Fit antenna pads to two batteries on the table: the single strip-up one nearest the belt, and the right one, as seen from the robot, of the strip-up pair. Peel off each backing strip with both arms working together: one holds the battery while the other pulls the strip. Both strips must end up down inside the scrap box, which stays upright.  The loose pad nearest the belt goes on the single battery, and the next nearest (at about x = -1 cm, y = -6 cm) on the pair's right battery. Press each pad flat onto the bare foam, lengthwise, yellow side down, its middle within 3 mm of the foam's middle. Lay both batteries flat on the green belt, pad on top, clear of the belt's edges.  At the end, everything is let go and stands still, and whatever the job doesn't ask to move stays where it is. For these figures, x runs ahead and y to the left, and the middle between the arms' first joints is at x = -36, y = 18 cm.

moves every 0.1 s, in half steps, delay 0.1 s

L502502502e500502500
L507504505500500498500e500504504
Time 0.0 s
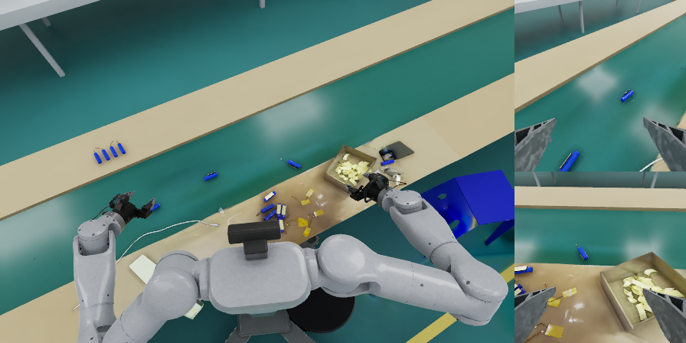C563 R589767376463561571589500546082e615686266 L391763363526556579595500468082e397723238

L517508510501500494500e501508506
L528514518503502492500e502514512
L535518523503502490500e502520516
L545520528503502488500e503524521
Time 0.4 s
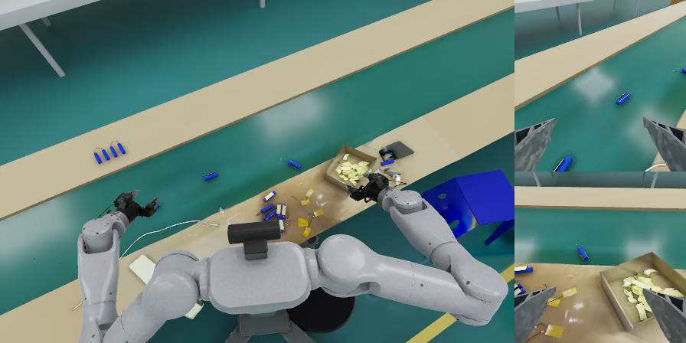C563 R589767376463561571589500546082e615686266 L395765365529554579595497468082e397725240

L556522533504502486500e503526525
L568524539504504484500e502528529
L578524540504506482500e504530535
L585522543504506482500e505532539
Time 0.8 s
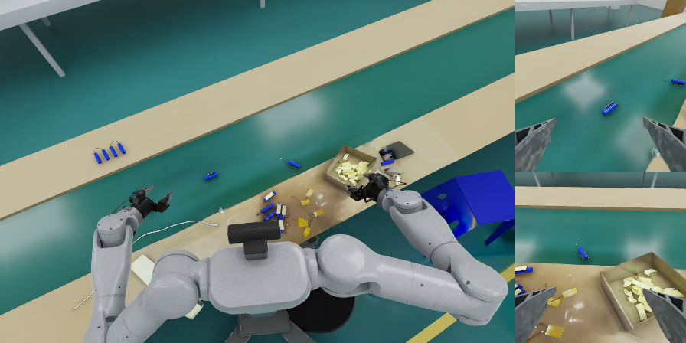C563 R589767376463561571589500546082e615686266 L407770372536549579593488465082e398730245

L597522544502508482500e505532543
L607520546502510482500e504532549
L615518545502510482500e506532551
L622516541502512484500e507530555
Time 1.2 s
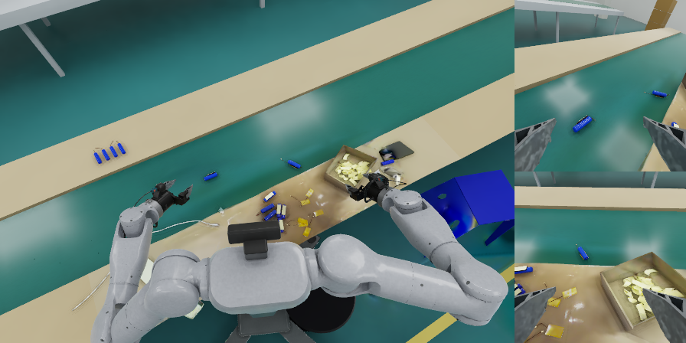C563 R589767376463561571589500546082e615686266 L427775380546543578589477460082e398736253

L630514539502514484500e507528559
L635510535502516486500e506524563
L636510527500516488500e506520565
L637508519499516492500e506516567
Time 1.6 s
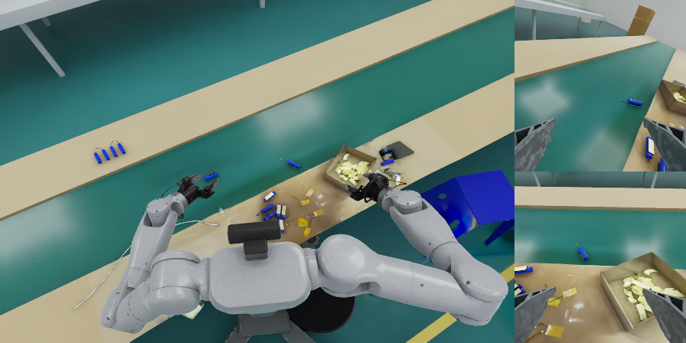C563 R589767376463561571589500546082e615686266 L452778387557537573582469452082e400741265

L638512511499518494500e505512569
L635512503499520496500e507508571
L626516496498520502500e507502571
L619518487498520504500e505498571
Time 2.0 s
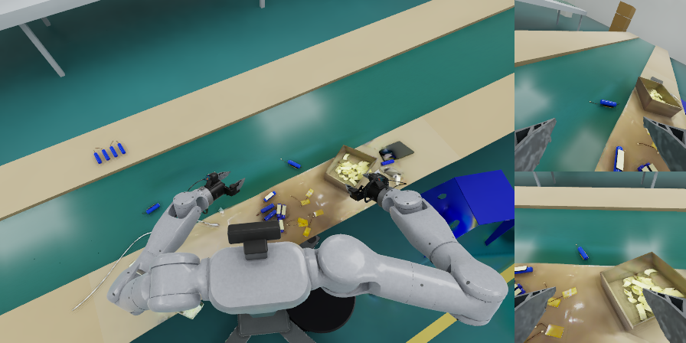C563 R589767376463561571589500546082e615686266 L482781389567536564574465442082e401743280

L607524481497520506500e505492571
L594532475497518510500e505488569
L580536474498518514500e504484567
L566540470498518516500e504480565
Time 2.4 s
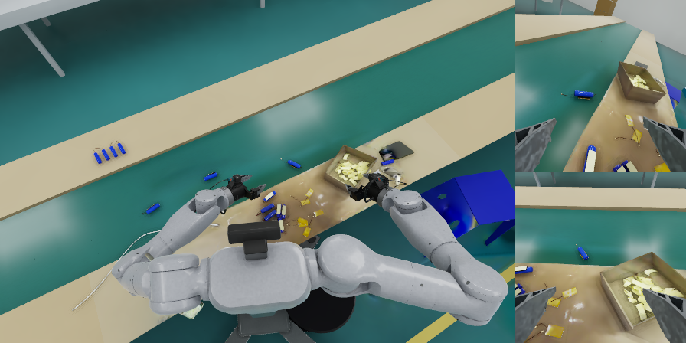C563 R589767376463561571589500546082e615686266 L499787384572541556569467435082e402742292

L550544472500514518500e504476561
L534548472501514520500e503474559
L520550472501514520500e503472555
L504552480501510522500e502470551
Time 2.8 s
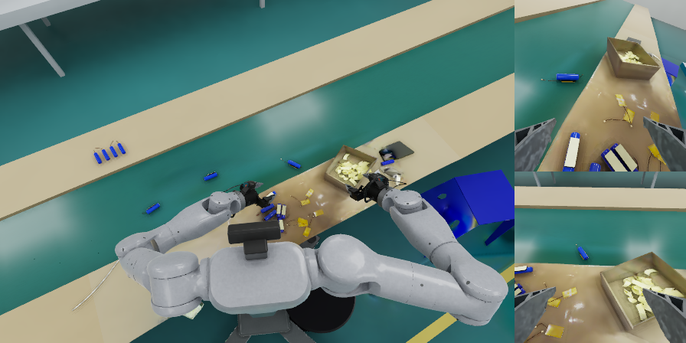C563 R589767376463561571589500546082e615686266 L509796378572551548565475428082e403737303

L494552483501508524500e502470547
L484548486501508522500e503470543
L475544491503506521500e501470536
L468542496503506521500e502470532
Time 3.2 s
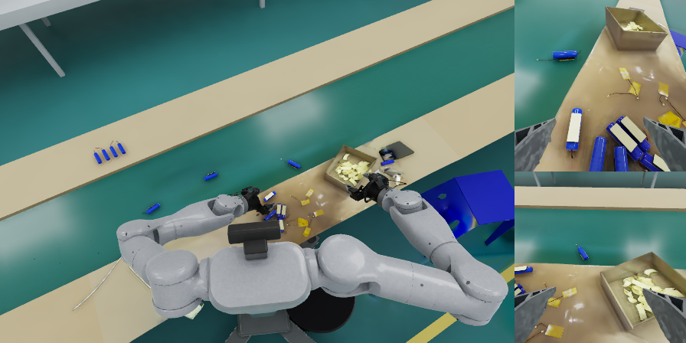C563 R589767376463561571589500546082e615686266 L506807374564562545564487425082e403731313

L468538498503504521500e502474529
L465532504504502519500e501476524
L469524502502502514500e499478520
L471518504502502512500e500482514
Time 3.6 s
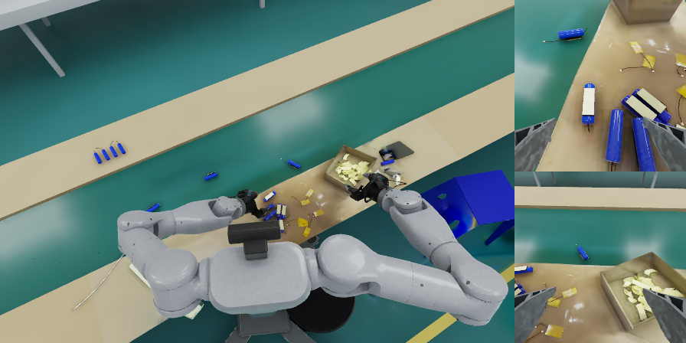C563 R589767376463561571589500546082e615686266 L499814374557569544564496423082e403726317

L479512503503502508500e501488510
L488508502e501492506
L494504503e501496504
hold
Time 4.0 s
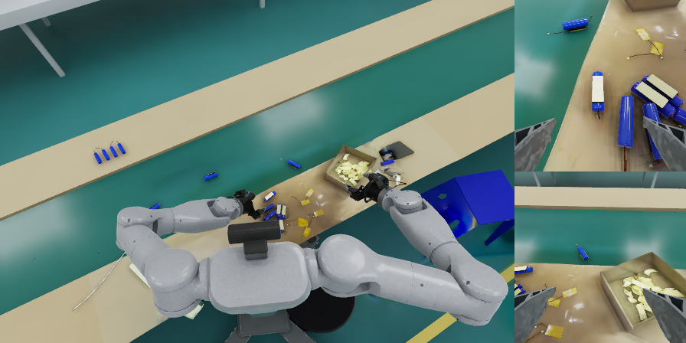C563 R589767376463561571589500546082e615686266 L497816374555571544563500422082e403724319

hold
hold
hold
L504504502500500500460
L507508505500500500460
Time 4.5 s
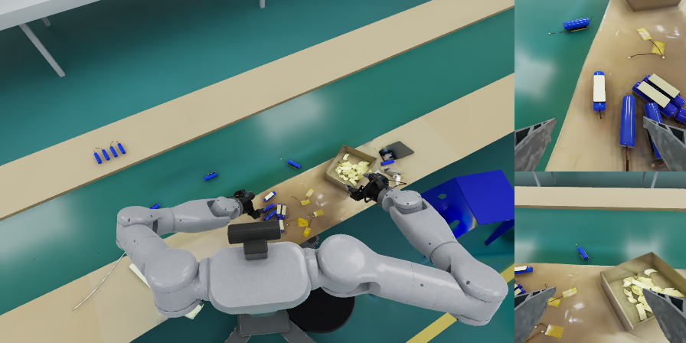C563 R589767376463561571589500546082e615686266 L497816375555571545563500422076e404724319

L513516510500500500460
L519524512500500502477
L523526513500500502490
L524526515
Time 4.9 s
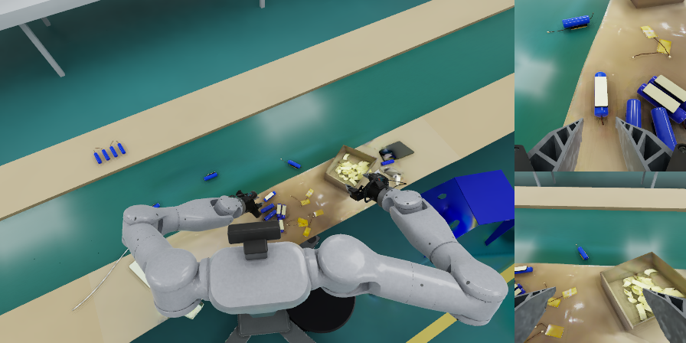C563 R589767376463561571589500546082e615686266 L499820377554571545563501423029e407726321

L520524515
L521522513
L517520510
L517518510
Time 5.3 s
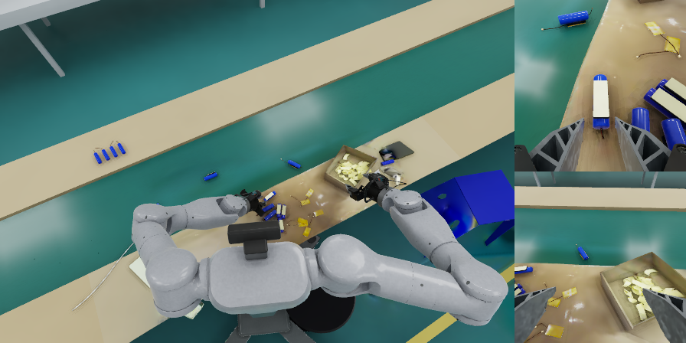C563 R589767376463561571589500546082e615686266 L503824380554571545563501422029e413729323

L511514507
L509510505
L504504500
hold
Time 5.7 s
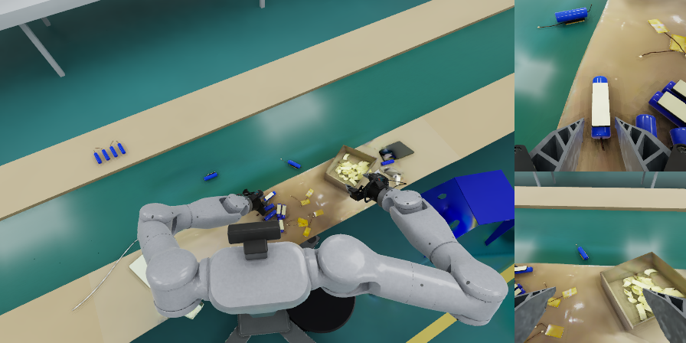C563 R589767376463561571589500546082e615686266 L505827381554571545563501422029e416731324

hold
hold
hold
R486508502500490498460 L500502500500500500471
R471518504499478496460 L500502500500500500471
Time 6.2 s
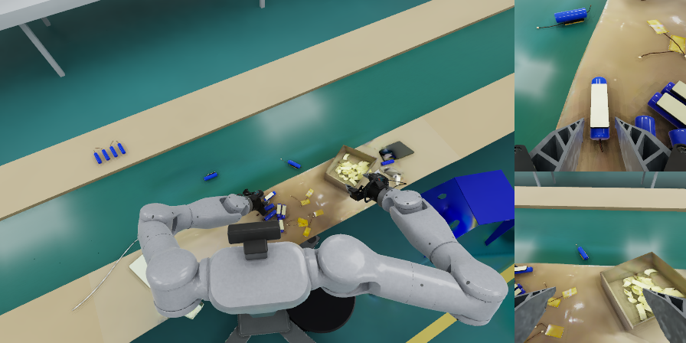C563 R589768376463560570588500547075e615686267 L505827381554571545563501422022e416731324

R440538509497458494460 L500502500500500500484
R420552514495442491474 L500502500500500500484
R403562516495432489486 L502494500500500500484
R399566518495428489495 L502488500
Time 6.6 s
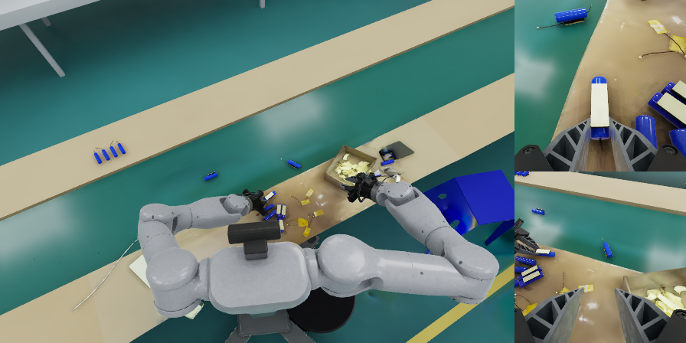C563 R577775377446564554569497572027e616689280 L505827381554571545563501423016e416731324

R395568517493426489500 L506470503500502498490
R395568519495426489500 L507456507502502496490
R391566519495426489500 L530454506508514487490
R393568517495426489500 L550460500513524479490
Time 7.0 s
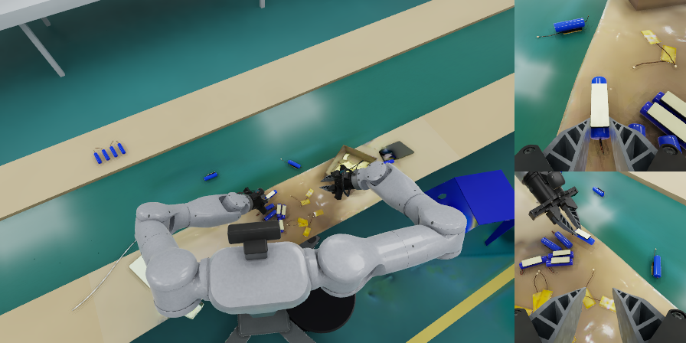C563 R555790381432571515517496598024e609698310 L509820381560567543559499420017e415730325

R395564517495428489500 L565474498517532474490
R401562516495432489500 L577482494518540468490
R422546512497450492500 L557496493513530477490
R443534507497466494500 L539502497510518485490
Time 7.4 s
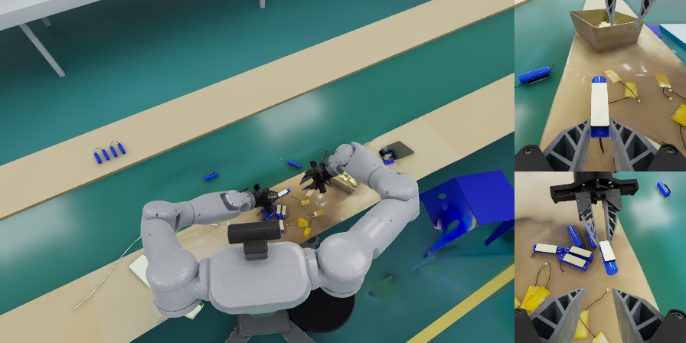C563 R540799383436575486476498597024e595705331 L521815380579551534540499409017e419731326

R474520501499482496500 L521500497505510493490
R490510501500494498500 L506502499
R502504498
hold
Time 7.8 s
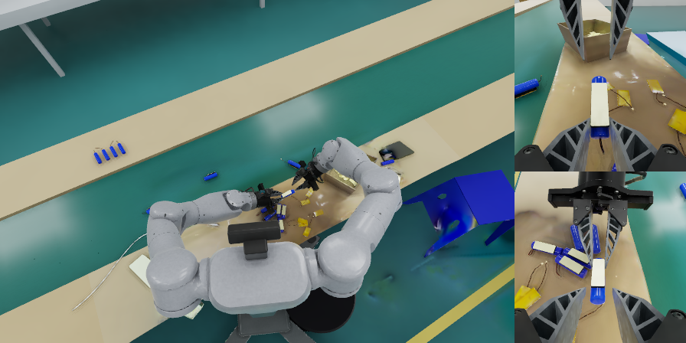C563 R534803384440577478465500594024e587708337 L524815380583546531535500406017e423733326

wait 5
R496506498
R494510497
R487518492498500502500
R481522492
R479522491
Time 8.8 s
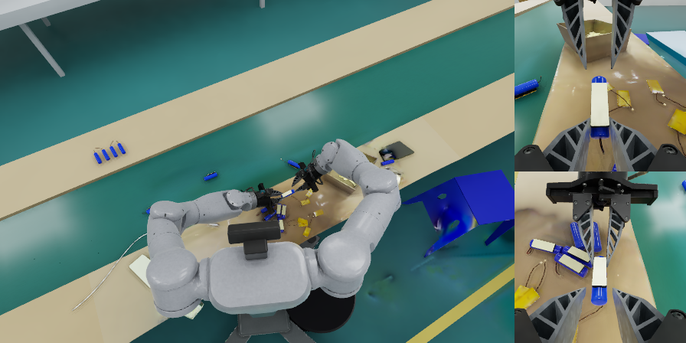C563 R534805383440577478466500594024e586710337 L524815380583546531535500406017e423733326

R481520494
R487514494
R489510495
R494504499
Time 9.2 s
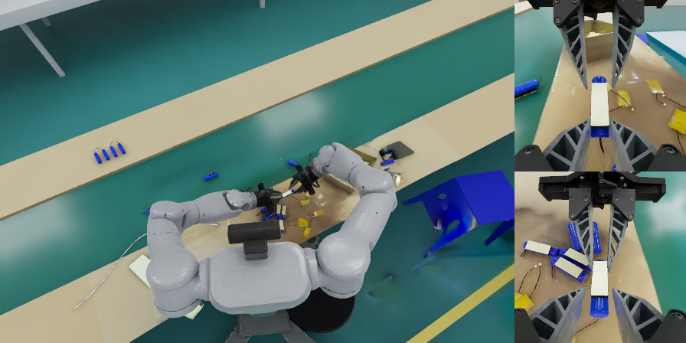C563 R531809382439576478466500594024e585712338 L524815380583546531535500406017e423733326

R494502499
hold
hold
hold
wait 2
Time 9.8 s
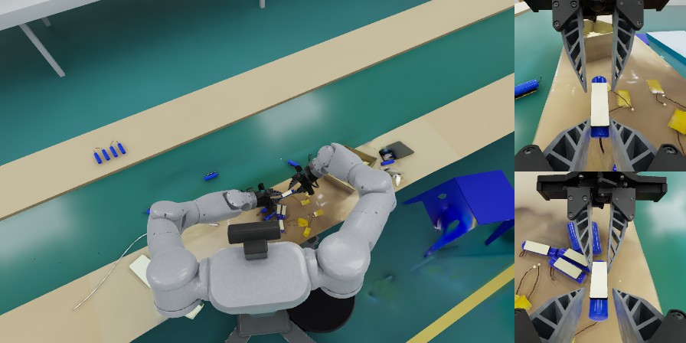C563 R530809382439576478466500594024e584712338 L524815380583546531535500406017e423733326

hold
hold
R500500500500500500487
R500498500500500500487
R500500500500500500492
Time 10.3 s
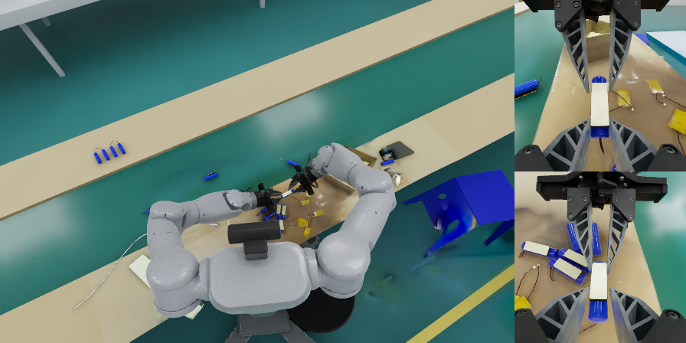C563 R530809382439576478466500594018e584712338 L524815380583546531535500406017e423733326

R500500500500500500494
R500496500500500500495
R500492500500500500495
R506480503502500500505
R511470505502502500500
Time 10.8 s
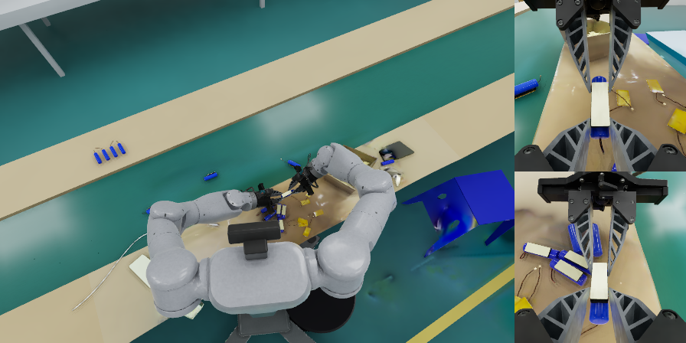C563 R530808382439576478466500594017e585711338 L524815380583546531534500406017e423733326

R536468515500518500500
R556470521500534498500
R587478531500558496500
R604484535500572496500
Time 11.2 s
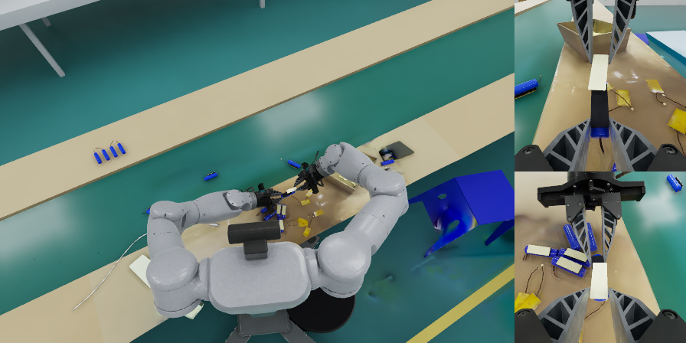C563 R537803384437577488482501598017e592707333 L524815380583546531534500406017e423733326

R621492535499578496500 L498496500493496493490
R621494533499580496500 L496492500486494486490
R621496531499580496500 L488486497469488472490
R619496529499578496500 L484480496456482462490
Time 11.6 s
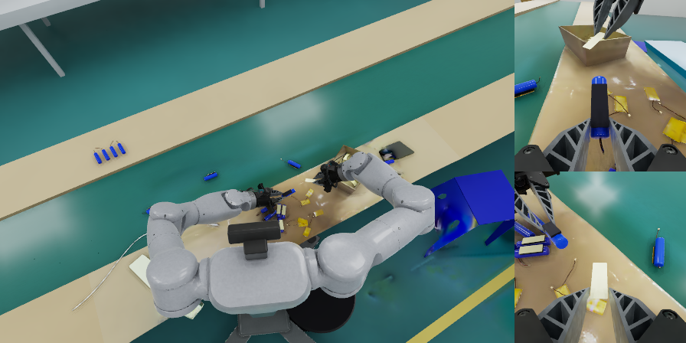C563 R559802393442579522537501593017e605703319 L525813379586541529537489408017e422734325

R619496529499578496500 L480478498449478457490
R617498529499578496500 L480476496447478453490
R609508530499562496500 L478476495445478453490
R599518533498548498500 L478478495445478453490
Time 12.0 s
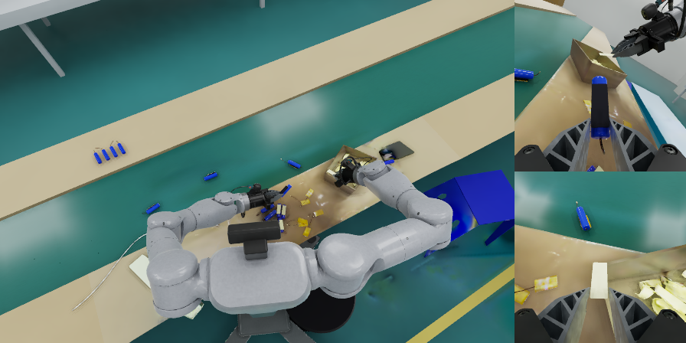C563 R585802400466580549583501556017e610701311 L522806378593520531537440429017e421740318

R578538534500528498500 L480476496446478451490
R557554531500510498500 L481476494446478451490
R528562518 L483476492445478453490
R513564508 L483474492445478453490
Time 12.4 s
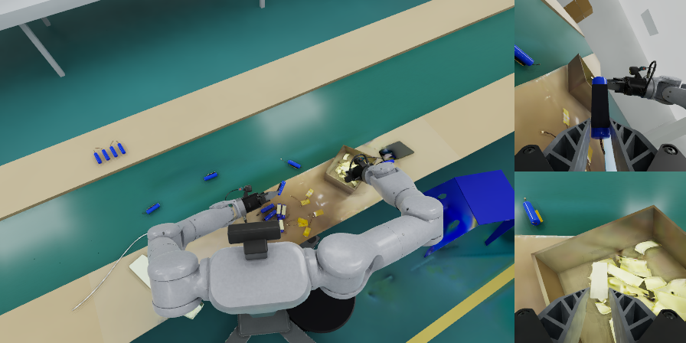C563 R597809406474580553590500544017e607705314 L519801378592503540521411460017e421745311

R500550500 L485474490447480453490
R500536498 L485476490451480456490
R498516500 L489482493466486467490
R500506500 L493490491478492479490
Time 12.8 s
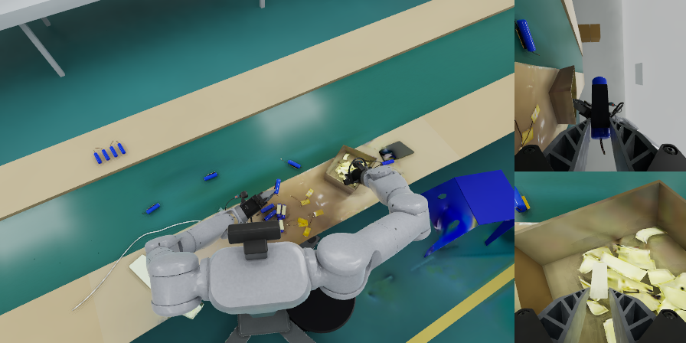C563 R598817406474581553590500544017e603710318 L516795377584492554493400495017e420749303

L494496497489496491490
L496500498
hold
hold
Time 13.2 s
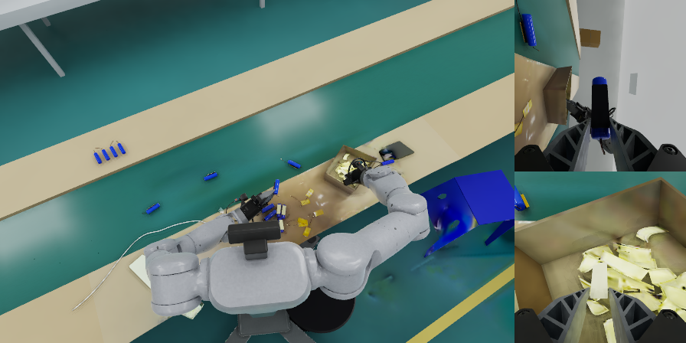C563 R598818407474581553590500544017e603711319 L515794377582490556487401502017e419750301

hold
hold
R500500500500500500514
R500498500500500500513
R500474500500500500509
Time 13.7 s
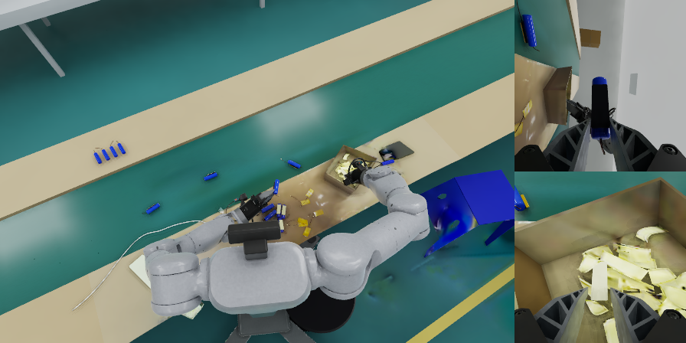C563 R598818407474581553590500544024e603710318 L515794377582490556487401502017e419750301

R500452500
R494422499499504506500
R482406496497504512500
R447420485492506529500
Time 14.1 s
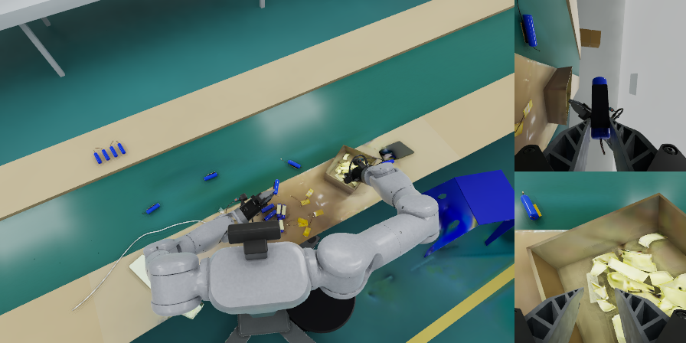C563 R595809405472582550590504544029e607705315 L515794377582490556487401502017e419750301

R417442473488510547500
R390468460483512558500
R381482453478512562500
R376490446476510563500
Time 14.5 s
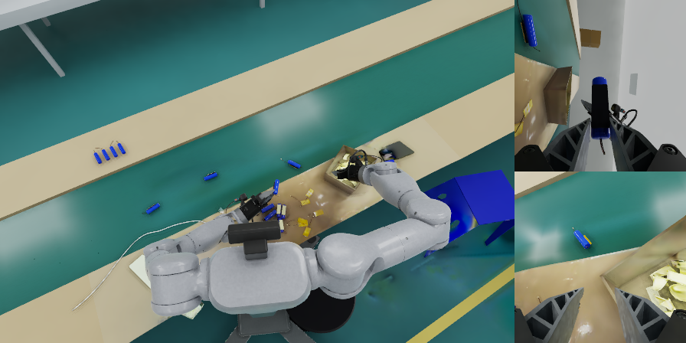C563 R577798399448572546585540535029e610702310 L515794377582490556487401502017e419750301

R374492446476510563500
R372492446476510563500
R370492445476510563500
R370492445476510563500
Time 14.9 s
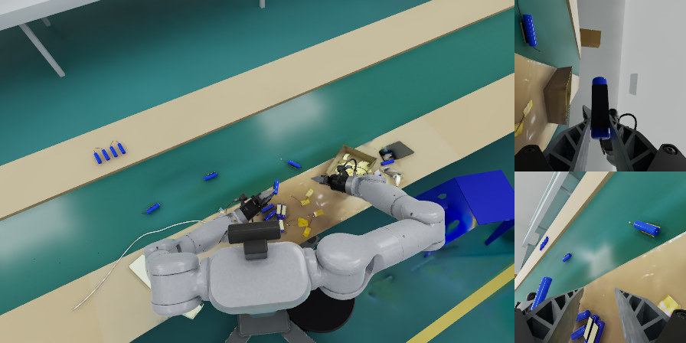C563 R552795389423548542559579518029e608707311 L515794377582490556487401502017e419750301

R368494445476510565500
R383496455479508554500
R396500463482504544500
R423498486491502527500
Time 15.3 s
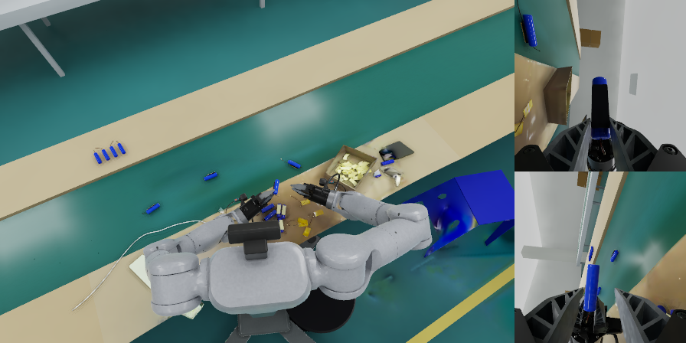C563 R526792380412516544518598500029e603717314 L515794377582490556487401502017e419750301

R442506499497500512500
R460504513
R464504516
R474502515
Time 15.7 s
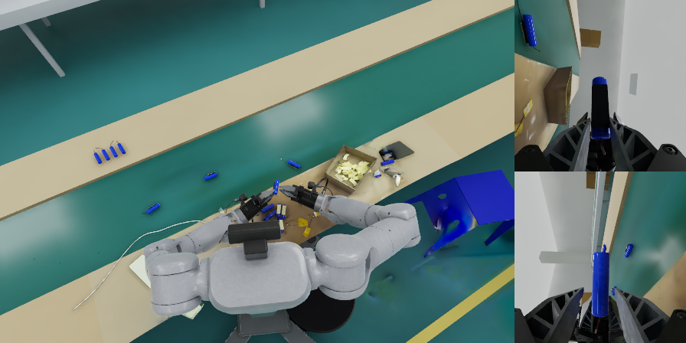C563 R518793381411513543513599498029e600721316 L515794377582490556487401502017e419750301

R482500512
R493498509
R497496506
R500496504
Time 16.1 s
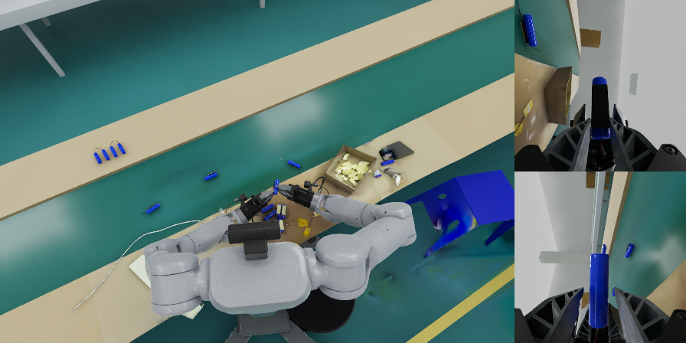C563 R515794382411513543513599498029e598723317 L515794377582490556487401502017e419750301

R500496504
R500496504
R500496504
R500496504
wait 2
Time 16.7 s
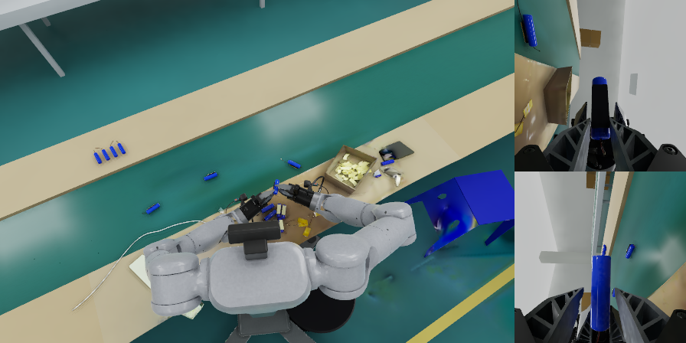C563 R515793382411512543513599499029e598723317 L515794377582490556487401502017e419750301

hold
hold
R500502500500500500471
R500504500500500500471
R500502500500500500484
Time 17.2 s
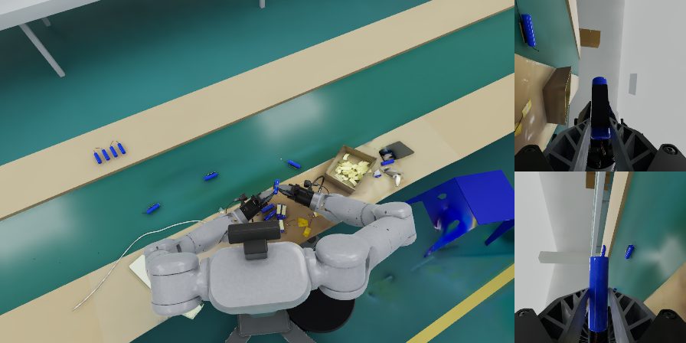C563 R515794382411513543514599499017e598723317 L515794377582490556487401502017e419750301

R500502500500500500484
R500502500500500500484
hold
R502502500 L500502498500500500518
R504502502 L500502498500500500518
R519500512 L500502498500500500515
R530498520498500498490
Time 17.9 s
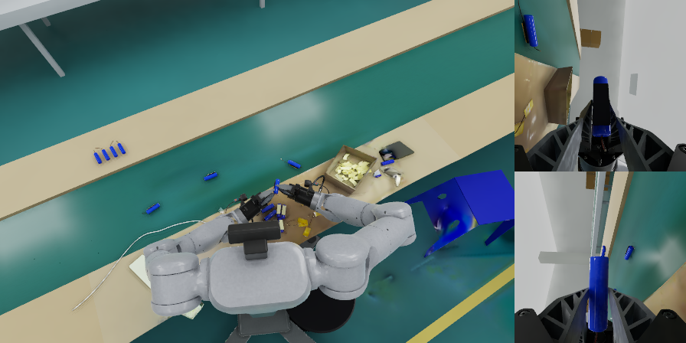C563 R516794383411513544513599498017e598722317 L515794377582490556487401502032e419750301

R543508526492506481490
R553518525486510464490
R556526517478516447490 L500498500500496500500
R555536509472520434490 L500498500498492500500
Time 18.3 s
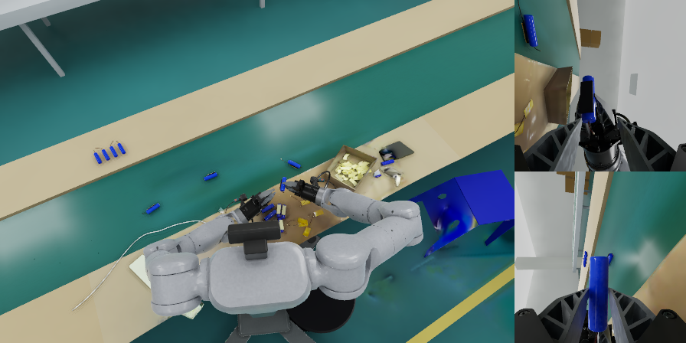C563 R524799387418534546532594489017e602717316 L515794377582490557487401502033e419750301

R548532502469520430490 L500498498496490500500
R546532504469518428490 L496500500498486500500
R542530505471518430490 L498500500498490500500
R535532506471518430490
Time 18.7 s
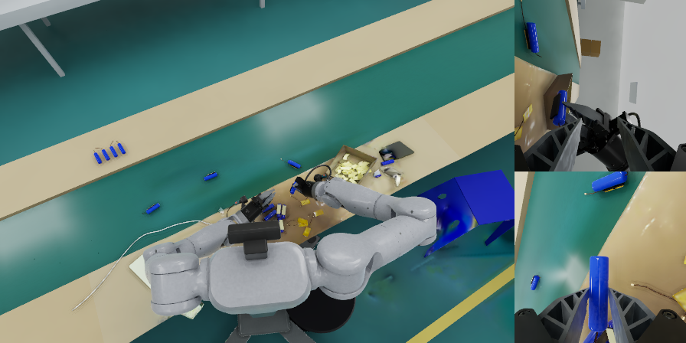C563 R537809388457580542571559461016e605709316 L515794376577491563487401502033e419751298

R526534503470516432490 L498498504
R522534505472514436490 L496500503
R511526507480510453490 L498500504
R503518506488506468490
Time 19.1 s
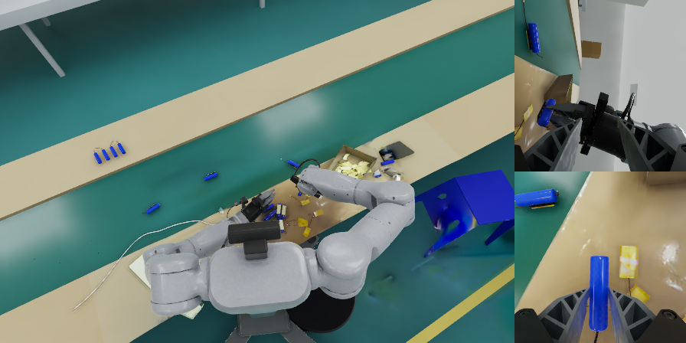C563 R546817388505597525581511442016e595711329 L515794376577491563487401503033e419751298

R500510502494502485490
R496504501
hold
hold
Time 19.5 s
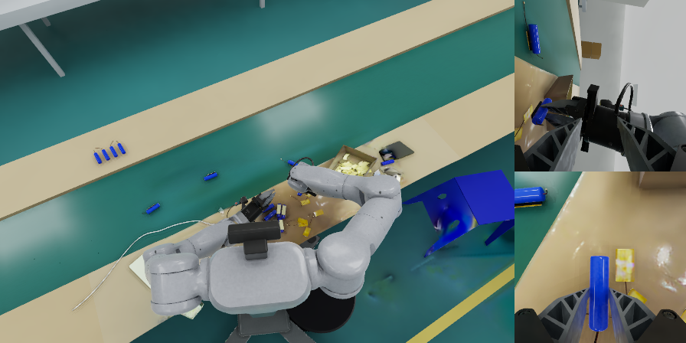C563 R547818388515597521580501441016e589713334 L515794377577491564487401503033e419751298

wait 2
R508500499
R516502500
R532502502
R546504504
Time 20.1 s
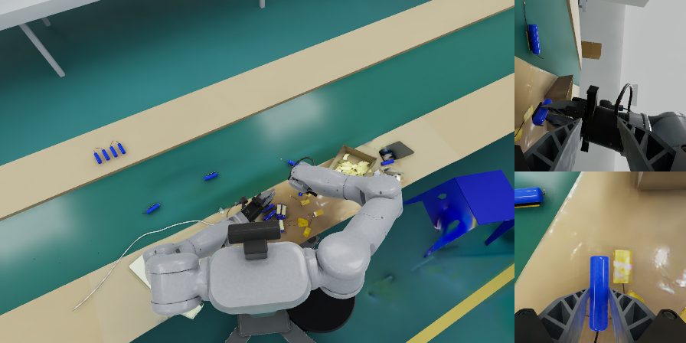C563 R548819388515597521581500441016e589712334 L515794377577491564487401503033e419751298

R548508504500504498490
R542510503
R524516501
R516522498
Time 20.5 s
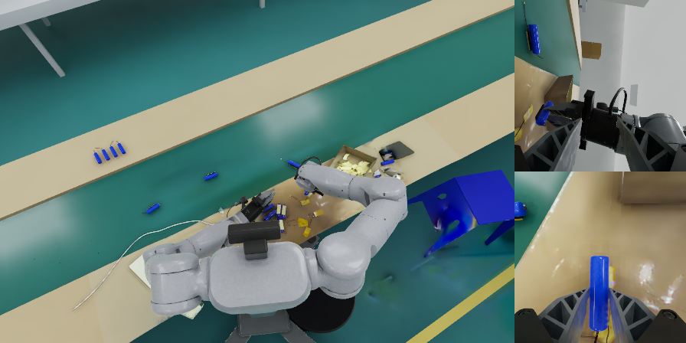C563 R556820389515597521580500440016e592712332 L515794377577491564487401503033e419751298

R506524497
R500522496
R499518496
R500516498
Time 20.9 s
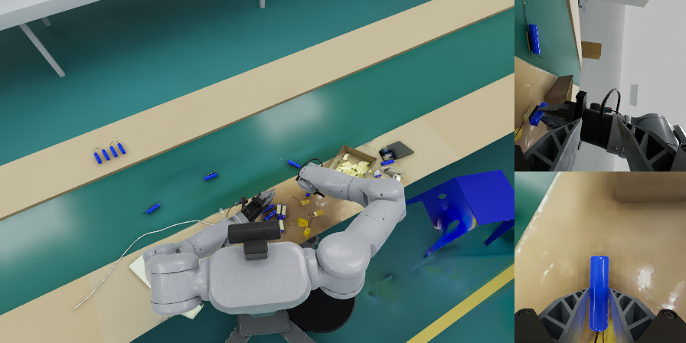C563 R557823389516597521580500440016e591713332 L515794377577491564487401503033e419751298

R500516498
R500514498
R500510496
R500506498
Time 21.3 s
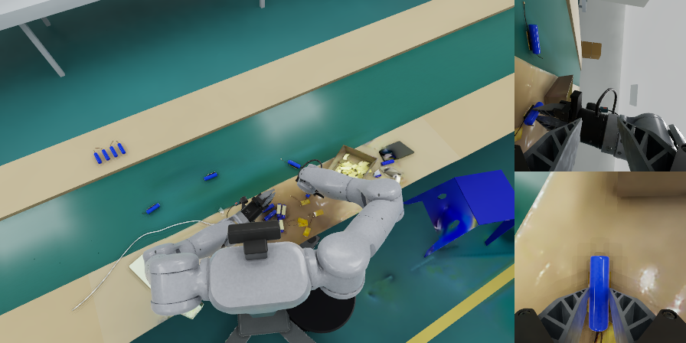C563 R557826389516597521580500440016e590714332 L515794377577491564487401503033e419751298

R500506496
R500506496
R500506496
R500506496
R500506496
R500506496
R500506496
R500506496
R500496496
R499486496
R488466497506496513490
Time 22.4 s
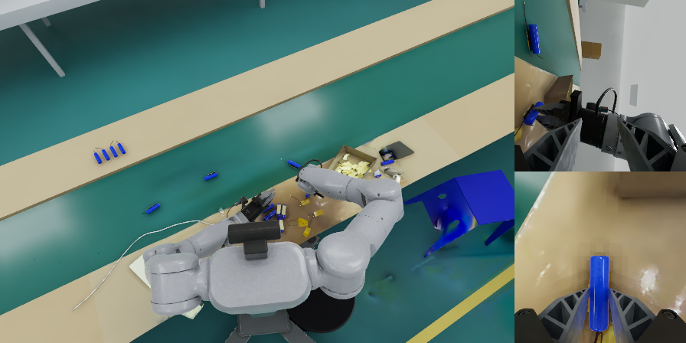C563 R556825389516597520580500440016e591714331 L515794377577491564487401503033e419751298

R480450501513492526490
R468444502521488545490
R453444502527486560490
R454448496528484566490
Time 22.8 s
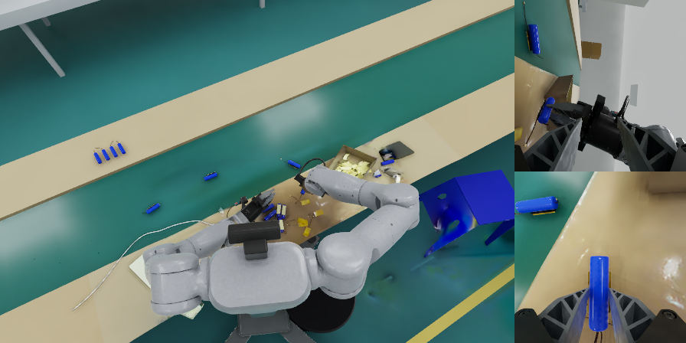C563 R548816390489594532581527448016e599710324 L515794377577491564487401503033e419751298

R455452490530482568490
R455454490530482568490
R455458490528482566490
R452460494528482566490
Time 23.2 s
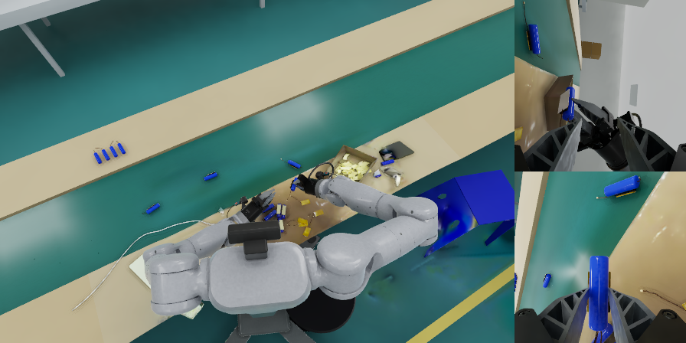C563 R535804390440566545560575471016e606709314 L515794377577491564487401503033e419751298

R446462493528482568490
R445472487523484557490
R446482483518486547490
R450492480511490528490
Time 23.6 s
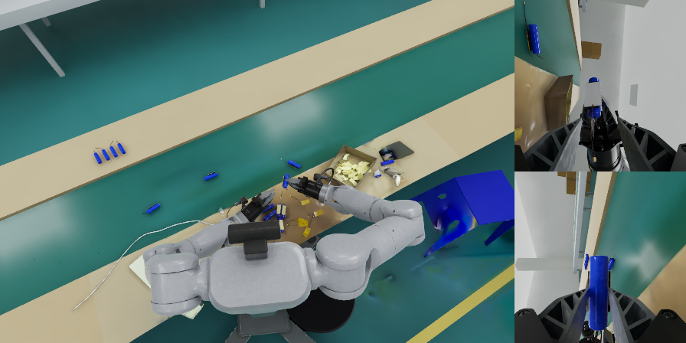C563 R525794389414523545522597494017e601718316 L515794377577491564487401503033e419751298

R459504477503496510490
R467502476
R469502474
R476502481
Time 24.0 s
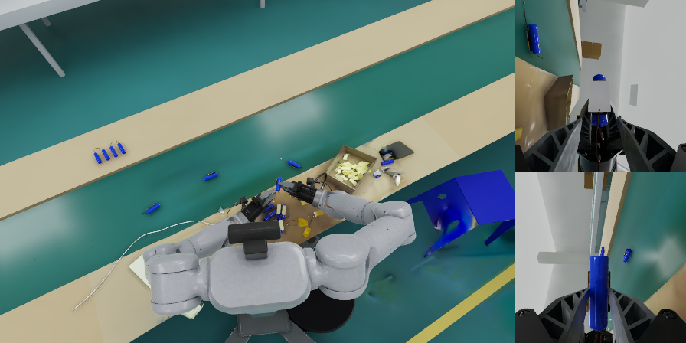C563 R516794384411514543514599498017e598723318 L515794377577491564487401503033e419751298

R484502486
R493500493
R497500496
hold
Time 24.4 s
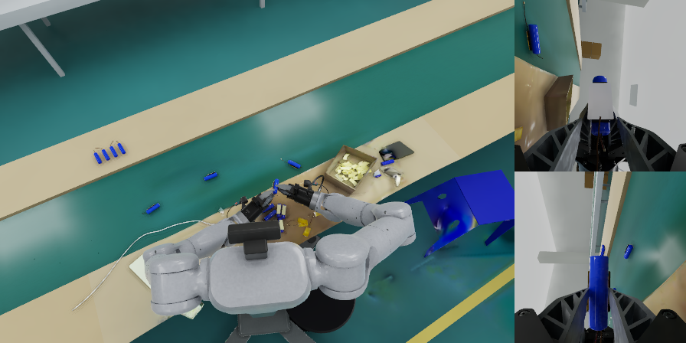C563 R515794383411514543514599498017e598723317 L515794377577491564487401503033e419751298

hold
L498500500500500500466
L498500500500500500466
L498500500500500500479
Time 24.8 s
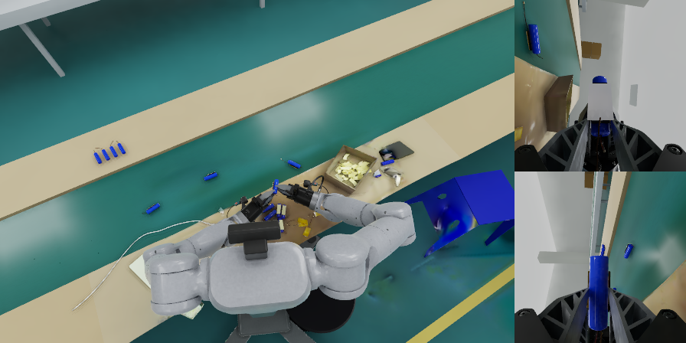C563 R514794383411514543514599497017e598723317 L515794377577491564487401503019e419751298

L498500500500500500484
L500500500500500500484
L500500500500500500484
R502500498500500500514
R504500497500500500514
R524498487502498500512
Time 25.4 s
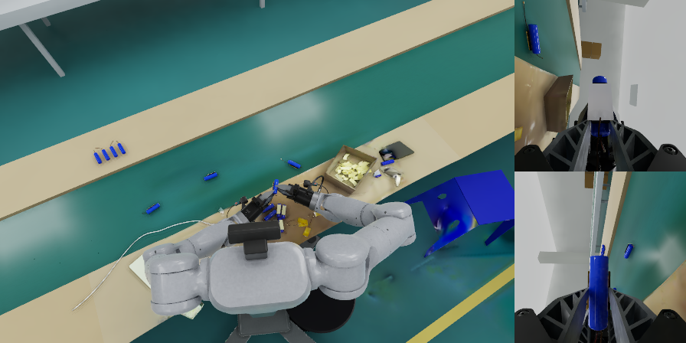C563 R515794382411514543514599497022e598723317 L515794377577491564487401503017e418751298

R541494479
R559496477507490489500 L496504503503502506490
R563496480517480480500 L493508507507504511490
R561490498532466470500 L481520522516508532490
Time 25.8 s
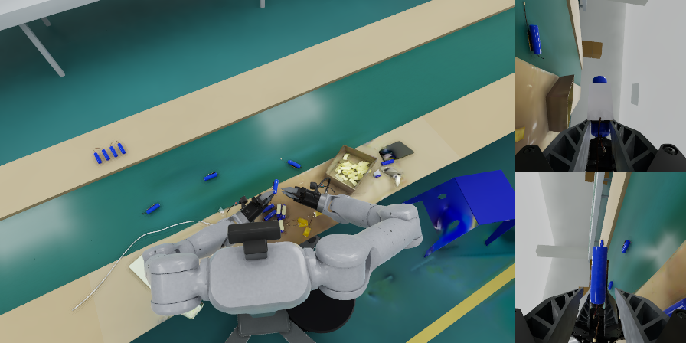C563 R524793377408516536520598505029e601719316 L514795377578493562490400501017e417749299

R553494509541454459500 L471532535524512549490
R548490520546450455500 L460534549531516560490
R546488522548450456500 L457540553536518569490
R546486522548450456500 L455542557537518571490
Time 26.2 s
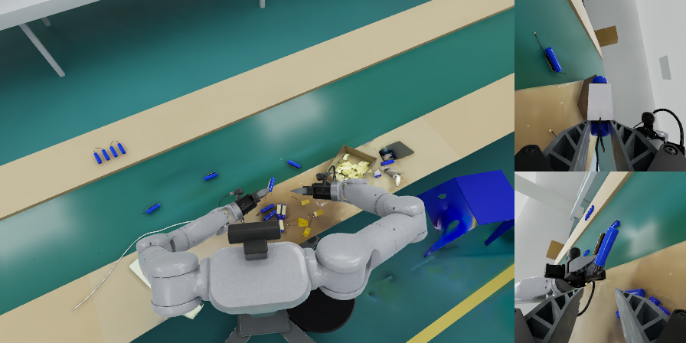C563 R533793377408538511539581545029e602712319 L508803385583515554531407479017e413743307

R546486520546448455500 L455542557535518571490
R546486520548448456500 L455540557535518571490
R544486520548448458500 L455538557536518569490
R542486519546448457500 L457540555536518569490
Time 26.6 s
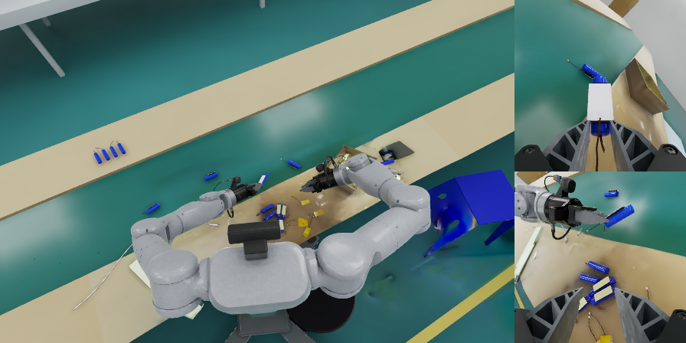C563 R542793379422563496537551578029e603704322 L499812394576541551564436456017e411736315

R540484519548448456500 L459540555535518571490
R538484517546450457500 L465540550532518565490
R536484515543452461500 L470540547529516558490
R527488511532464472500 L480546530519510539490
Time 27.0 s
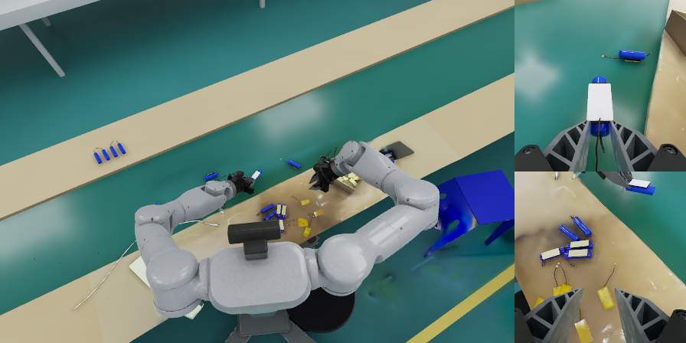C563 R552792381452588497510509599029e605696322 L489822406555562556577490436017e416731323

R515490508520476482500 L492546517511508522490
R510494503509490491500 L495540505505504511490
R504496502 L500530498
R504500502 L502514498
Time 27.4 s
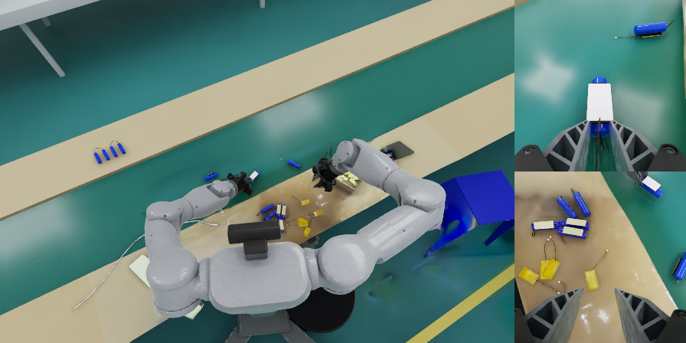C563 R553791382458591500500500600029e606694320 L488829408550564558575501434017e421732326

L502506498
hold
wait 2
L502504498
L502506498
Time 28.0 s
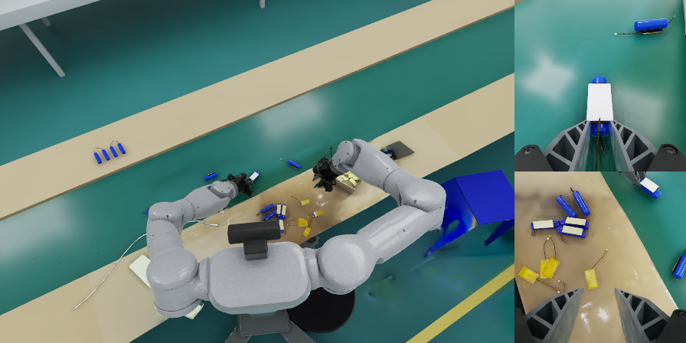C563 R554791382459591500500500600029e606694320 L488830408550564558575501434017e422733326

L500508498
L500508500
L500510500
L502508498
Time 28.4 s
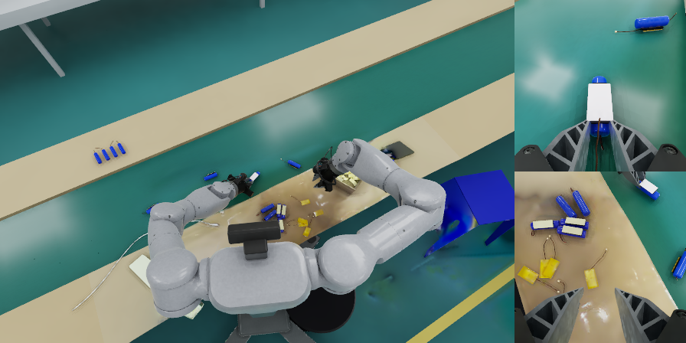C563 R554791382459591500500500600029e606694320 L488832408550564558575501434017e423734326

L500500500
L500500500
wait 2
L500500500500500500514
L498500500500500500512
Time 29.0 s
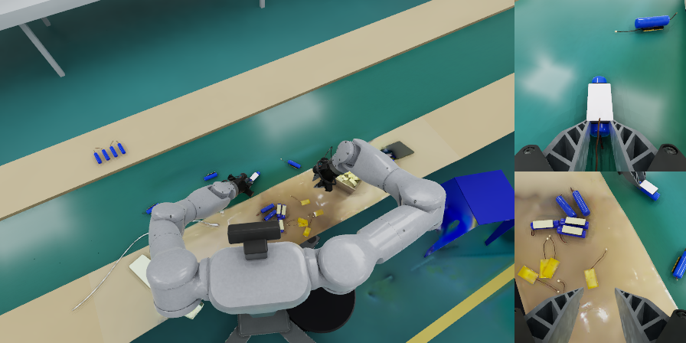C563 R554791382459591500500500600029e606694320 L488832408550564558575501434017e424734326

L491490491500500500509
L486482484
L488466468498496502500
L496454451496492501500
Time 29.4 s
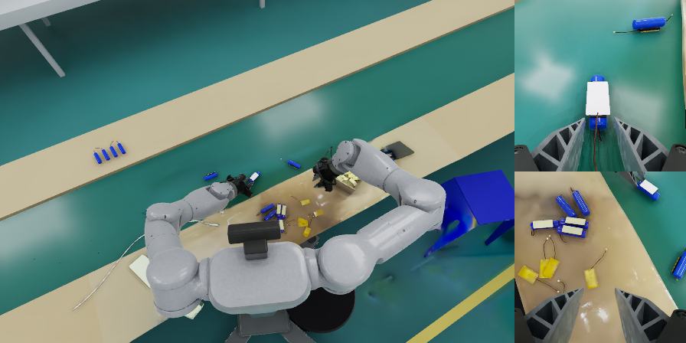C563 R554791382459591500500500600029e606694320 L487830406550565558575501434027e419733325

L529440431492484501500
L550434420489476505500
L580436409488476502500
L582448406486476502500
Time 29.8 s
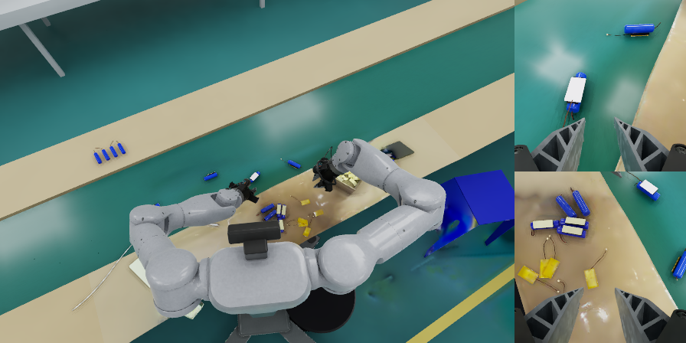C563 R554791382459591500500500600029e606694320 L492819392538570560584501446027e411730322

L580474405486476502500
L582488409486476502500
L580506409486474502500
L582508411486476502500
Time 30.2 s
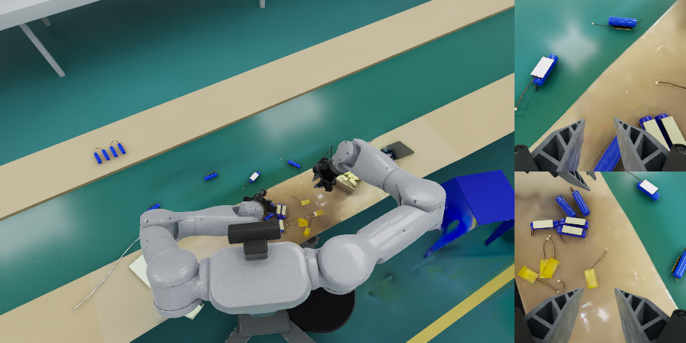C563 R554791382459591500500500600029e606694320 L505815375523577559593500464027e419736320

L576512411486478502500
L569510420486476502500
L552510438490482503500
L539504459494490501500
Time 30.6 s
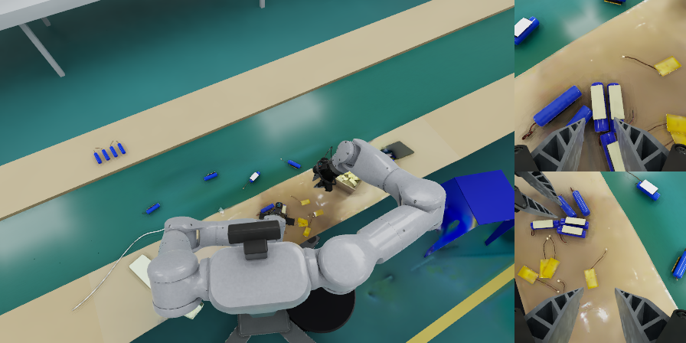C563 R554791382459591500500500600029e606694320 L520817357511584554598500481027e434745317

L516504482496494501500
L505502493
hold
hold
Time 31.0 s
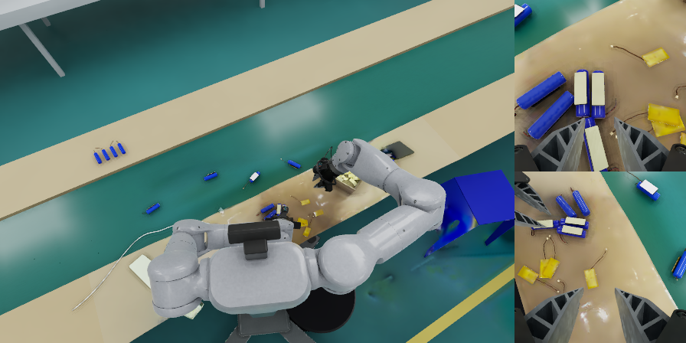C563 R554791382459591500500500600029e606694320 L522817355509584553599500483027e439747316

hold
L500506504496500500494
L501510508492500501494
L502520518488498502500
L507526525482498502500
L505526525486500502500
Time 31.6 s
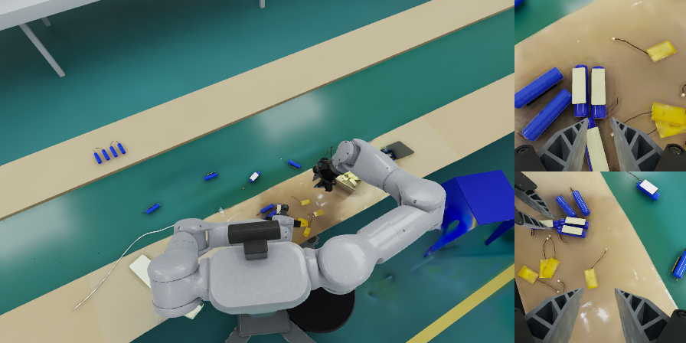C563 R554791382459591500500500600029e606694320 L522821356508589545599500483022e441747317

L503524525492500503500
L502522516
L502518514
L501514508
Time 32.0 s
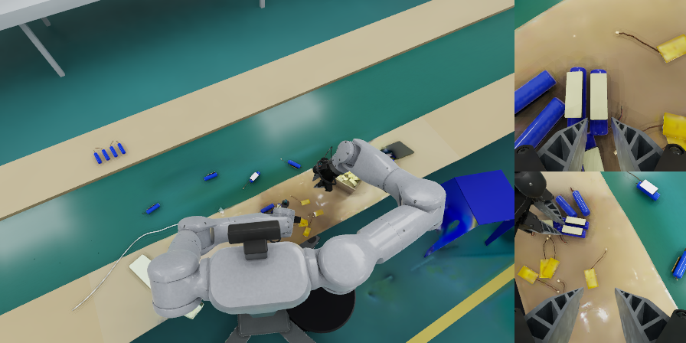C563 R554791382459591500500500600029e606694320 L523826360507591540599500483022e444746318

L501510506
L502506502
hold
hold
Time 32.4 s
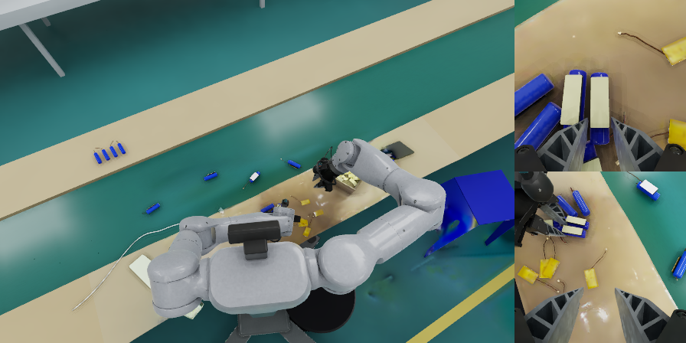C563 R554791382459591500500500600029e606694320 L523827361506591540599500484022e445746319

hold
R496500500500498500495 L500498498500500500478
R492502499500496500495 L499496496500500500478
R484506500500492500500 L498496498500500500484
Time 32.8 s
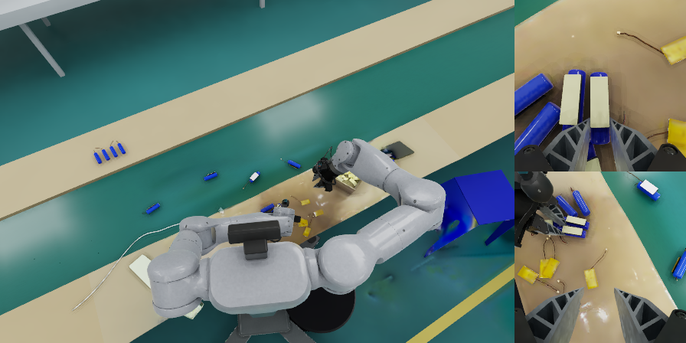C563 R553791383459591500499500600025e605694321 L523827361507591540599500483017e445746318

R478510499500488500500 L498500500500500500484
R472514497500486500500 L498492502500498500484
R472516495498486500500 L498484502
R470516496498486500500 L499468506502502498490
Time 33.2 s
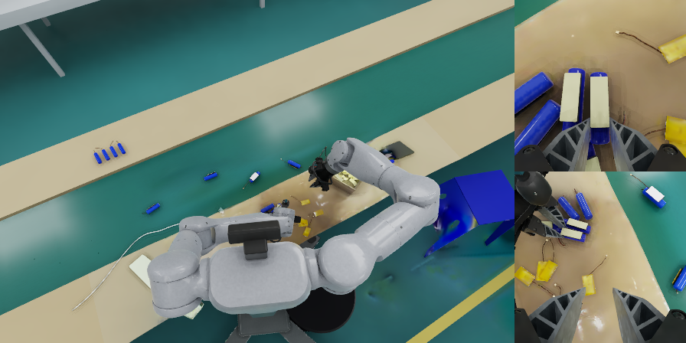C563 R549792383459591498492499600025e603694324 L523826360507591540599500483017e444746319

R470516496498486500500 L499458512502506498490
R470516496498486500500 L499462524511522491490
R472516497498486500500 L500468534518536484490
R470516496500486502500 L491486539527552481490
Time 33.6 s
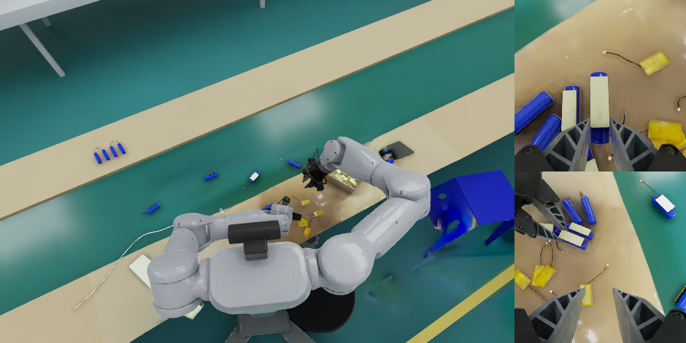C563 R544795383460591494483499599025e599696329 L525819363516589543596496472017e439743321

R470516494500486502500 L492492549533564476490
R470518494498486500500 L484500548533568478490
R470516496498486500500 L481498554533566478490
R472516497498486500500 L481500554533564480490
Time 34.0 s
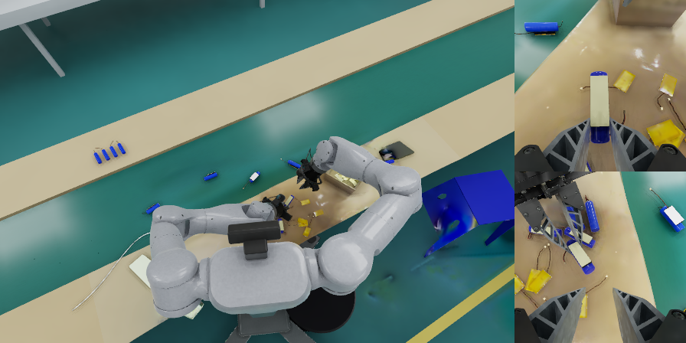C563 R538798383460591490474499596025e595697333 L527817371554571545570490429017e424736325

R474514497498488500500 L481502552531560482490
R480512496498490500500 L485502542522542487490
R487508494500492500500 L488502533515528492490
R495506495 L498498514509514495490
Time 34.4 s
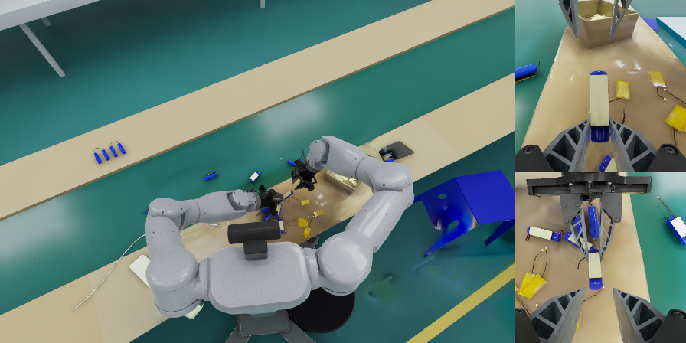C563 R534800384462591487466499594025e591699336 L525817379579554529535499407017e423731328

R497504496 L497500510
R499502496
R499502496
R499502496
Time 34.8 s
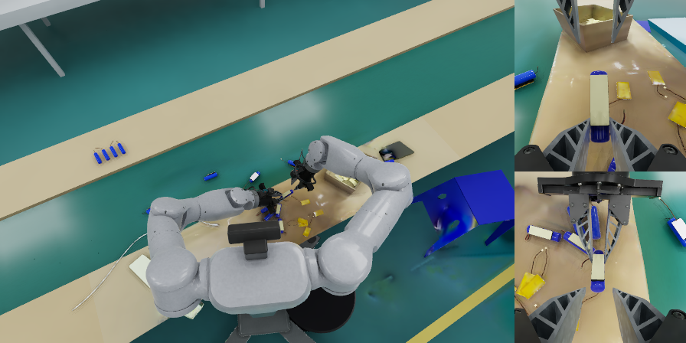C563 R533800383462591487466499594025e591699337 L524817380579553529534500406017e424730329

R499502496
hold
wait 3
R498506498
R494512497
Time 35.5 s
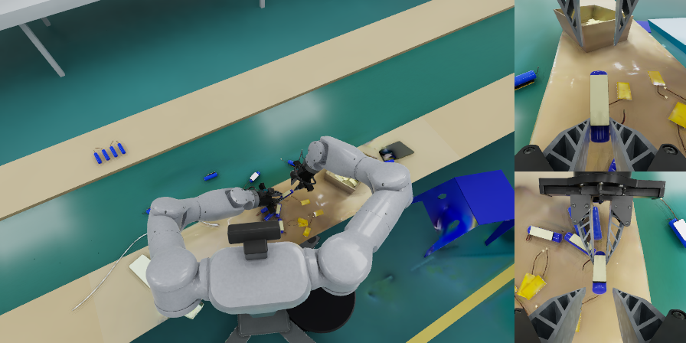C563 R533800383461591486465499594025e591699337 L524817380579553529534500406017e424730329

R489522495
R486530496
R487530494
R489526495
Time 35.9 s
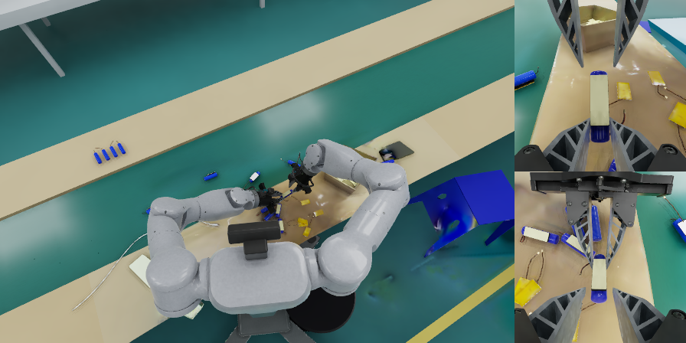C563 R531805382461591486466499594025e589701338 L524817380579553529534500406017e424730329

R492518497
R496514500
R498506500
hold
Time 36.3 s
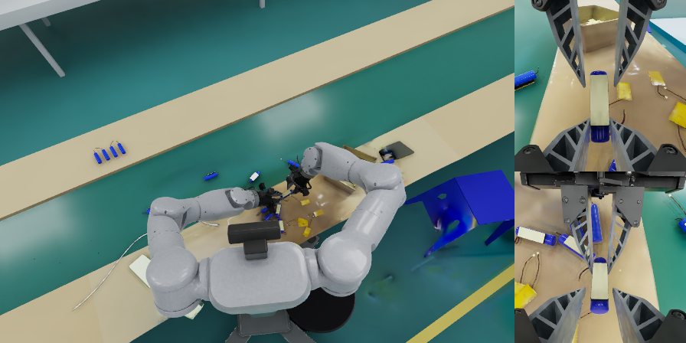C563 R530808381461591486465499594025e588703338 L524817380579553529534500406017e424730329

hold
hold
hold
R502500502498500500486
R502500502498500500486
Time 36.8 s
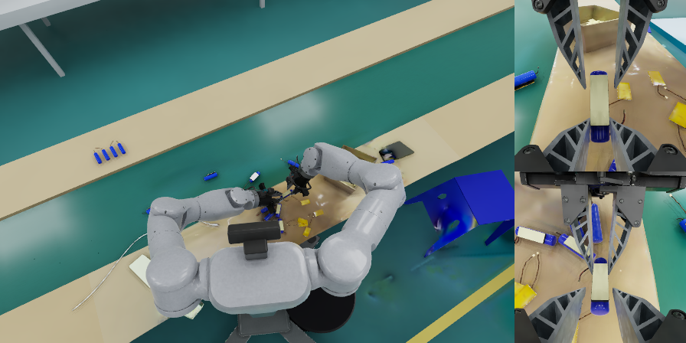C563 R530808381461591486465500594022e588703338 L524817380579553529534500406017e424730329

R500500500500500500492
R498500500500500500494
R498496500500500500494
R498494500500500500494
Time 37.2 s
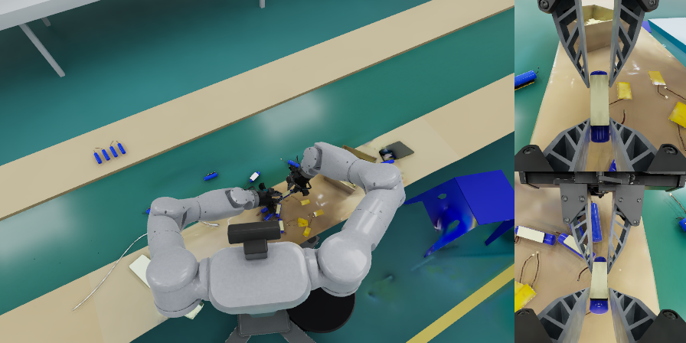C563 R530808382462591486465500594017e587703338 L524817380579553529534500406017e424730329

R498480500500500500504
R502470500500502500500
R527466511501520504500
R550468522503534506500
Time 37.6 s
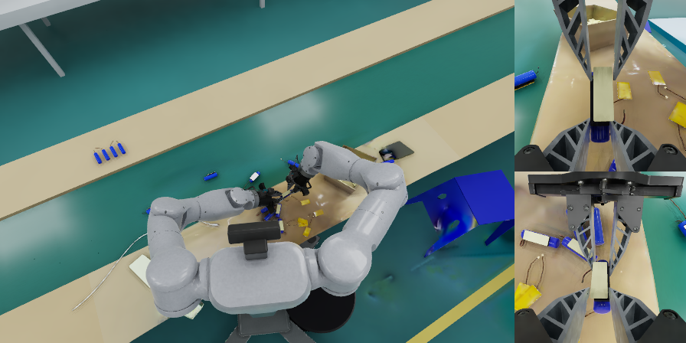C563 R530804381460591487470500595017e591701335 L524817380579553529534500406017e424730329

R587480533503556506500
R606488538505572509500
R625496536505580511500 L498494498489498493490
R627500532505580511500 L496488498480496485490
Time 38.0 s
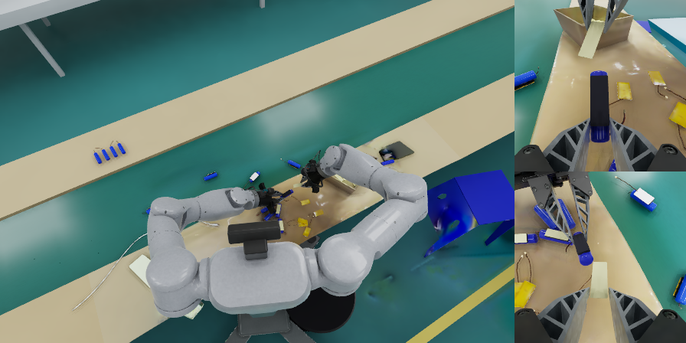C563 R545801388454588507508496600017e601699326 L525816380580553528534498406017e423731328

R627502532505580511500 L486480498461490473490
R627502530503580510500 L481474494444488461490
R625502530503578510500 L476472497437486456490
R627502532503578508500 L476472497433484455490
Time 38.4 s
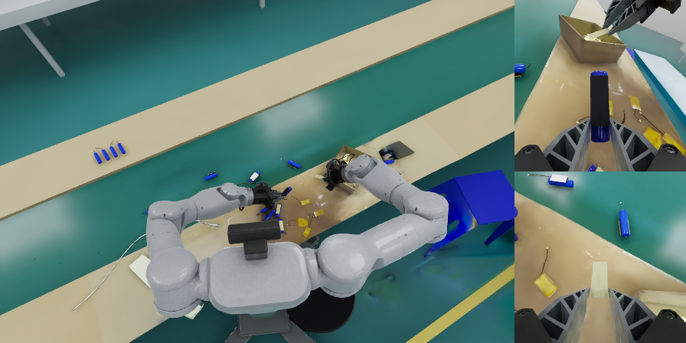C563 R569801395459584536562497579017e609699313 L523810378590540518535461415017e423733326

R619514533503564506500 L478470495433484453490
R608524536503550506500 L481468492434484451490
R582542535502528502500 L481470492433484453490
R559554532500510500500 L483470492433486453490
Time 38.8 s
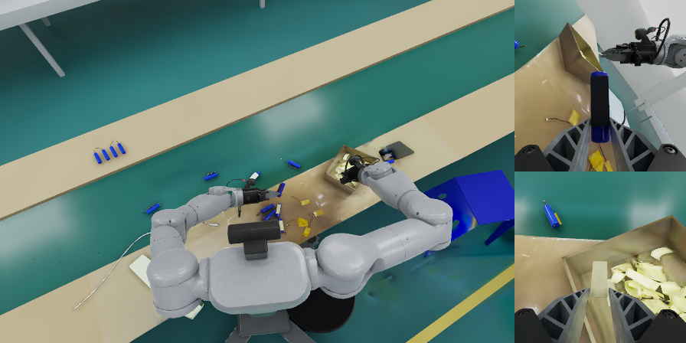C563 R592804403473581552589500547017e610701310 L519802377598515514520416449017e425739321

R528560520 L483470492435486454490
R513564508 L483472492437486456490
R500552500 L489480491454490468490
R498536498 L493488493470494478490
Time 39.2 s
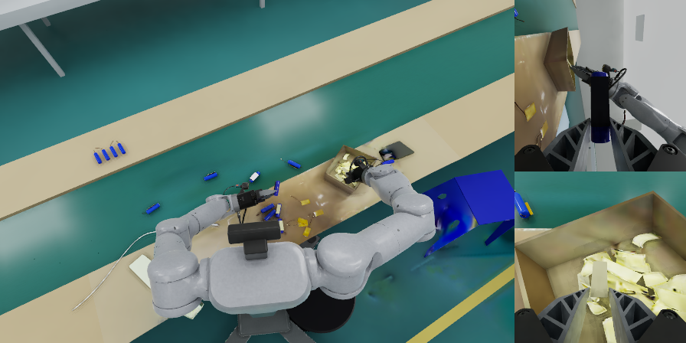C563 R598815406474581553590500544017e605708317 L516795376597491522493401492017e427744316

R498516500 L495494495485498490490
R500506500 L496502498
hold
hold
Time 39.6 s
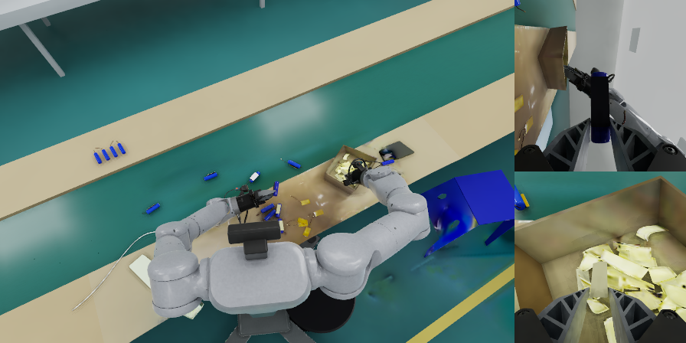C563 R598818406474581553590500544017e603711319 L515794375596487525486401502017e427746314

hold
hold
R498500500500500500514
R500498500500500500513
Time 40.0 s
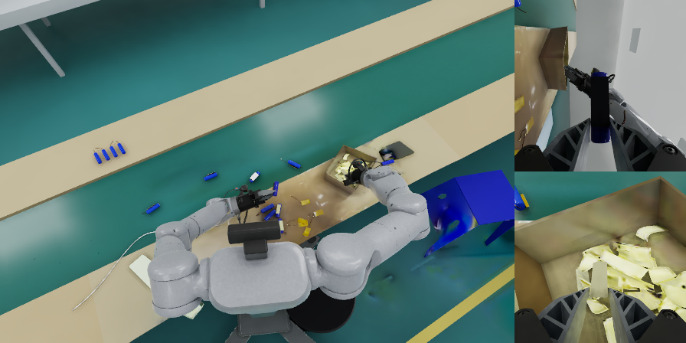C563 R598818406474581553590500544019e603710319 L515794375596487525486401502017e427746314

R500474500500500500509
R502450500
R492422501499502506500
R480406498497504512500
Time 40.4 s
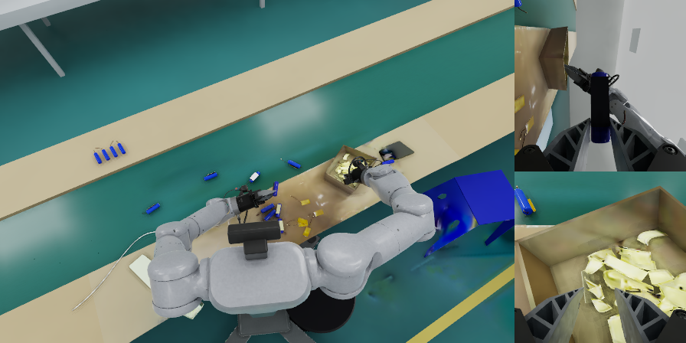C563 R597812405473581551590502544029e606707316 L515794375596487525486401502017e427746314

R443420485492508531500
R415442473488510547500
R390470458481510556500
R381482453478512562500
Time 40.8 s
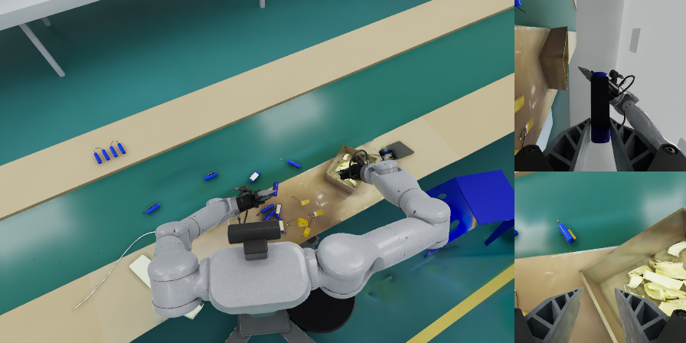C563 R583799401455576547588528538029e610701311 L515794375596487525486401502017e427746314

R375490448476510563500
R372494448476510563500
R368494447476510563500
R368494445476510565500
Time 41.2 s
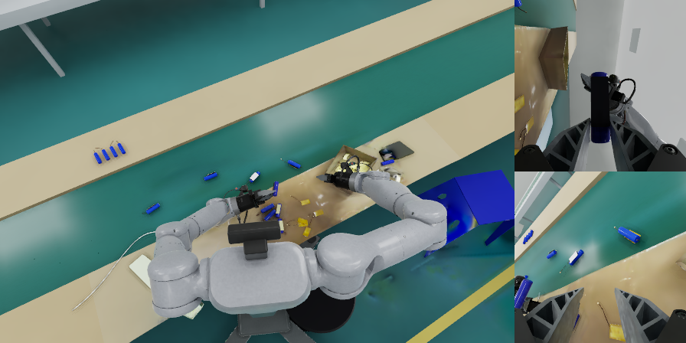C563 R558796392428556542567570522029e609705311 L515794375596487525486401502017e427746314

R370492445476510565500
R368494443474508563500
R381498453479506554500
R394498464482506544500
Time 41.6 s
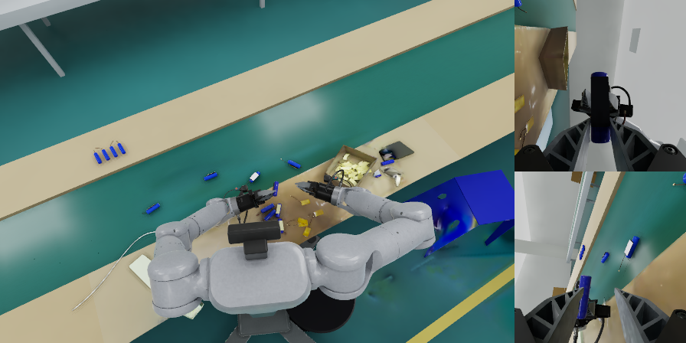C563 R533793382413525542530595504029e605714313 L515794375596487525486401502017e427746314

R421502486489504527500
R442504499496500514500
R458502513
R464502516
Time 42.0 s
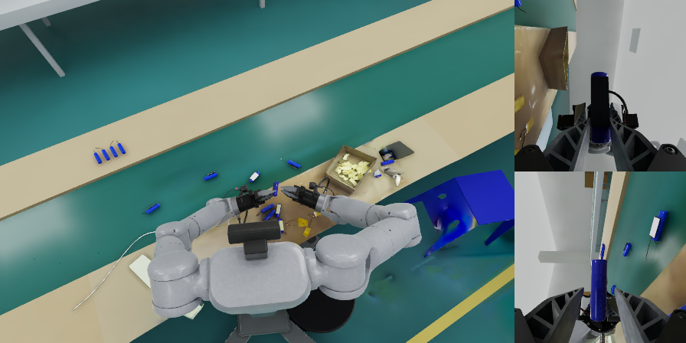C563 R519794380411513543513599497029e600721316 L515794375596487525486401502017e427746314

R472500513
R481498510
R491498507
R497498508
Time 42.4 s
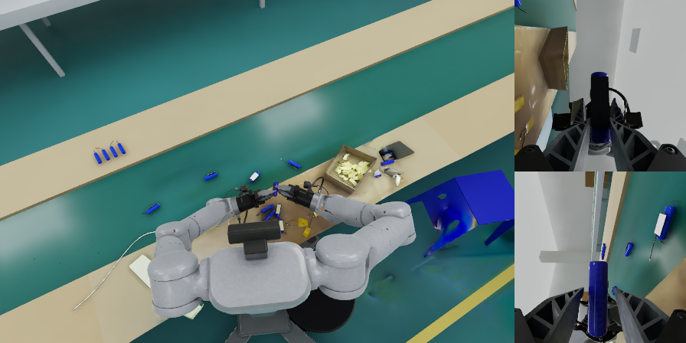C563 R514794381410513542513599497029e598723318 L515794375596487525486401502017e427746314

R499496506
R500496504
R500496504
R500496504
R500496504
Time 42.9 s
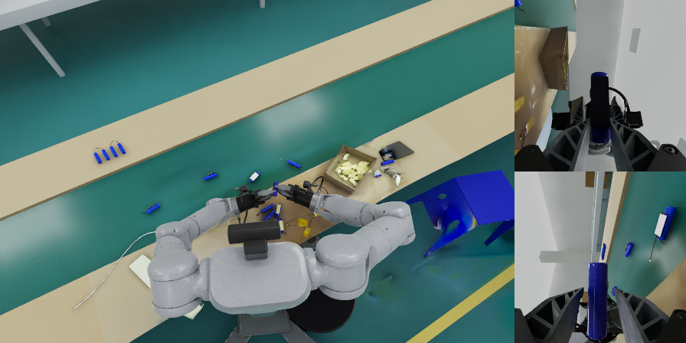C563 R514794382410513543513599498029e597723318 L515794375596487525486401502017e427746314

hold
hold
hold
hold
R500500500500500500471
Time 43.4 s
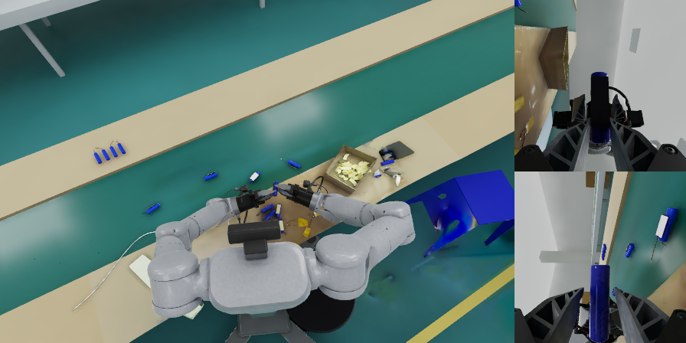C563 R514794382410513543513599498029e597723318 L515794375596487525486401502017e427746314

R500500500500500500471
R500500500500500500484
R500500500500500500484
R500500500500500500484
hold
R502498500 L500500500500500500518
R504498500 L500500500500500500518
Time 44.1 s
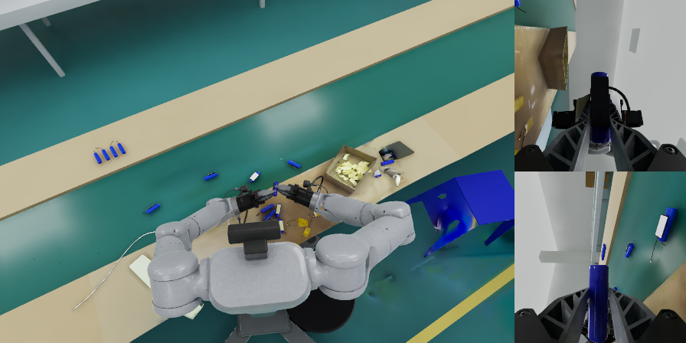C563 R514794382410513543513599498017e597723318 L515794375596487525486401502017e427746314

R522498505 L500500500500500500515
R535496508500498498490
R551504512509488489490
R555510511520476482490
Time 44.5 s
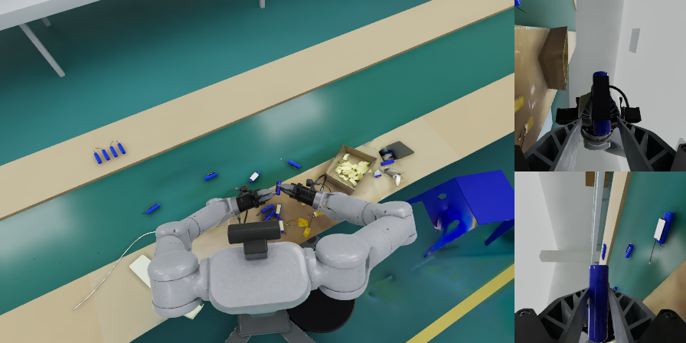C563 R518793383409513540514599499017e598722318 L515794375596487525486401502033e427746314

R553522511532462470490
R541530509539450463490
R537530513543446461490 L500500500498484500500
R533530512545444461490 L500500502496470501500
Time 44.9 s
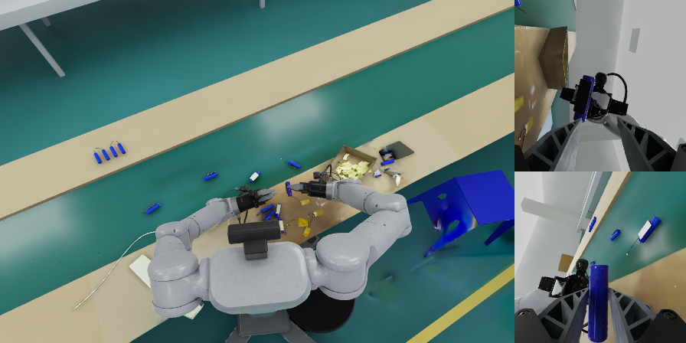C563 R528798383405527516530591528017e594721324 L515794376595487527486401502033e426746313

R533530510545442461490 L497498496492458499500
R533530510545442461490 L492496499492448499500
R533530510543444461490 L495498491492458499500
R533530508543444461490 L497498492494472497500
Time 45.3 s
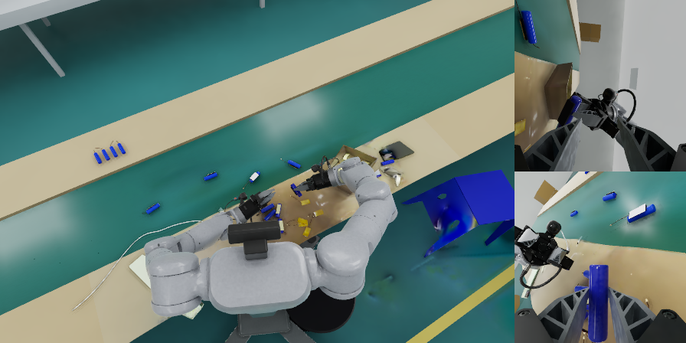C563 R536805383415551491532566568017e586719333 L515795376583490556487401502033e419749302

R533528508545442461490 L498496500496486498500
R533526508545442461490
R531526508543442461490 L498496502
R533524506543442461490 L496500503
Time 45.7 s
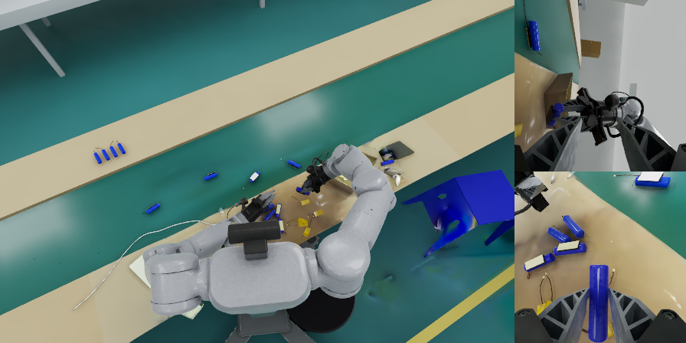C563 R544812384441578481512532594017e583711339 L515794376577491563486401503033e418751298

R534522504541444465490 L496500501
R534520504538446467490
R524514501529460475490
R514508500518474484490
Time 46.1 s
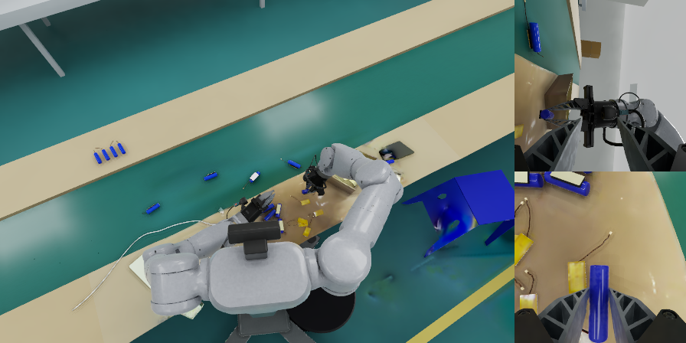C563 R551818386469594489479505598017e584702341 L514794376577491563486401503033e418751298

R510504499509488491490
R504502499
hold
R504502499
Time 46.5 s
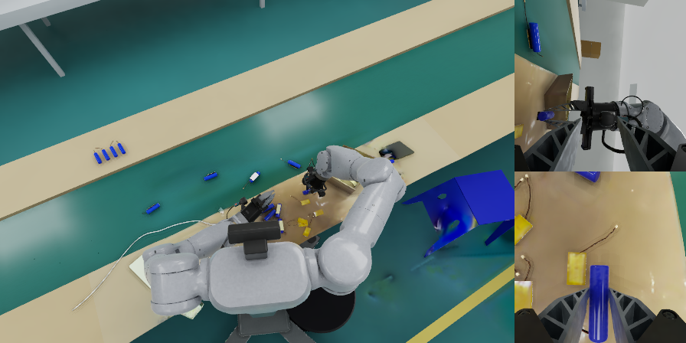C563 R552818386475596492472500596017e585699341 L514794376577491563486401503033e418751298

R504502500
R504502500
hold
hold
hold
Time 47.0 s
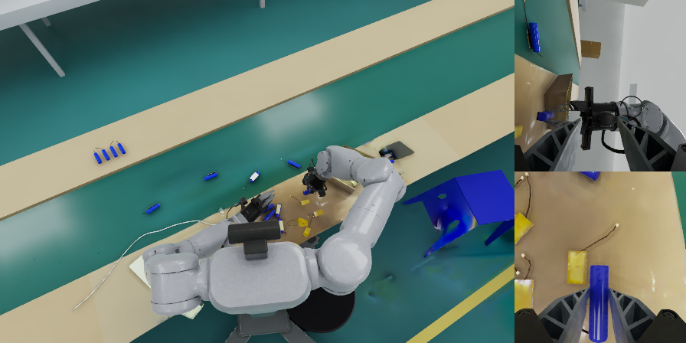C563 R552819386475597492472500596017e585699341 L514794376577491563486401503033e418751298

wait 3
R497502492
R494502485
R488502470
R484502464
R484506464
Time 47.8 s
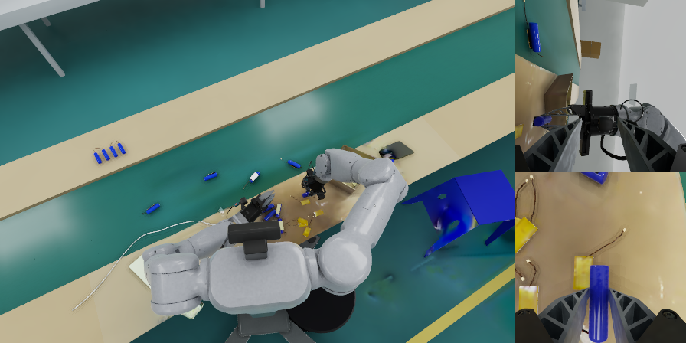C563 R551819382476597493472500596017e586699340 L514794376577491563486401503033e418751298

R488508470
R492514483
R497518490
R499520494
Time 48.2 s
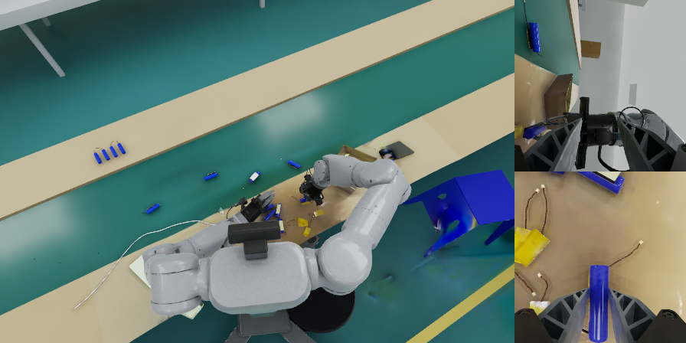C563 R549822377475597493472500596017e587699340 L514794376577491563486401503033e418751298

R498520498
R496516500
R496514500
R494510499
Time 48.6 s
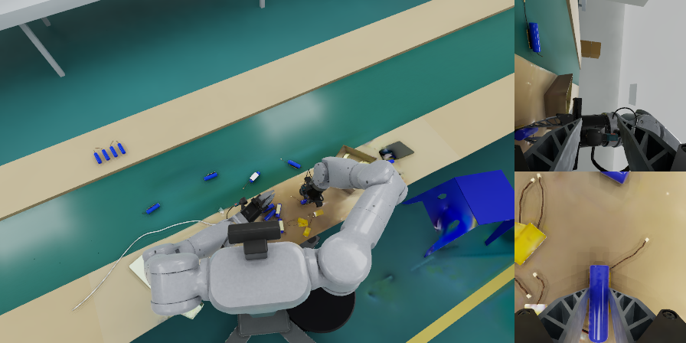C563 R549825377476597492471500596017e586701340 L514794376577491563486401503033e418751298

R496510498
R494506499
R496506500
R496506498
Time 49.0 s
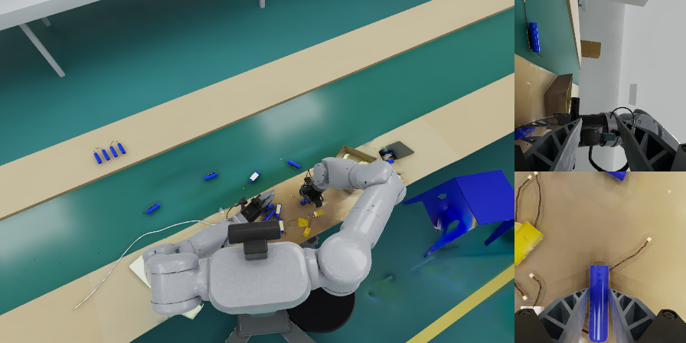C563 R549826377475597492471500596017e585702340 L514794376577491563486401503033e418751298

R496506498
R496506498
R496506498
R496506498
R496506498
R497506496
R497506496
R497496496
R496486498498502502490
R492470499491510507490
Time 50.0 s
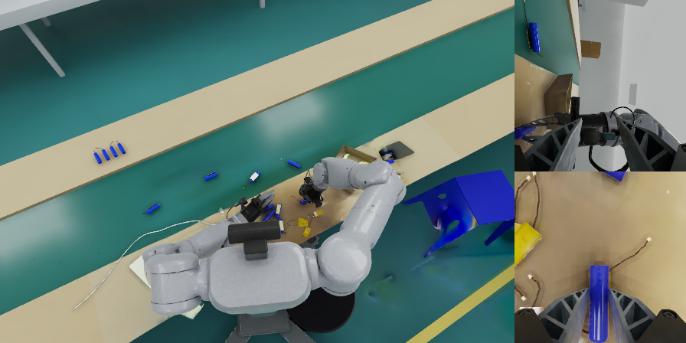C563 R549826377475597492472501596017e586702340 L514794376577491563486401503033e418751298

R489456505486520512490
R478454513477536525490
R472458517468548532490
R473468519461554535490
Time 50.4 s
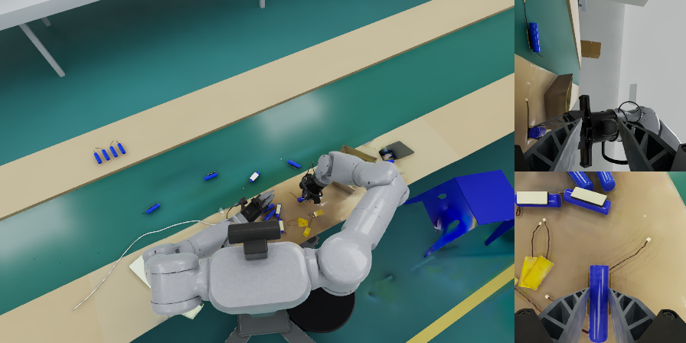C563 R545818377461591484489512599017e587702339 L514794376577491563486401503033e418751298

R472470515459556537490
R470474514459556537490
R468474510457556537490
R468474510457556537490
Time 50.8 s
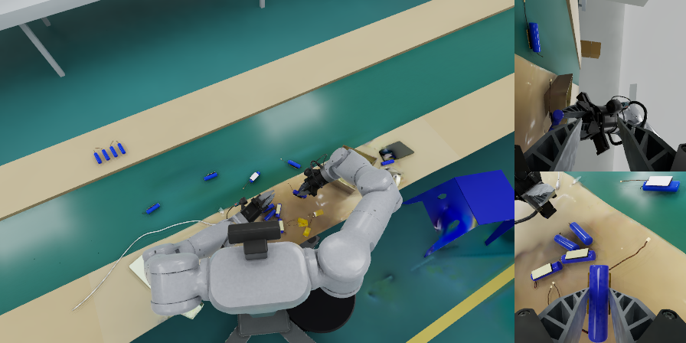C563 R538810381431570483521542588017e586711337 L514794376577491563486401503033e418751298

R468474510459556537490
R468474510459556539490
R471472508457554539490
R473472509457554539490
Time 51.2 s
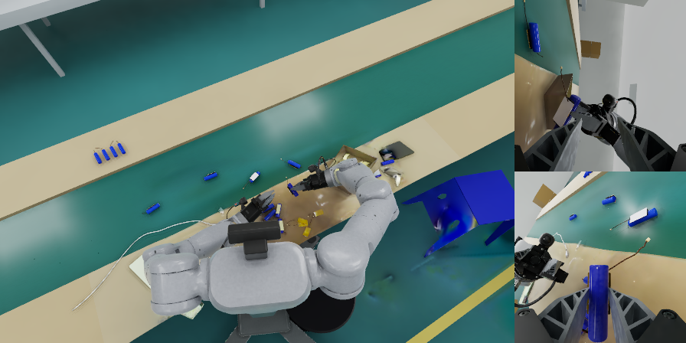C563 R531804384411545498535573559017e587719332 L514794376577491563486401503033e418751298

R470470510457556539490
R471470506457556539490
R471468504457554539490
R472474498464544534490
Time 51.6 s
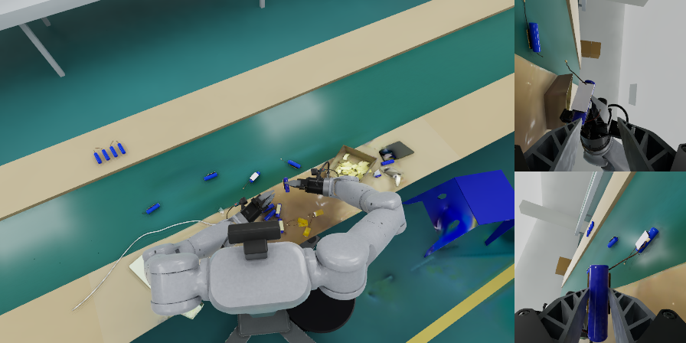C563 R524797389407520530525596514017e594722323 L514794376577491563486401503033e418751298

R473478493472536527490
R472488484484522516490
R469494476493508509490
R470498478
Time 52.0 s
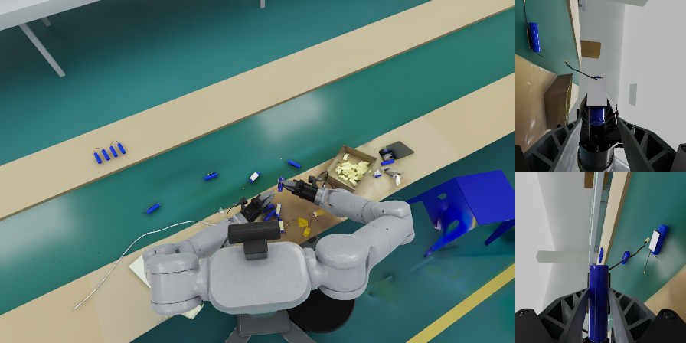C563 R519794387411514543515599498017e597723318 L514794376577491563486401503033e418751298

R472498478
R480498485
R487498490
R495498495
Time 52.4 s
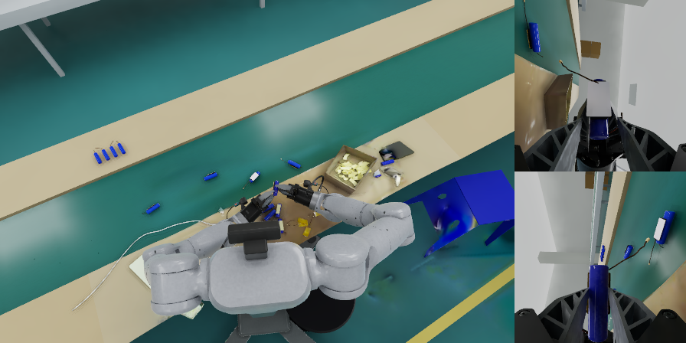C563 R514795383411513543514599498017e597724317 L514794376577491563486401503033e418751298

R498498498
hold
hold
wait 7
L500502500500500500466
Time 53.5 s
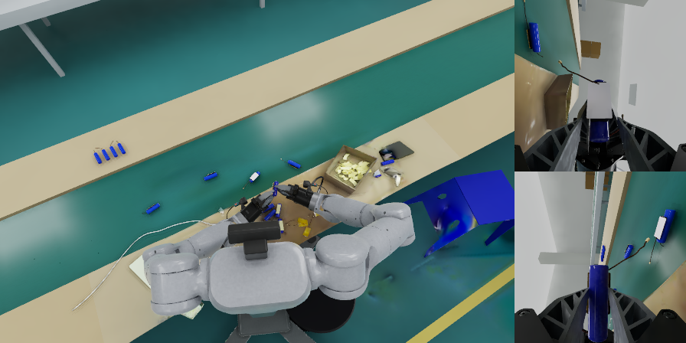C563 R514795382411513544513599498017e598724317 L514794376577491563486401503033e418751298

L500504500500500500466
L500504500500500502480
L502502500500500502484
L500502500500500500484
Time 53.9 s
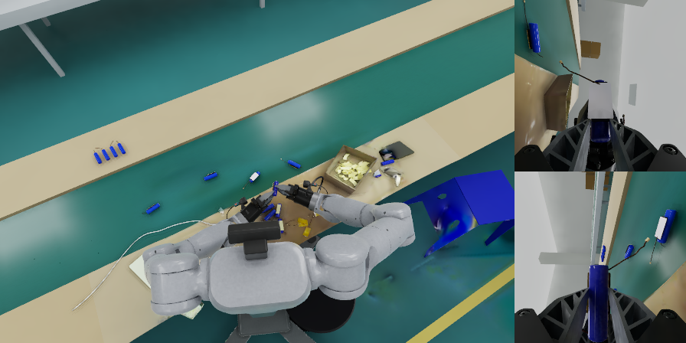C563 R514794383411513544513599498017e598724317 L514794376577491563486401503017e418751298

L500502500500500500484
hold
R500500500500500500514
R502498498500500500514
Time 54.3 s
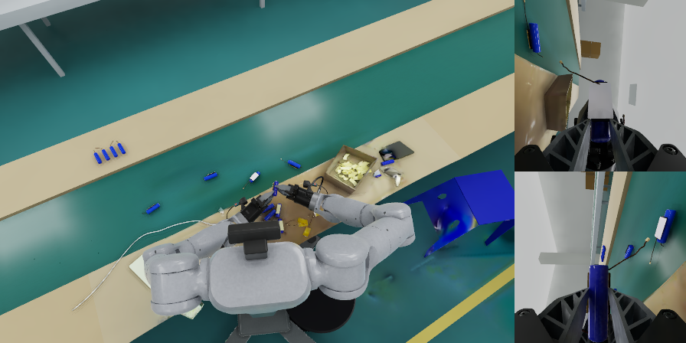C563 R514794383411513544513599498017e598723317 L514794376577491563486401503017e418751298

R519496490500500500512
R534494482
R558496471 L496504503503502506490
R571496463 L489508505506502513490
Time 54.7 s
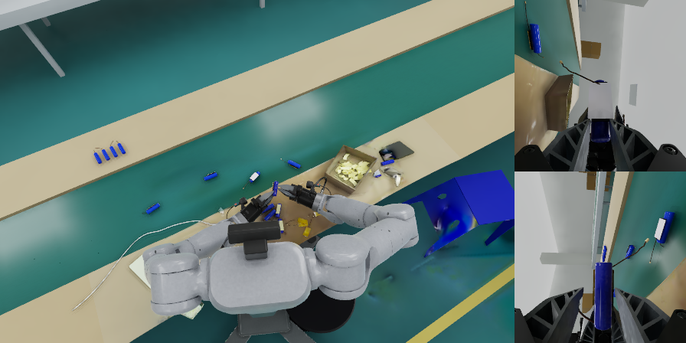C563 R518793380411512544512599498029e600722315 L514795376577491563487401502017e418750298

R575496463 L466518518516508532490
R573496465 L448528526524514549490
R554498472 L429534539532514563490
R539500481 L425538539536516569490
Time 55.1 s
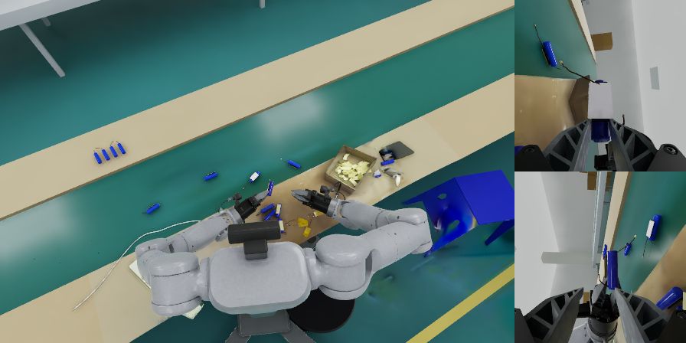C563 R533791374411512544513599498029e605717310 L505802380582509556520403486017e411744302

R517500490 L422538541537518571490
R507502495 L420538542535518571490
R500504496 L422538543535518571490
R500504496 L422536543536518569490
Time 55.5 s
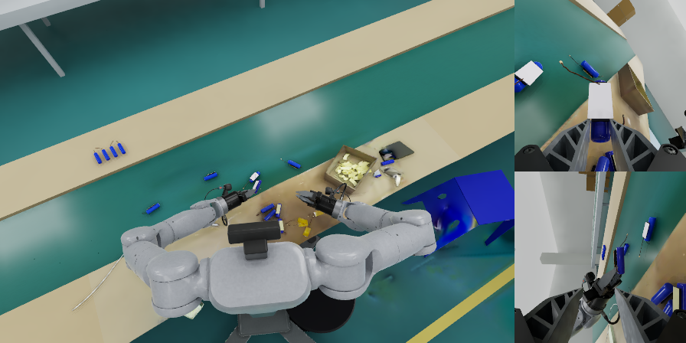C563 R535791373411513544513599498029e606716309 L492811386578535552557427462017e404736308

R500502496 L424534541536518569490
L424536541535518571490
L433538536530518562490
L442540531528516554490
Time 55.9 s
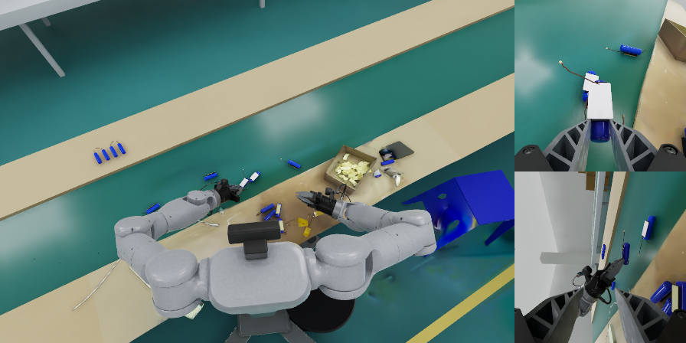C563 R535791372411513544513599498029e606716309 L476819394561557554576475440017e402729313

L461546519518510536490
L483546510508504519490
L495540505503502508490
L500534500
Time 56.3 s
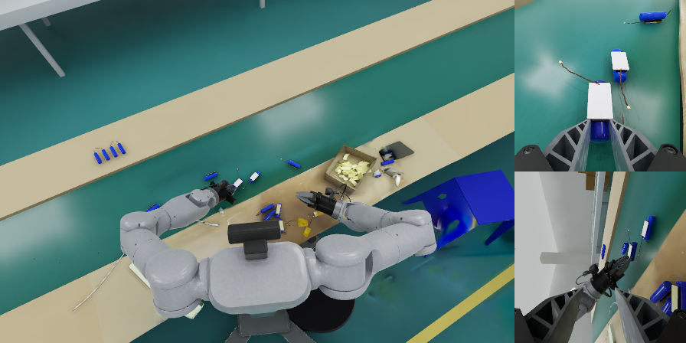C563 R535791372411513544513599498029e606716309 L469828398551564558575500434017e405729317

L502520498
L502510496
L502504498
L500504496
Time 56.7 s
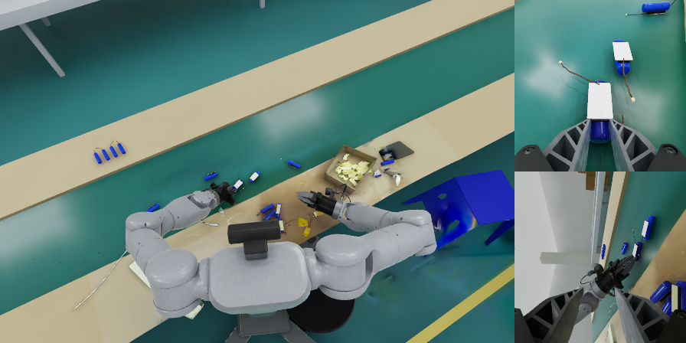C563 R535791372411513544513599498029e606716309 L469831398550564558575500434017e407731317

L500504496
L500502496
L500502496
L500504496
L500502496
L500502496
L500502496
hold
L498502498500500500514
L498502498500500500512
L493494491500500500510
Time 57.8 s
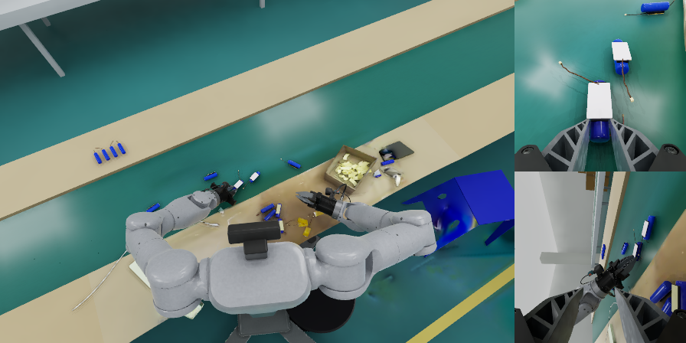C563 R535791372411513544513599498029e606716309 L469832397551564557575500434027e406730317

L487480490
L476460483
L472446478
L472430480
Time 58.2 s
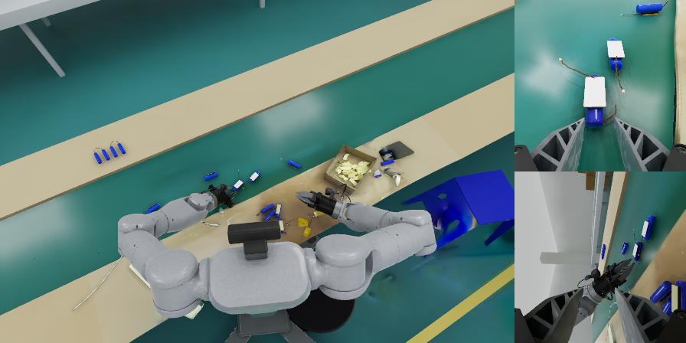C563 R535791372411513544513599498029e606716309 L466828393551565557575500433027e402727314

L476420483
L483432492
L488450499
L496472503
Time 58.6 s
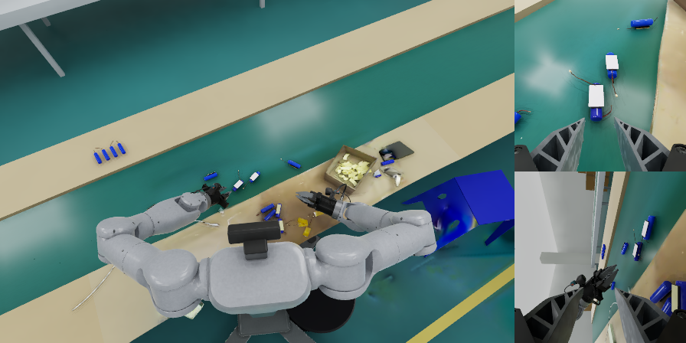C563 R535791372411513544513599498029e606716309 L462816389551565557575500433027e393720310

L499484508
L499492508
L499494510
L499494510
L499492508
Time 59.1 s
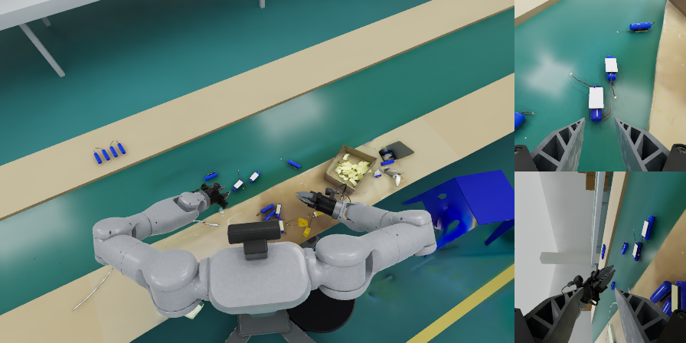C563 R535791372411513544513599498029e606716309 L462814389551565557575500434027e391718309

L501494506
L500496504
hold
hold
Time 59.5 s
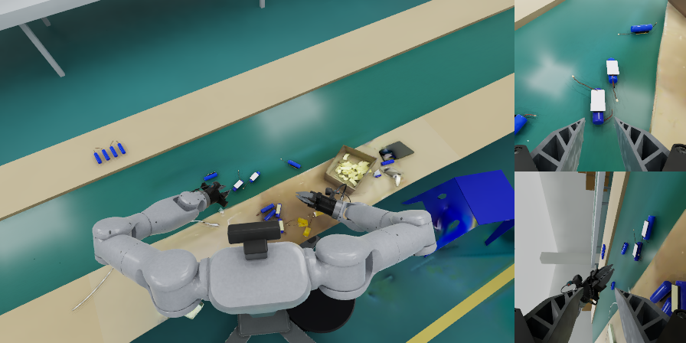C563 R535791372411513544513599498029e606716309 L462813390551564557575500434027e391718309

hold
hold
hold
hold
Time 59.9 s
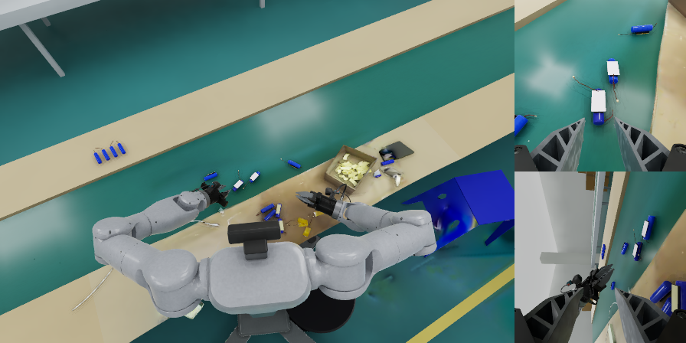C563 R535791372411513544513599498029e606716309 L462813390551564558575500434027e391718309

hold
hold
hold
hold
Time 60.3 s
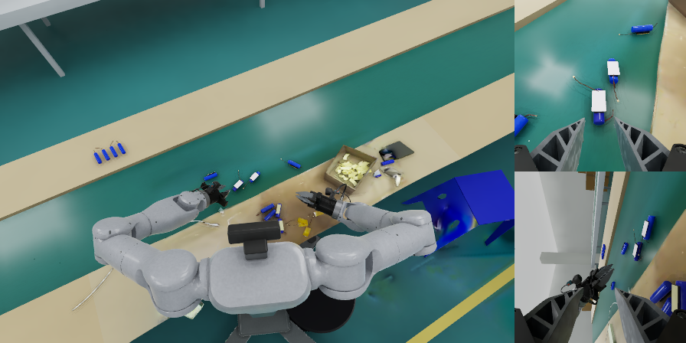C563 R535791372411513544513599498029e606716309 L462813390551564558575500434027e391718309

hold
hold
hold
hold
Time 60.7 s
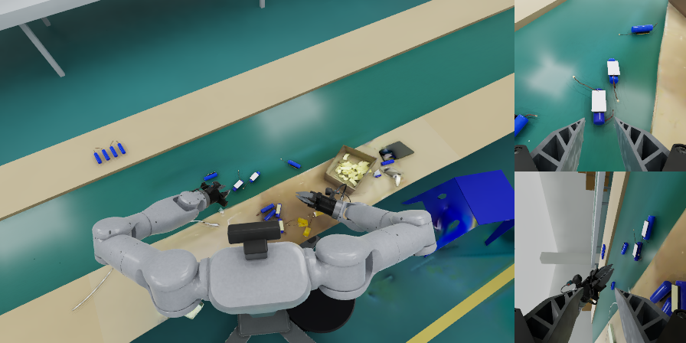C563 R535791372411513544513599498029e606716309 L462813390551564558575500434027e391718309

done
